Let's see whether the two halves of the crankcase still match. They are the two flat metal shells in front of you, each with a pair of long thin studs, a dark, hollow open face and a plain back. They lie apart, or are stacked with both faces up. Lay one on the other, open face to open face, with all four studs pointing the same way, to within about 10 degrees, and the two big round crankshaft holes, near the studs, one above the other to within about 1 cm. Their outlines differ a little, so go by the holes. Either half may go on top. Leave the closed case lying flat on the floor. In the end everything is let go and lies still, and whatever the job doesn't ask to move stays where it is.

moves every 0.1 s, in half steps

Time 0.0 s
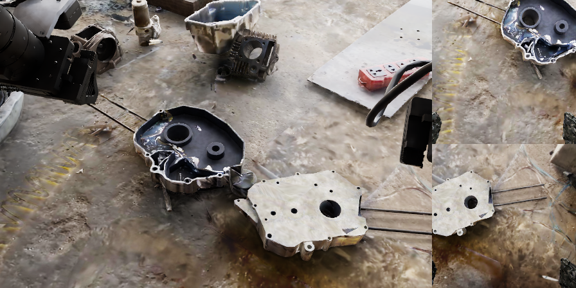C547 R563592327512588546596501472094 L443592355511588545597500475094

R504516510497512509491 L503508516497514509491
R505532519493526517491 L505514530497526517491
R508548527490538524494 L505522544496538525494
R511558531488544526500 L508518549498546527500
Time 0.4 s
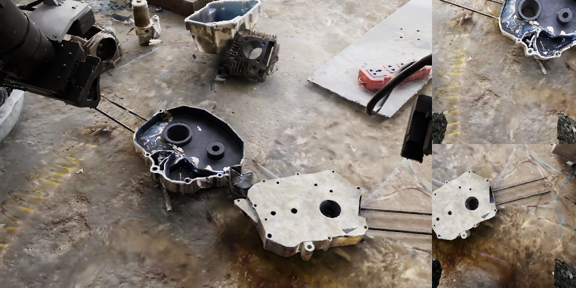C547 R564596330510590541592507462085 L444597359510592539594504465085

R509560531488546526500 L508510551502550528500
R509558531490548524500 L506510554502552528500
R509560531489550522500 L508514553502554528500
R509564531487552520500 L506518554500554528500
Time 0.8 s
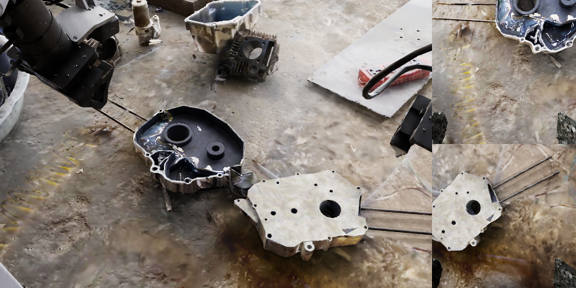C547 R566605334506594534580515443085 L446602367508594533582513444085

R511566531485552519500 L506522552500554528500
R513568530485554519500 L506522552500554526500
R513572528484554517500 L508526551500556524500
R510574527484554517500 L508528553498556525500
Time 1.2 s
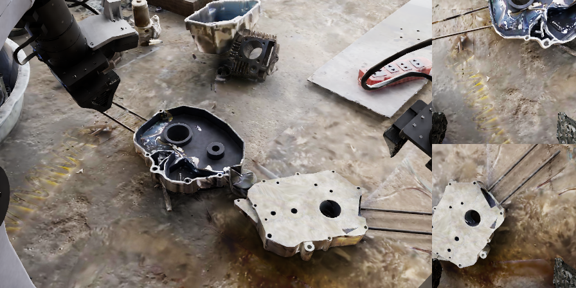C547 R568615339504597526562518424085 L447608375505596528563519425085

R510578527482554515500 L508530553498556525500
R510580527482554513500 L508534553498556523500
R510584525481554511500 L508538551496556523500
R510586523481554511500 L508540549495556521500
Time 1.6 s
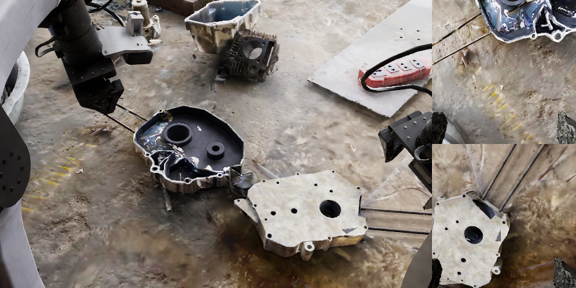C547 R569627344502598518540516410085 L448616382502597523540521411085

R510588523479554509500 L510542551495556521500
R510590523479554507500 L510544549493558521500
R507592521479554507500 L510546549493558519500
R507592521479554505500 L510550549491558520500
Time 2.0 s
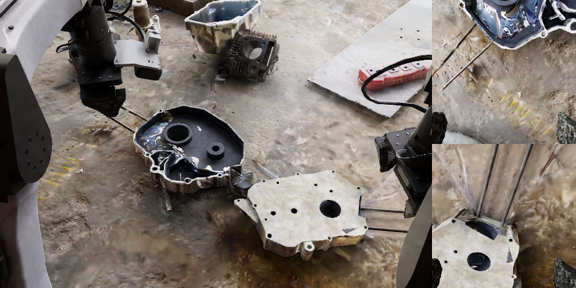C547 R571641349499600509516509402085 L449624390498598519514519403085

R509592521478554503500 L509554547491556518500
R509592521478554501500 L509556545489556518500
R509560517484540499500 L507538531492542513500
R508526511491526495500 L507540531492544513500
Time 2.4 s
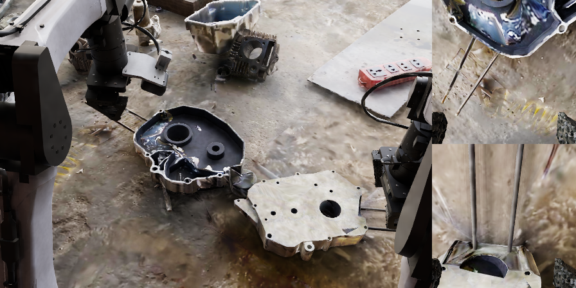C547 R572655352497600500494500400085 L450634397496599515491514401085

R505502503495514495500 L507544533490546514500
R504496499495508495500 L508554537488550514500
R501496496493504497500 L509560533486548514500
R501496496493502497500 L505554521486542512500
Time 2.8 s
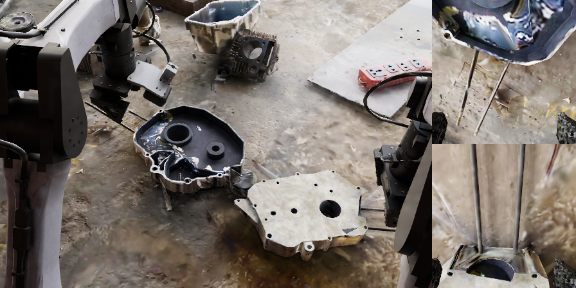C547 R573655353498600502490501401085 L451642403493599512470509405085

R499498494493502497500 L504530512489530510500
R499500492491502497500 L504520510491526507500
R498500490491502497500 L505518507491524507500
R498500490491502497500 L505524503489522508500
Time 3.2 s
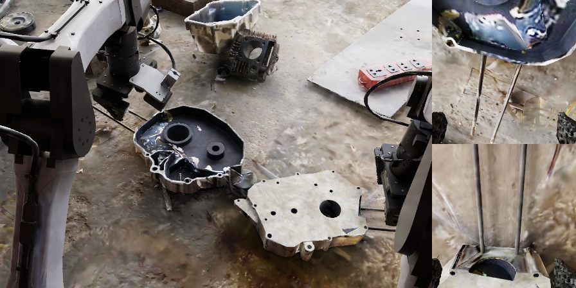C547 R573654353498600502489502401085 L452645407492599513460508409085

R498500490491500497500 L505528495487520508500
R498500490491500497500 L503528491485518506500
R498500490491500497500 L503524493487516506500
R498500490491500497500 L503522493487516506500
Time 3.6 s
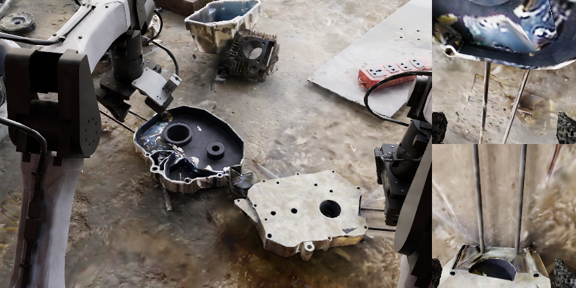C547 R573654353498600502489502401085 L452648409491599512454507412085

R498500490491500497500 L502522489485516506500
R496500490492500499500 L502518486487514506500
R496504488492502501500 L501514480485510506500
R496506486492502501500 L500510474485508504500
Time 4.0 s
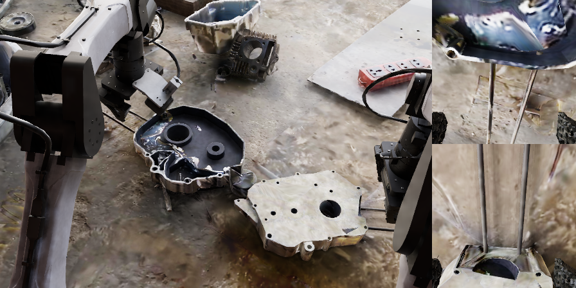C547 R573654353500600502489502401085 L453650410491599513450506414085

R496506486492502501500 L500510474486506504500
R496506486492500503500 L500512474486506504500
R496506486492500503500 L500512474485504504500
R496506486492500503500 L500512474486504504500
R496506486492500503500 L500510474486504504500
R496506486494500503500 L500512474486504504500
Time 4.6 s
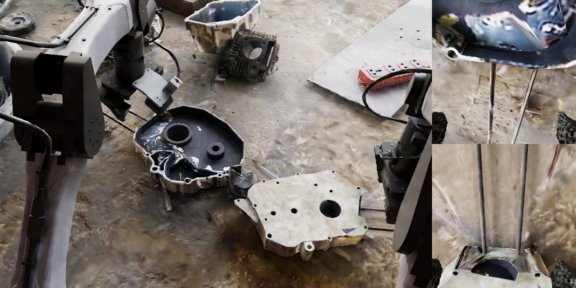C547 R573654353500600501489501401085 L453650411491599513449506414085

R496506488494500503500 L500512474486504504500
R496504488494500503500 L500512474486504504500
R496504488494500503500 L500512474486504504500
R496504490 L500512474486504504500
R496504490 L500512474486504504500
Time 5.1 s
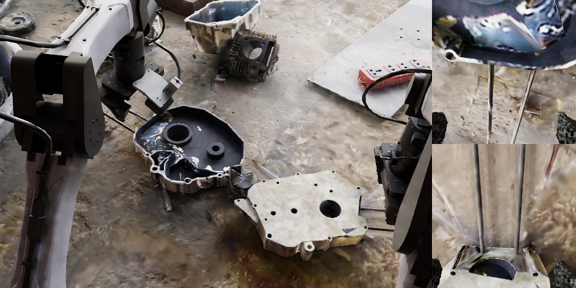C547 R573654353500600500489500401085 L453650410490599512449505414085

R497504492 L499510478486502504500
R497504492 L497510482490502502500
R497504492 L498508490494500501500
R497504492 L498500498
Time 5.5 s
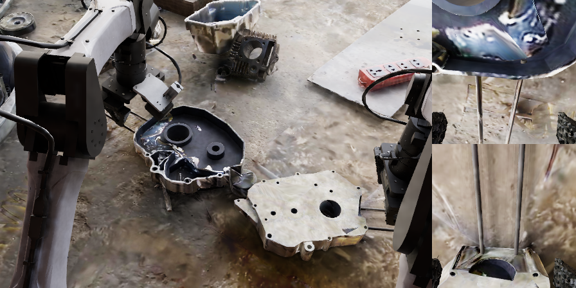C547 R573654353500600500489500401085 L453651407489599507448500415085

R497504492
R497504492
R497504492
R497504492
R497502492
R497502494
R499500496
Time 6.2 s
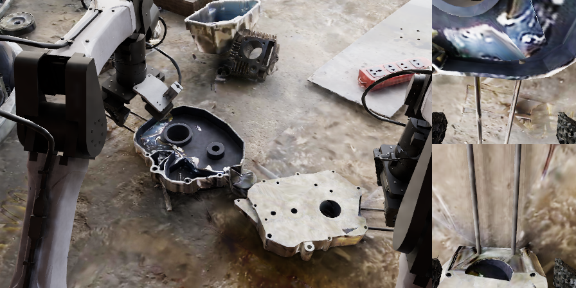C547 R573655352499600499489499401085 L453651407489599507448500415085

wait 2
R506526501 L495520509
R513546504 L494538513
R517560507 L493552517
R516552510 L497548519
R511546506504498499492 L495546521504502499492
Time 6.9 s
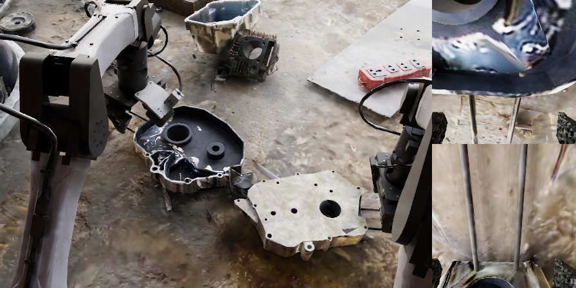C547 R573661353498600496489496401083 L453657407488599504447497415083

R511540504506498497492 L493540519506502499492
R510540500 L491540520506500499500
R510538500 L491532520508500499500
R511534502504498499493 L491526522508500499493
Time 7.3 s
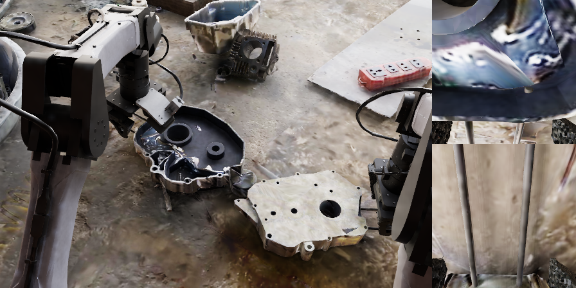C547 R573665353499600497489497401076 L453661407488599504446497416076

R511532502504498499493 L491526520508500499493
R508532501 L491524520508498499500
R508528497 L491524518506498499500
R508528497 L490516516506498499500
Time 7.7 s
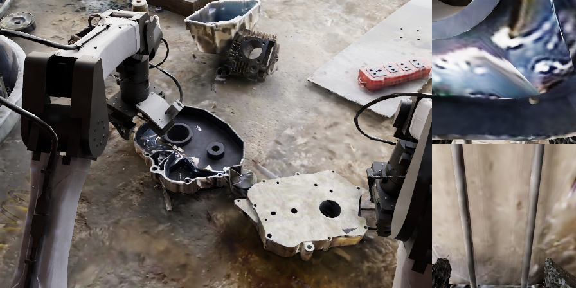C547 R573667353499600498490497401072 L453663408489599504446497416071

R508528499 L490514516506498499500
R508524499 L492512513
R508522497 L492512513
R507516495 L492512511
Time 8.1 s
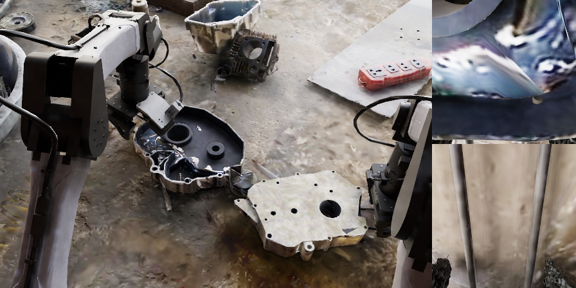C547 R574669354499600498490498401072 L453663408489599505446498416071

R505516495 L492512511
R505514495 L492512511
R505514495 L492512511
R505514495 L492512511
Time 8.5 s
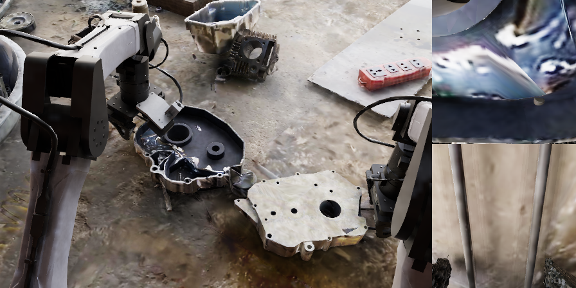C547 R574669353499600498490498401072 L452664408489599505446498416071

R507514495 L492508511
R505514495 L495506509
R505514495 L499504504
R507514495 L502504502
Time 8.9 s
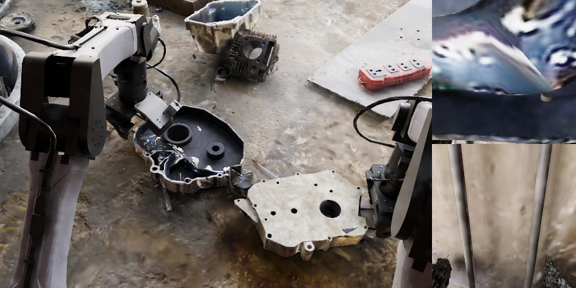C547 R574669354499600498490498401072 L451665409489599507447500415071

R505512495
R505512495
R505514495
R507512495502500500460 L502502500500500500460
R505512495502500500460 L502502500500500500460
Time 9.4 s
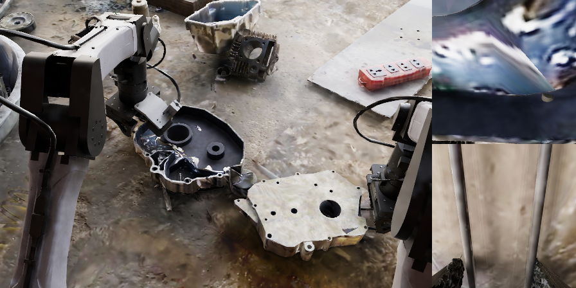C547 R573669353499600498490497401049 L451665409489599507447500415048

R505512495502500500460 L502502500500500500460
R506512499502500500460 L502502502500500500460
R506512499502500500460 L502502502500500500460
R508512499502500500460 L502502502500500500460
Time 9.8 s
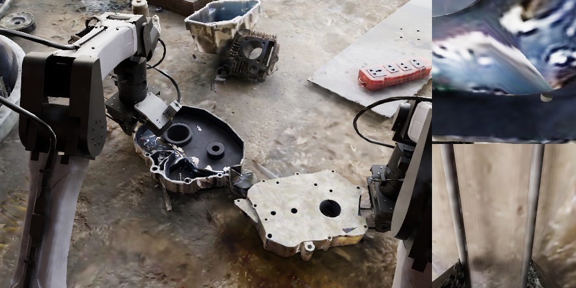C547 R573669353499600497490497401045 L451665409489599507447500416044

R506512499
R506512499
R506512499
R506512499
R506512499
R506512499
R506512499
R506512497
R506512497
R506512497
R506512497
R506512497
R506512497
R508492501501500494490 L498490500502498502490
R509472505502500488490 L498478500504496501490
R515446506502500475490 L489456481509486505490
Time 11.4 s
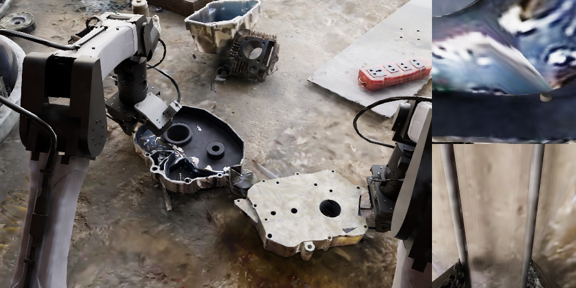C547 R573669353499600497490497401045 L451665409489599506446499416044

R524422510504500463490 L478434463513476508490
R534396511504500451490 L468436436513464508490
R542370512505498443490 L463438419511454506490
R542374512506500448490 L472436440511464502490
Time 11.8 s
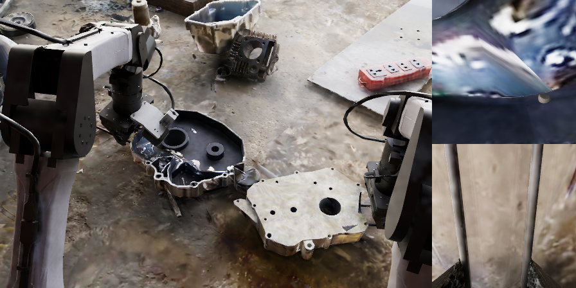C547 R573666354509599496491497400045 L448665401484599506458498409042

R548364511506500446490 L476438435510464500490
R554358508505500444490 L474438425510462500490
R554362506505500444490 L474438423510462500490
R556352507507498440490 L483440416508462499490
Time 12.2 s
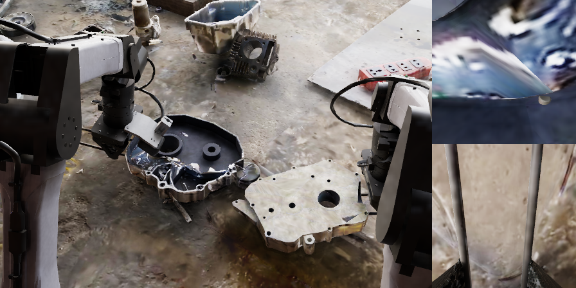C547 R573659356520598495494496400045 L444665392482598504474499403042

R557366503508500446490 L491440441508476499490
R559358505509500442490 L491440429508472499490
R559368501510502448490 L494438448508480499490
R557368501510502448490 L496438446508480499490
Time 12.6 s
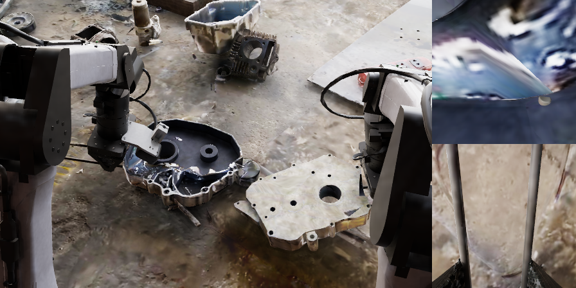C547 R574655357529596495496496400045 L443665384481598501487499401042

R556356505511498444490 L498440434508476499490
R553362504510498448490 L497438440508480499490
R552350510511496442490 L500440423506474497490
R551358504512498447490 L501440445506482499490
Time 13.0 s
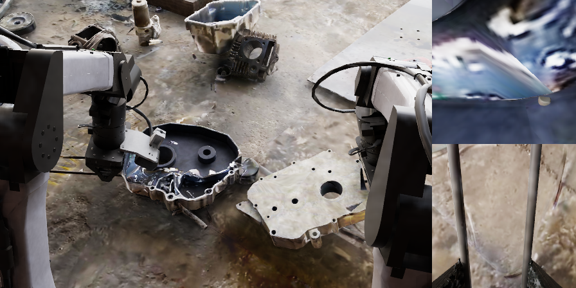C547 R574651359537593496499496400045 L442665378481598499499499400042

R551358504512498449490 L501440441506482499490
R550352508514494445490 L505440428506476499490
R550358506514496447490 L504440435506480499490
R549364504515496451490 L504440449506488499490
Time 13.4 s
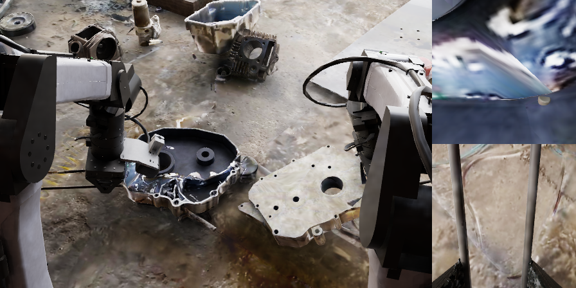C547 R574647360543590497502496400045 L443665371481598497510499400042

R548356507514494447490 L507442440506484499490
R548360507515496451490 L506442446506488499490
R547362505515496453490 L505442453506490499490
R547362505515496453490 L506444459506492499490
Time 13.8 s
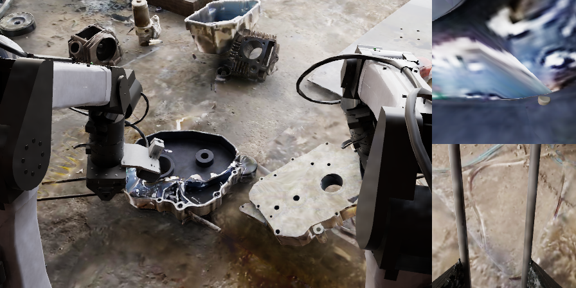C547 R573645361548588499504496400045 L443664367481598496516499401042

R544352509516492447490 L514444433506482499490
R544354509516492449490 L512444437506484499490
R544356507517492451490 L509444452506490499490
R542352510516490449490 L513446443504486499490
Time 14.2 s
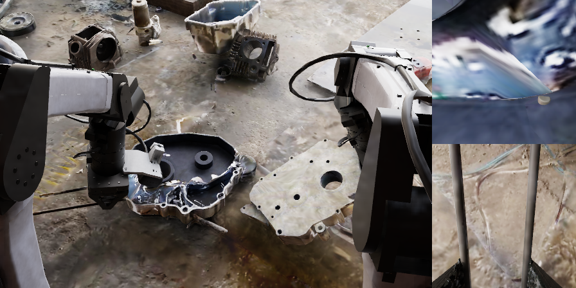C547 R573643363552585501507497400045 L444664361481598495525499403042

R544358507517492451490 L512448447506490497490
R543360503517494453490 L511448452506490497490
R541360504517494453490 L511450454504492497490
R534354509518490449490 L522450434504484497490
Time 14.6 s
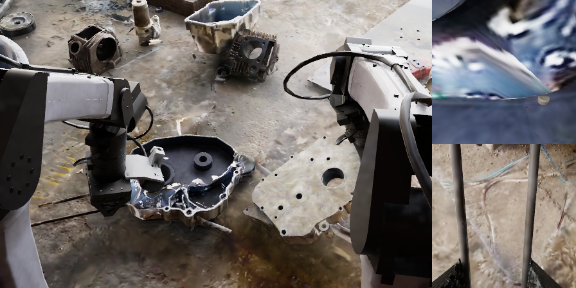C547 R573640365557582504511497401045 L446664357481598493532500405042

R532358507519492452490 L521450438504486497490
R524352510520488448490 L528452423504478497490
R523356506518488451490 L525454429503482495490
R515354508520484448490 L536458417503476495490
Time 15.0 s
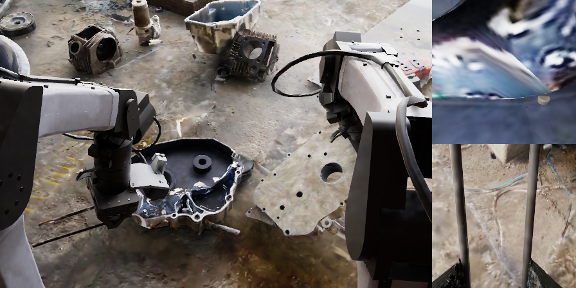C547 R571636367562577511519499402045 L448663350480598492543502410042

R513356508520484448490 L539460417503476493490
R511360504520486450490 L540462421501478494490
R514364502519488452490 L538472431502482489490
R518370499517490455490 L535482442502488488490
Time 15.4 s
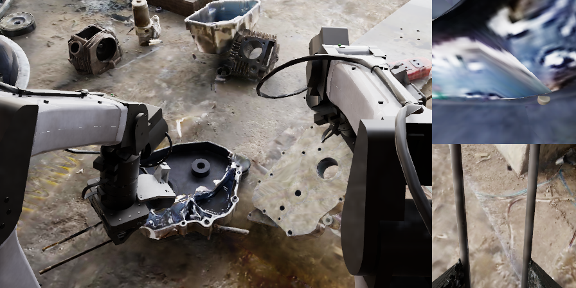C547 R568632370566572520527502404045 L452662342480597490556503417042

R520376497515492457490 L531486451504492485490
R521380493514496459490 L526488459504496487490
R523382490514498461490 L523486466506500489490
R522384488514498461490 L522486470506502489490
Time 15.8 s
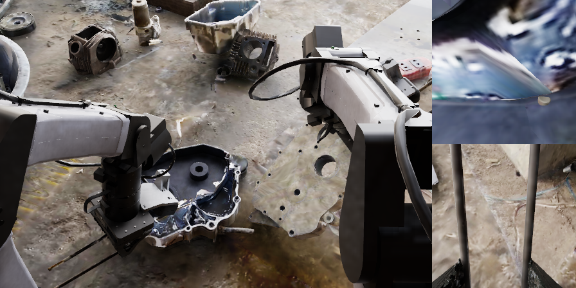C547 R566630372568569525532502405045 L454664337484598488562501422042

R520384489514498461490 L518488475506506489490
R519382489514496461490 L517492479509508491490
R517384491514496461490 L515494481509510491490
R520386487514500463490 L514490486509512491490
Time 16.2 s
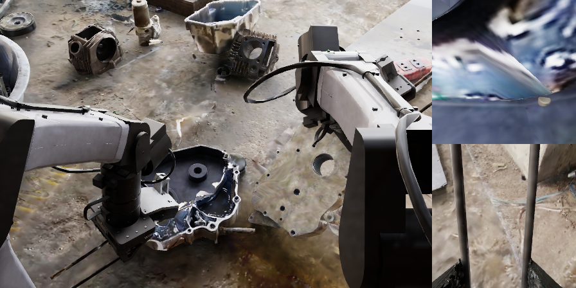C547 R565629373568567529536503407045 L455665336485598488565501424042

R524390486512502464490 L514490486507512491490
R528392483513504466490 L514490486507512491490
R530394483511504468490 L514490486507512491490
R529394481511506468490 L514490486507512491490
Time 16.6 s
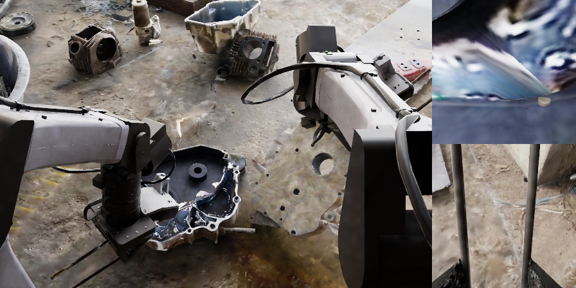C547 R564628373569566530537503407045 L455665336485598488565501424042

R527394481511506468490 L514490486507512491490
R525394482511504468490 L514490486507512491490
R527394481511506468490 L514490486507512491490
R529394481511506468490 L514490486507512491490
R527394481511506468490 L514490486507512491490
R527394481511506468490 L514490486507512491490
R527394481511506468490 L514490486507512491490
R529394481511506468490 L514490486507512491490
R500500500500500500490 L500500500500500500490
R500500500
hold
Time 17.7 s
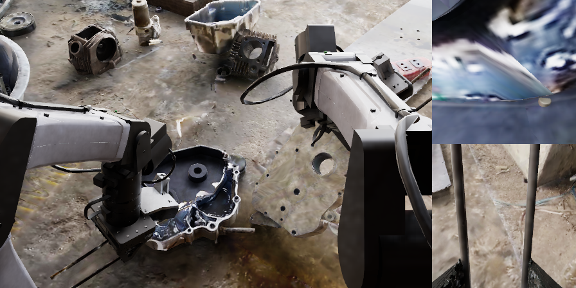C547 R564628373569566530537503407045 L455665336485598487565500424042

hold
R498496500
R498496500
R498496500 L504500499504502497540
R498496500 L504500499504502497540
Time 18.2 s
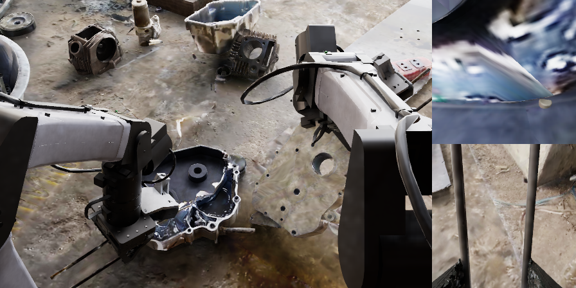C547 R564628373569566530537503407045 L455665336484598487565500424064

R498496500 L502498498504502497537
R500496500 L502494498504502497505
R500496500 L502494498
L502494498
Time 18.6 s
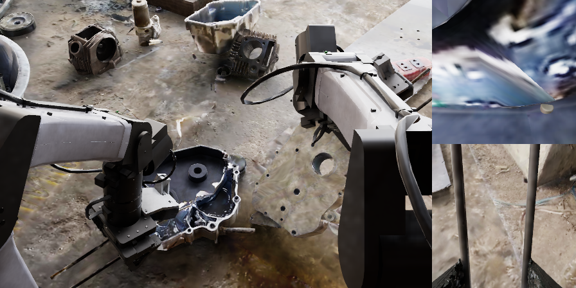C547 R564628373569566530537503407045 L455666336484598487565500424084

L502494498
L502494498
R482474501508494487490 L506470499
R464450504514488473490 L509446503
R454432505521480464490 L513414506
R445416509526474457490 L514390502
R453420511524472462490 L495386505498498486500
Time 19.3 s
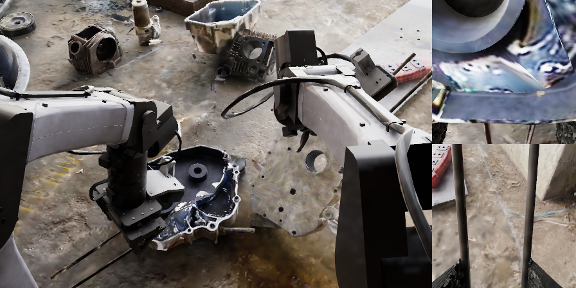C547 R558622374573554542547505412045 L458657341485598490564501423084

R466424514523472466490 L473392506494494477500
R480430513522476470490 L460404502491494471500
R483432511524476470490 L458410503494498462500
R485428510524474470490 L468410503497502456500
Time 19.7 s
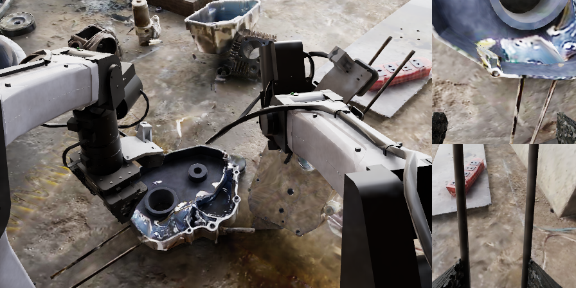C547 R552619375570543556560507420045 L451647348497599488570493429084

R491430509522476472490 L478416501499506458500
R491430509522472474490 L481416507503506455500
R489428510522468474490 L483418509505508453500
R493430507521472476490 L486432504503506457500
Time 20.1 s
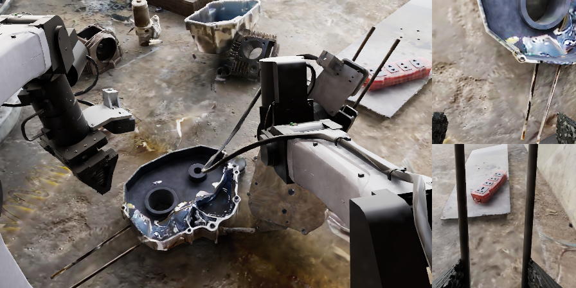C547 R548616377563535570572509431045 L443637355515599492571483431084

R489430508519468477490 L485434508509506456500
R487428508521464476490 L488432512515506451500
R493430505519470479490 L493438509516506459500
R488430504521466478490 L491436518522504458500
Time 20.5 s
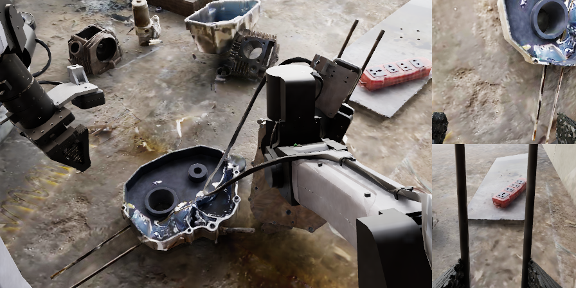C547 R544615378552530580582509443045 L436631360531595498569476432084

R482430503523460478490 L491432522527506455500
R480428499525454478490 L485428535535502452500
R476428500525450478490 L476426540543500453500
R471428498527446478490 L482430541548500456500
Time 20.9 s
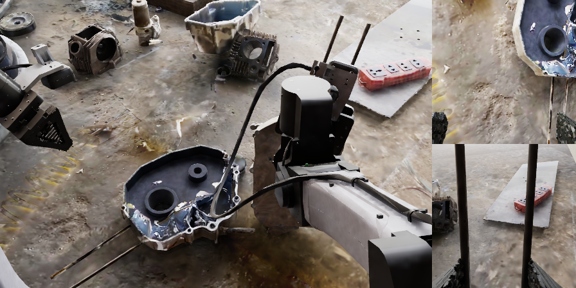C547 R540613377536525590591510461045 L429626367546588512568474431084

R467428497529444477490 L485432545552500459500
R467428493529442477490 L484434551559500464500
R466428491531442477490 L481436558564498470500
R472430490529454477490 L489442548555500479500
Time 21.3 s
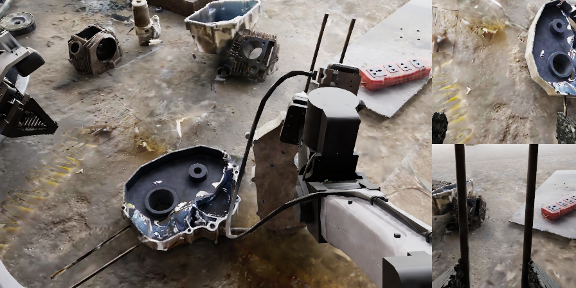C547 R537612377514521597598512483045 L423622374557576531567478430084

R470432487531452477490 L503450532540502486500
R469432483533450477490 L515460516527506490500
R470434476535444478490 L517466505521506491500
R470438474535440478490 L516468501517506491500
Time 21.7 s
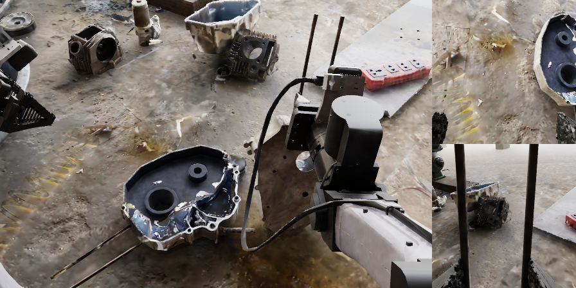C547 R534611375494516598599513504045 L422621377559572536567482428084

R469440470537438478490 L516466499517504493500
R466444467537436478490 L514466500515504494500
R468448467537436480490 L514466498515504494500
R469452469538436482490 L516466497515504494500
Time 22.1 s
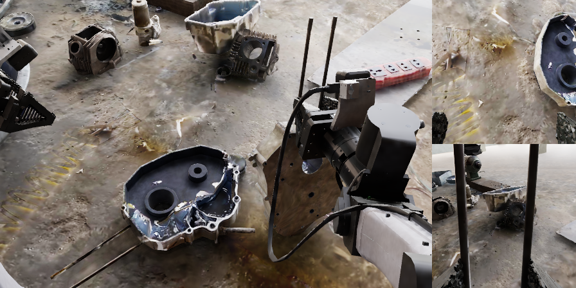C547 R532610372470511595595515528045 L422621377559572536567482428084

R472454474536450482490 L516466497515504494500
R474458474536448482490 L516466497515504494500
R475460472536446484490 L516466497515504494500
R479462471534440486490 L516466497515504494500
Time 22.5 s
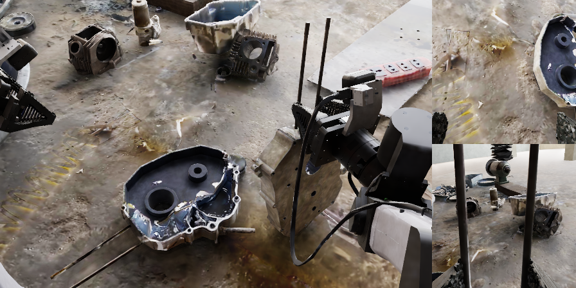C547 R531609370451506587586515548045 L422621377560571537566482427084

R481466471535438488490 L514468498513502494500
R482466475532450487490 L510472496512502496500
R482466477532464485490 L507476495510500498500
R482468478532476483490 L505480493508500501500
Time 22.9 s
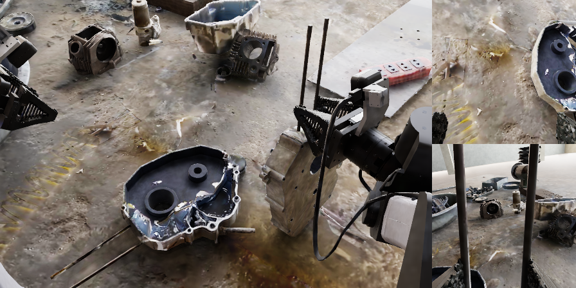C547 R530609368437501578577516562045 L423619378562568538565482426084

R485468482530482483490 L503480493506500501500
R490470485528486483490 L503482491
R490470487528488483490 L503484491
R490470487528488483490 L503484491
R490470487528488483490 L503484491
R492470487528488483490 L503484491
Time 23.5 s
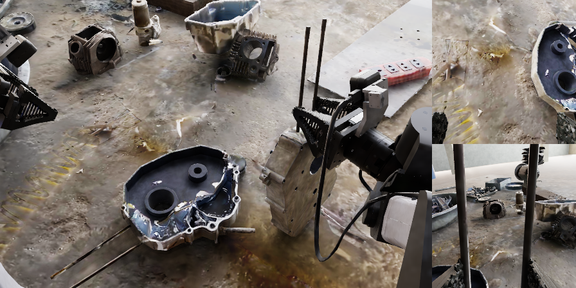C547 R530609368435501576576515564045 L423619378562568539565483426084

R492470487528488483490 L503484491
R492470489526490486490 L503486491
R497470492524492486490 L503490493
R497472492524494486490 L501498496
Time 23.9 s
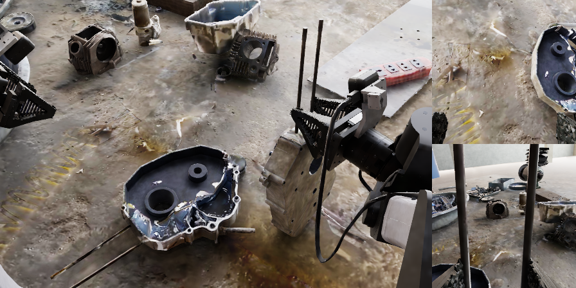C547 R529609367434501575574514565045 L424616377562568541565485425084

R497472494524494486490 L502502498
R497472494524494486490 L502504498
R497472494524494486490 L502504498
R497472494524494486490 L501504496
R497472494524494486490 L502504498
R499472496522496486490 L502504498
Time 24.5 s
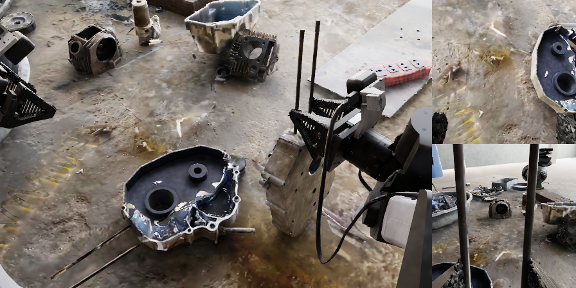C547 R528608366432500573572512568045 L424617377562568540565485425084

R502472498520498489490 L502502498
R506474501519502491490 L502502498
R509474503519502491490 L502502498
R509474505519504491490 L502504498
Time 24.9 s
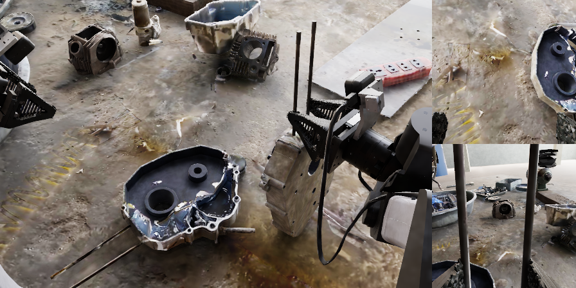C547 R527608366430500571571511570045 L424617377562568540565485425084

R509474505517504491490 L502502498
R511474504517506493490 L502502498
R511474504517506493490
R509436505525504490490
R507398503530504487490 L502502498
R504360499534502486490 L502502498
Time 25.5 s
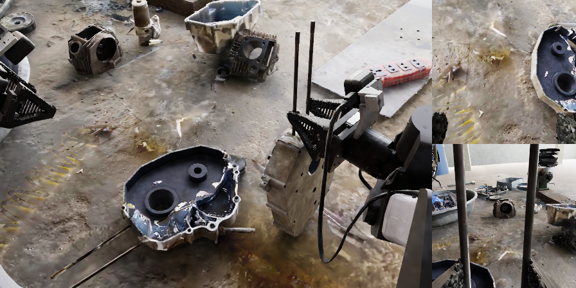C547 R527608366429501571570510570045 L424617377562568540565485425084

R499324494539502488490
R496324488541502489490
R491330481541500491490
R491350479540500494490
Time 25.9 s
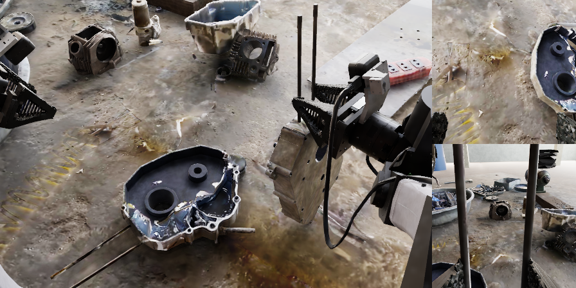C547 R529603368430502571571505570045 L424617377562568540565485425084

R480330477538494494490
R480336477536494494490
R482336477538494494490
R479344471541496493490
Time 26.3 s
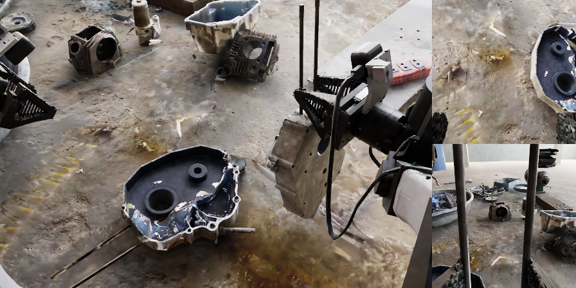C547 R529600369430503571571506570045 L424617377562568540565485425084

R479354469540496496490
R479360469538496496490
R481360469538496496490
R481360469538496496490
R481360469538496496490
R479360469538496496490
R479360469538496496490
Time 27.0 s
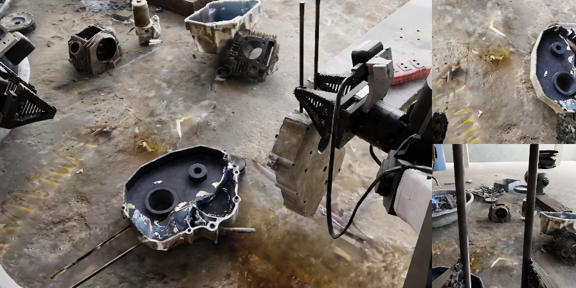C547 R529598369430502571571505570045 L424617377562568540565485425084

R473328468540490494490
R475336472538490494490
R477348469538492494490
R448358466539486492490
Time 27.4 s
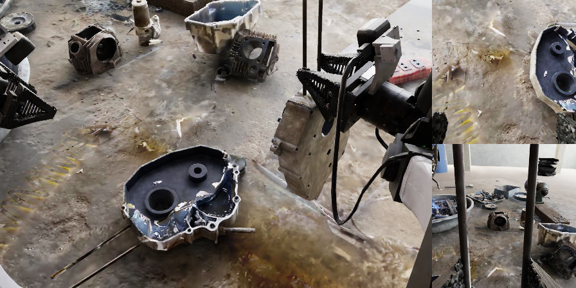C547 R529591369429500570570500571045 L424617377562568540565485425084

R422366466539480492490
R426372469537482492490
R430370469540484494490
R431378472541486493490
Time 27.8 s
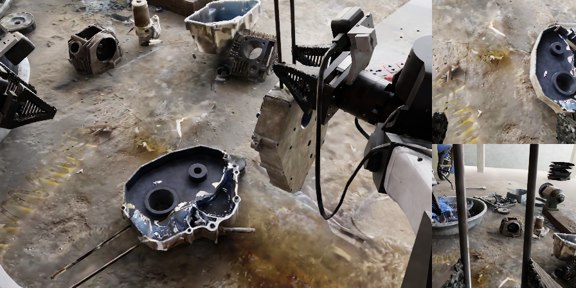C547 R519587369422499563563498578045 L424617377562568540565485425084

R417382477545484493490
R415382477547484492490
R406386482548486494490
R411392490546488497490
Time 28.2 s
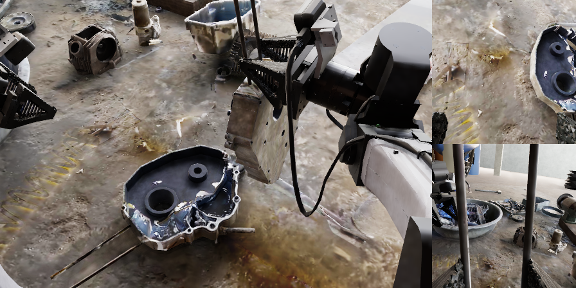C547 R505584366415497553553491584045 L424617377562568540565485425084

R427400497544494499490
R428412503542496499490
R426422506541498502490
R434422506541498502490
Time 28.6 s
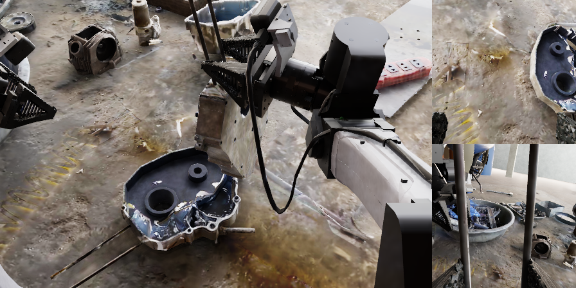C547 R492586367411498546546488588045 L424617377562568540565485425084

R454440503537502504490
R478448501533504505490
R492452499533506507490
R495450497535508507490
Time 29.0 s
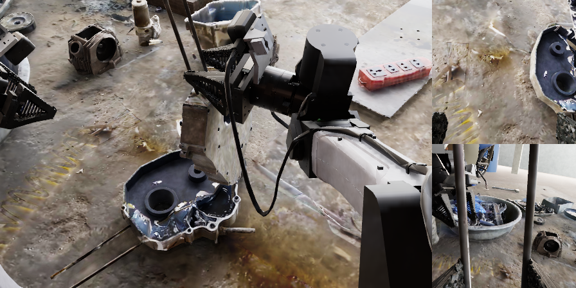C547 R488592369410500544543490590045 L424617377562568540565485425084

R497454494531506505490
R499454492527506506490
R499452492525504506490
R499454492523504506490
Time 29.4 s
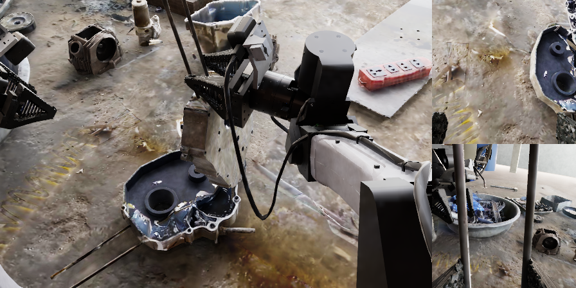C547 R488593370410500545544490589045 L424617377562568540565485425084

R499460492521504507490
R499466492519504505490
R497472492517504505490
R497478494513504506490
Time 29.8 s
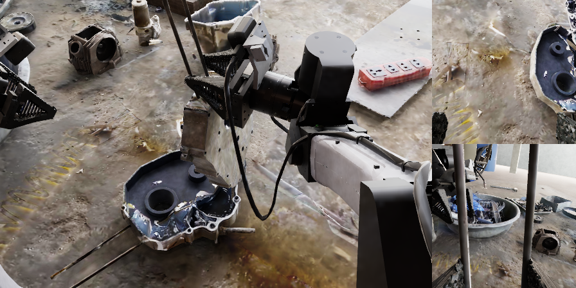C547 R488593369410500545544490589045 L424617377562568540565485425084

R497484494511504506490
R497484494511504504490
R497484496511504504490
R497484496511504504490
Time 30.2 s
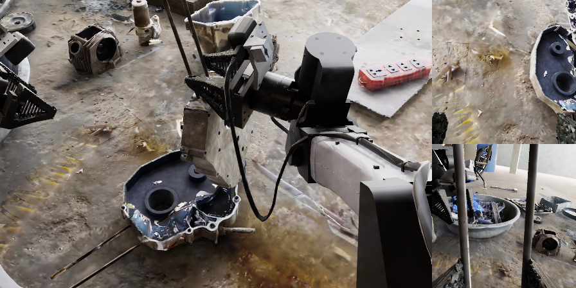C547 R488593369410500545544490589045 L424617377562568540565485425084

R497484496511504504490
R497484496511504504490
R497484496511504504490
R497484496511504504490
R497484496511504504490
R498484498509504503490
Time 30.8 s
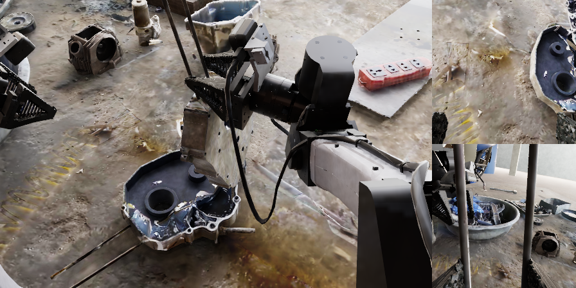C547 R488593369411498545545489589045 L424617377562568540565485425084

R498484498509504503490
R498484500509504503490
R498484498508504501490
R496484501508504501490
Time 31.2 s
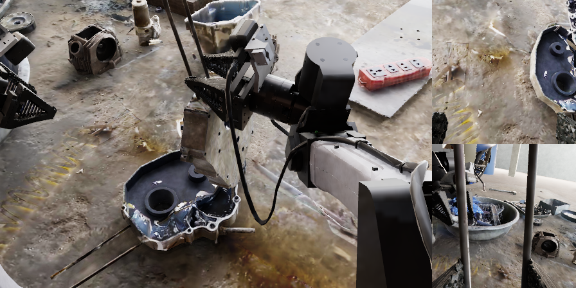C547 R488593369411498545545489589045 L424617377562568540565485425084

R496484501508504501490
R468492493508496487490
R439500487510490474490
R442500489510490474490
R437508484509484468490
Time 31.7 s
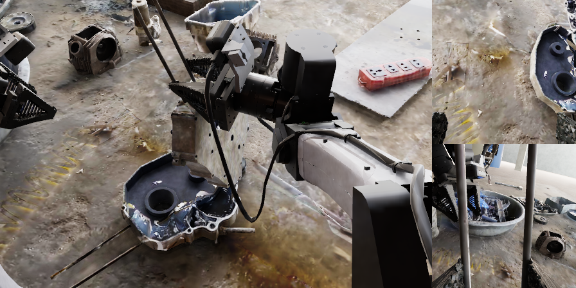C547 R481595368409504541540484590045 L424617377562568540565485425084

R435514476507480465490
R431522470506474459490
R430528465505468457490
R437530461503464457490
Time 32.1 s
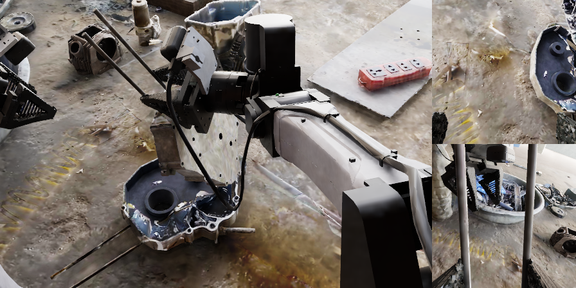C547 R469599364407522531525476594045 L424617377562568540565485425084

R442532456504462459490
R449536449504460459490
R455538444504458459490
R462540439504458461490
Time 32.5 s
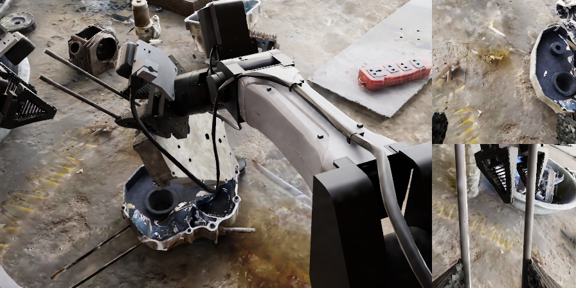C547 R459606359410541514503473596045 L424617377562568540565485425084

R467542434504458461490
R475544431504458461490
R479546430504458461490
R485550430504460461490
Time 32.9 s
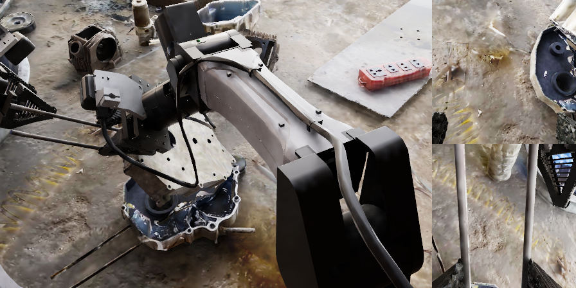C547 R452614351419559499479473594045 L424617377562568540565485425084

R491552429504460461490
R496552434502464461490
R501546441502470463490
R504538449501474469490
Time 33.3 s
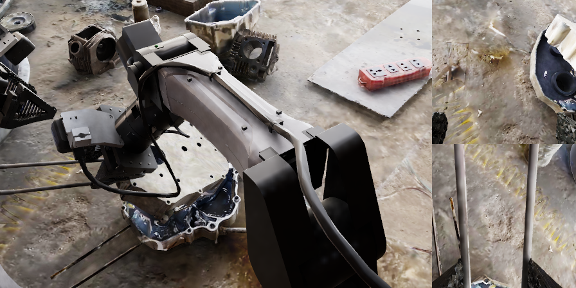C547 R448624342433574490460475588045 L424617377562568540565485425084

R510520462499482480490
R511512470497486484490
R510510474496488486490
R510512474497488484490
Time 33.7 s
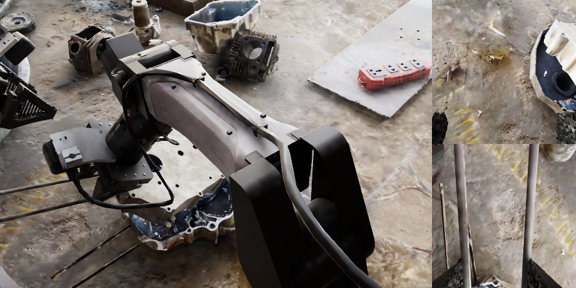C547 R448628339440579488453477585045 L424617377562568540565485426084

R510512476497490484490
R510510476496490485490
R511508478496492486490
R513506478496492486490
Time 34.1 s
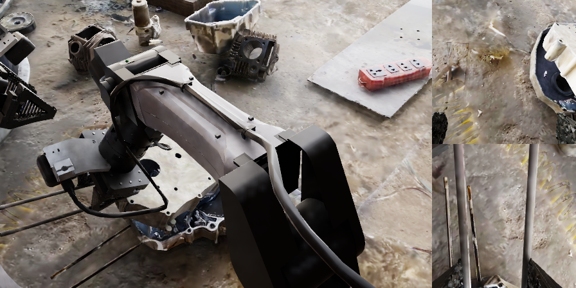C547 R447631337445583488449478583045 L424617377562568540565485426084

R512506476496490486490
R513502478494492489490
R515500481494492491490
R516496483493494493490
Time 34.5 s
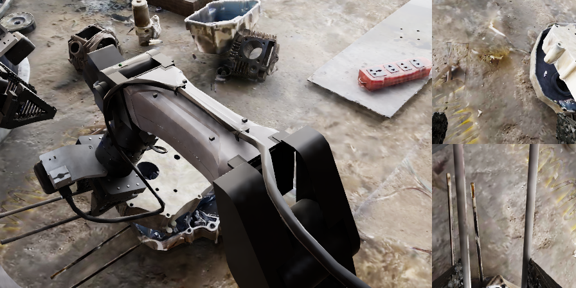C547 R447633336448584488447479582045 L424617377562568540565485426084

R514492484493494495490
R514492484493494495490
R514492484493494495490
R514492484493494495490
R514492484493494495490
R514492484493494495490
R512492486493496497490
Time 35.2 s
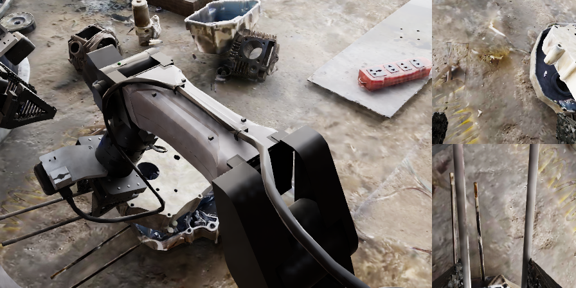C547 R447633336449585487446480582045 L424617377562568540565485426084

R510492488493498497490
R509494491494500499490
R509494491
R507496491
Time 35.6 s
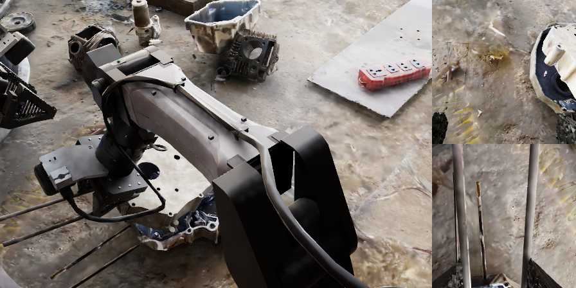C547 R448632336450585486445481581045 L424617377562568540565485426084

R507496491
R507496491
R507496491494500499490
R507496491
R507496491
R505496493
R505496493
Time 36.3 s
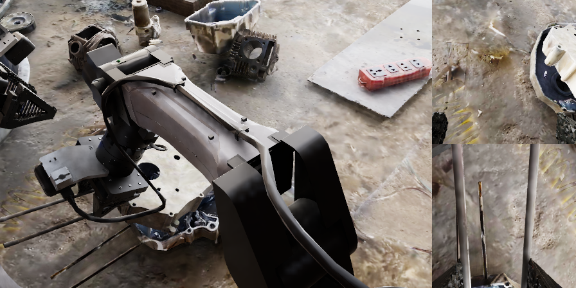C547 R448632335450586486444481581045 L424617377562568540565485426084

R505496493494502501490
R505496493494502501490
R505496493494502501490
R505498493494502501490
R505496493494502501490
R505496493
R505498493494502501490
R505496493494502501490
R515508504501502494490
R527520514506502485490
R535534519508500476490
R542550524511498470490
R545562525511500466490
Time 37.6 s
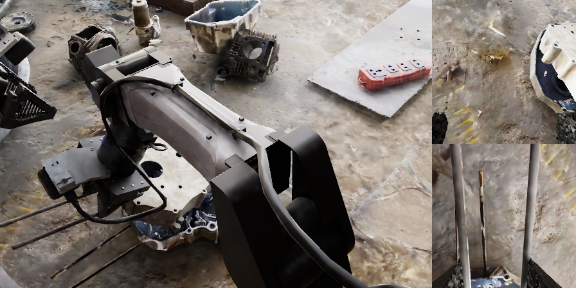C547 R450635337455589489442481579044 L424617377562568540565485426084

R545564525509502464490
R542558522507504467490
R540552520506506471490
R537546516504506473490
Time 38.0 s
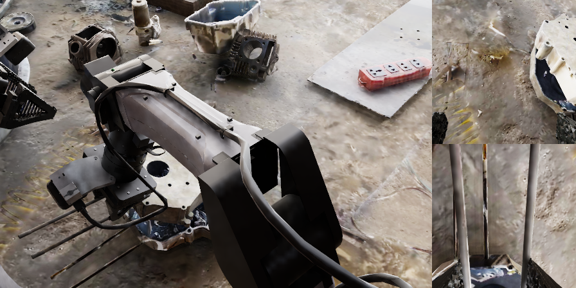C547 R452641339465593492438483577044 L424617377562568540565485426084

R532538513502508477490
R530530509501508482490
R526524508499508484490
R520520501496508488490
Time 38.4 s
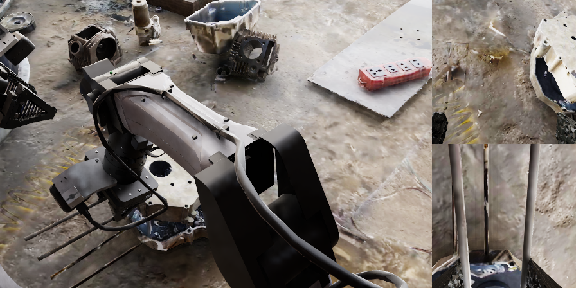C547 R453643340468594493437484576044 L424617377562568540565485426084

R515520496494508491490
R513518490493508491490
R508516487491506493490
R505516483489506494490
R506516485489506494490
R508516485491506493490
R508516487491506493490
R508516485491506493490
R508516487491506493490
R508516487491506493490
R508516487491506493490
R508516487491506493490
R508516485491506493490
R508516487491506493490
R508514487491506495490
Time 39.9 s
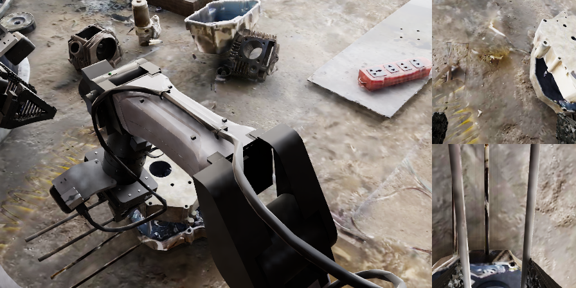C547 R453643340468595494437484576044 L424617377562568540565485426084

R508514487491506495490
R508512487491506495490
R508512487491506495490
R508512487491506495490
R508512487491506495490
R508512487491506495490
R508512487491506495490
R508512487491506495490
R508512487491506495490
R508512487491506495490
R508510487491506495490
R516520483493502493490
R525530482496500488490
R525544480497500484490
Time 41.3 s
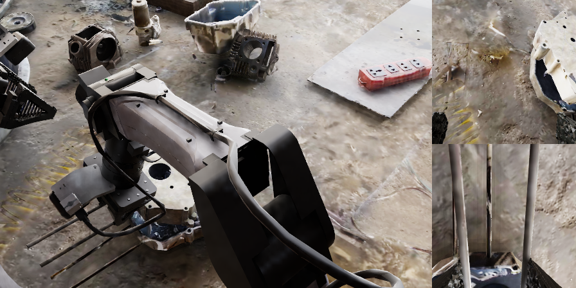C547 R453646339471596494436485575044 L424617377562568540565485426084

R524546484497502482490
R521538491499504484490
R521534495497506484490
R521530495498506486490
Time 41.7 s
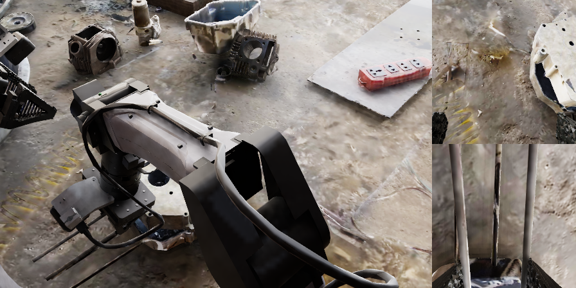C547 R453650338476597496434487574044 L424617377562568540565485426084

R521530495498506486490
R521532495496506486490
R522534497496508485490
R522536497496508485490
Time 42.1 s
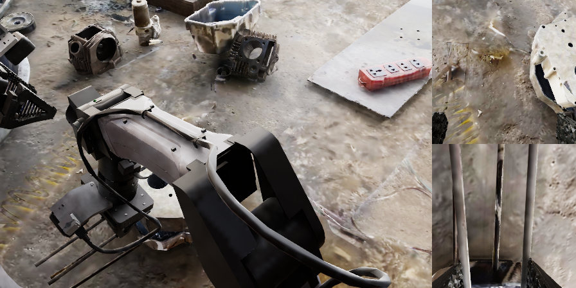C547 R453653338479598497433488573044 L424617377562568540565485426084

R522536497496508485490
R522530497496508488490
R523526494494506491490
R525524494494506491490
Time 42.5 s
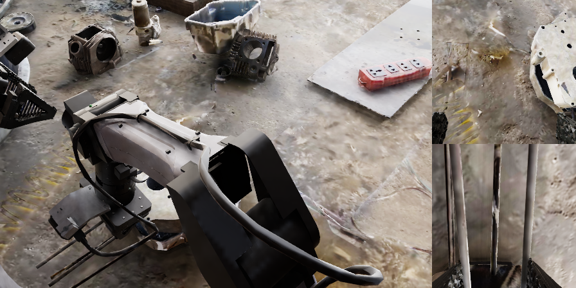C547 R453654339481598499434488574044 L424617377562568540565485426084

R525522492493506491490
R525520492493506491490
R525520492493504491490
R525520492493504491490
R525520492493504491490
R527520492493504491490
R527520492493504491490
R525520492493504491490
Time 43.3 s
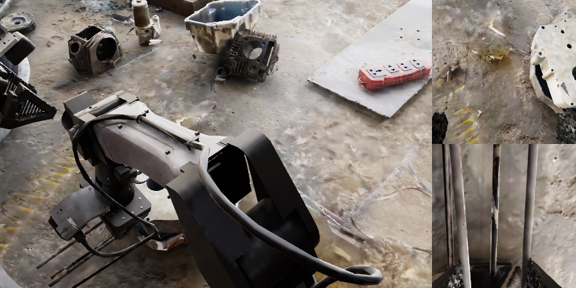C547 R453654339481598499434487574044 L424617377562568540565485426084

R525518492493504491490
R525518492493504491490
R525518492493504491490
R515512496495504493490
R508506497497502496490
R506506497497502496540
R506506497497502496540
R508506497497500496535
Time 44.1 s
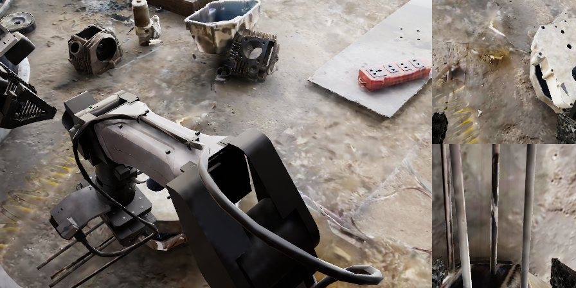C547 R453654339481598500435488575082 L424617377562568540565485426084

R505506495
R503506493
R503506493
R503506493
R507486493
R511466494
R515432494
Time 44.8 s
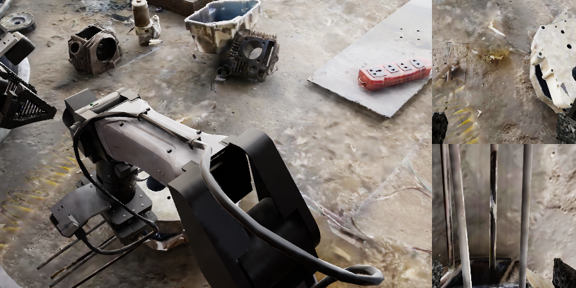C547 R453653340481598500435487575084 L424617377562568540565485426084

R521406493
R536394510493502507500
R551394528488508516500
R564400545486510527500
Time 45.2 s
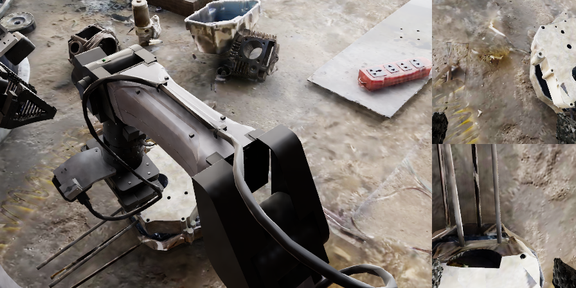C547 R458638348476597504441482578084 L424617377562568540565485426084

R560406549485510535500
R547430539486506539500
R528452526486500537500
R515474516485496533500
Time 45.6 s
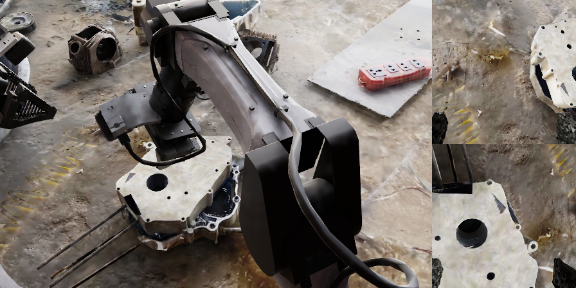C547 R469626361461592508453473584084 L424617377562568540565485426084

R498484502486492527500
R494494501488492524500
R494500499489494522500
R495500505491494522500
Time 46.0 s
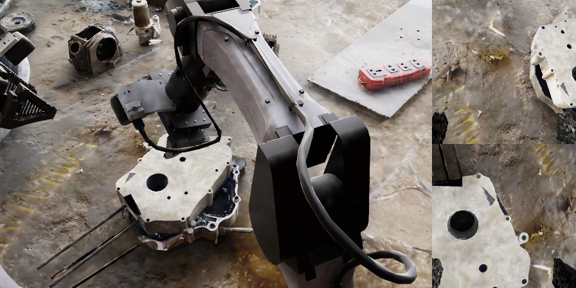C547 R472624364454588507456471585084 L424617377562568540565485426084

R495500509493496519500
R493502509495494519500
R489500508497494519500
R487496508499494518500
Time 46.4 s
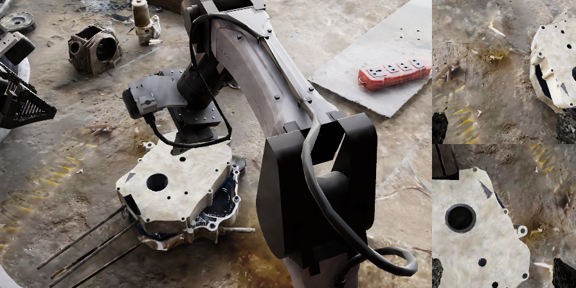C547 R474624366450586506459470586084 L424617377562568540565485426084

R487496510499494518500
R487498510499494518500
R487500506498494514500
R482500503498494512500
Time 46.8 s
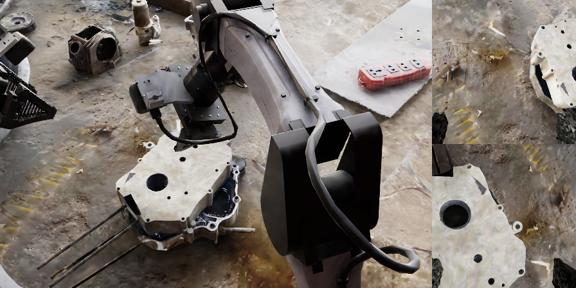C547 R475624368448585507461469587084 L424617377562568540565485426084

R480500499498492512500
R480500499500492512500
R480498499500492510500
R482498499500492510500
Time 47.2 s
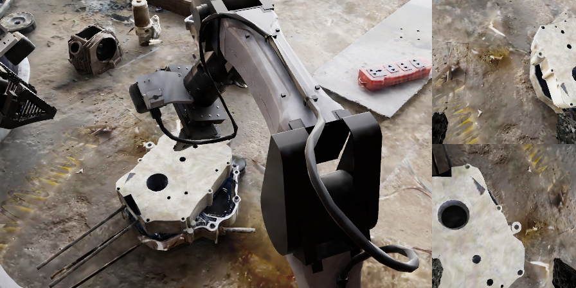C547 R475624368447584507462469587084 L424617377562568540565485426084

R481500497498492511500
R481500497498492511500
R481500497498492511500
R481498497500492510500
R483498497500492510500
R485498496499494508500
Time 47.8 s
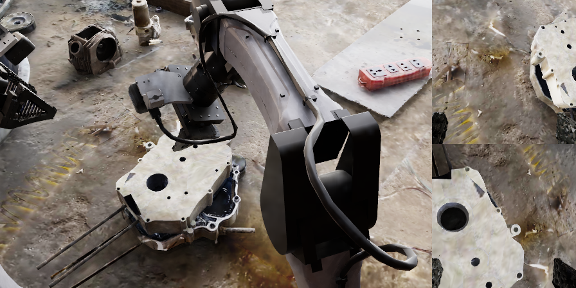C547 R475624368446584506461468586084 L424617377562568540565485426084

R486498498499494506500
R488500498499496506500
R488500498499496506500
R489500496497496507500
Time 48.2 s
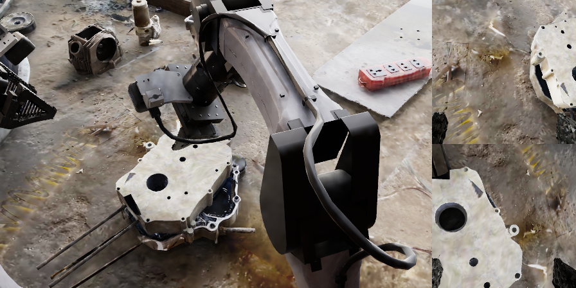C547 R474623368445583507461468586084 L424617377562568540565485426084

R489502494497496507500
R489502494497496507500
R489502496497496507500
R489502496497496507500
R489502496497496507500
R489502496499496504500
R489502496499496504500
R491502495499496504500
R491502495499496504500
R491502495499496504500
R491502495
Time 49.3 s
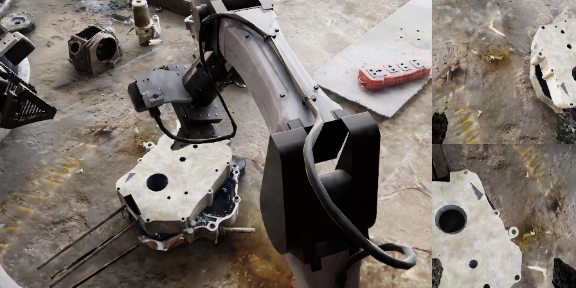C547 R474623368444583506461467586084 L424617377562568540565485426084

R491504497
R493504497
R495504497
R495506497
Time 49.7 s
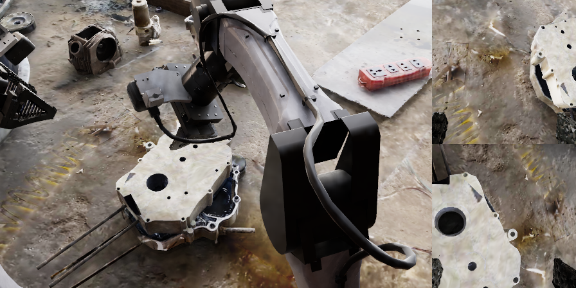C547 R473623368443582506461467586084 L424617377562568540565485426084

R495506497
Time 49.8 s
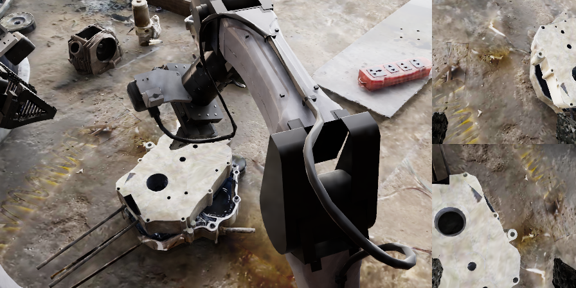C547 R473623368443582506461467586084 L424617377562568540565485426084

done
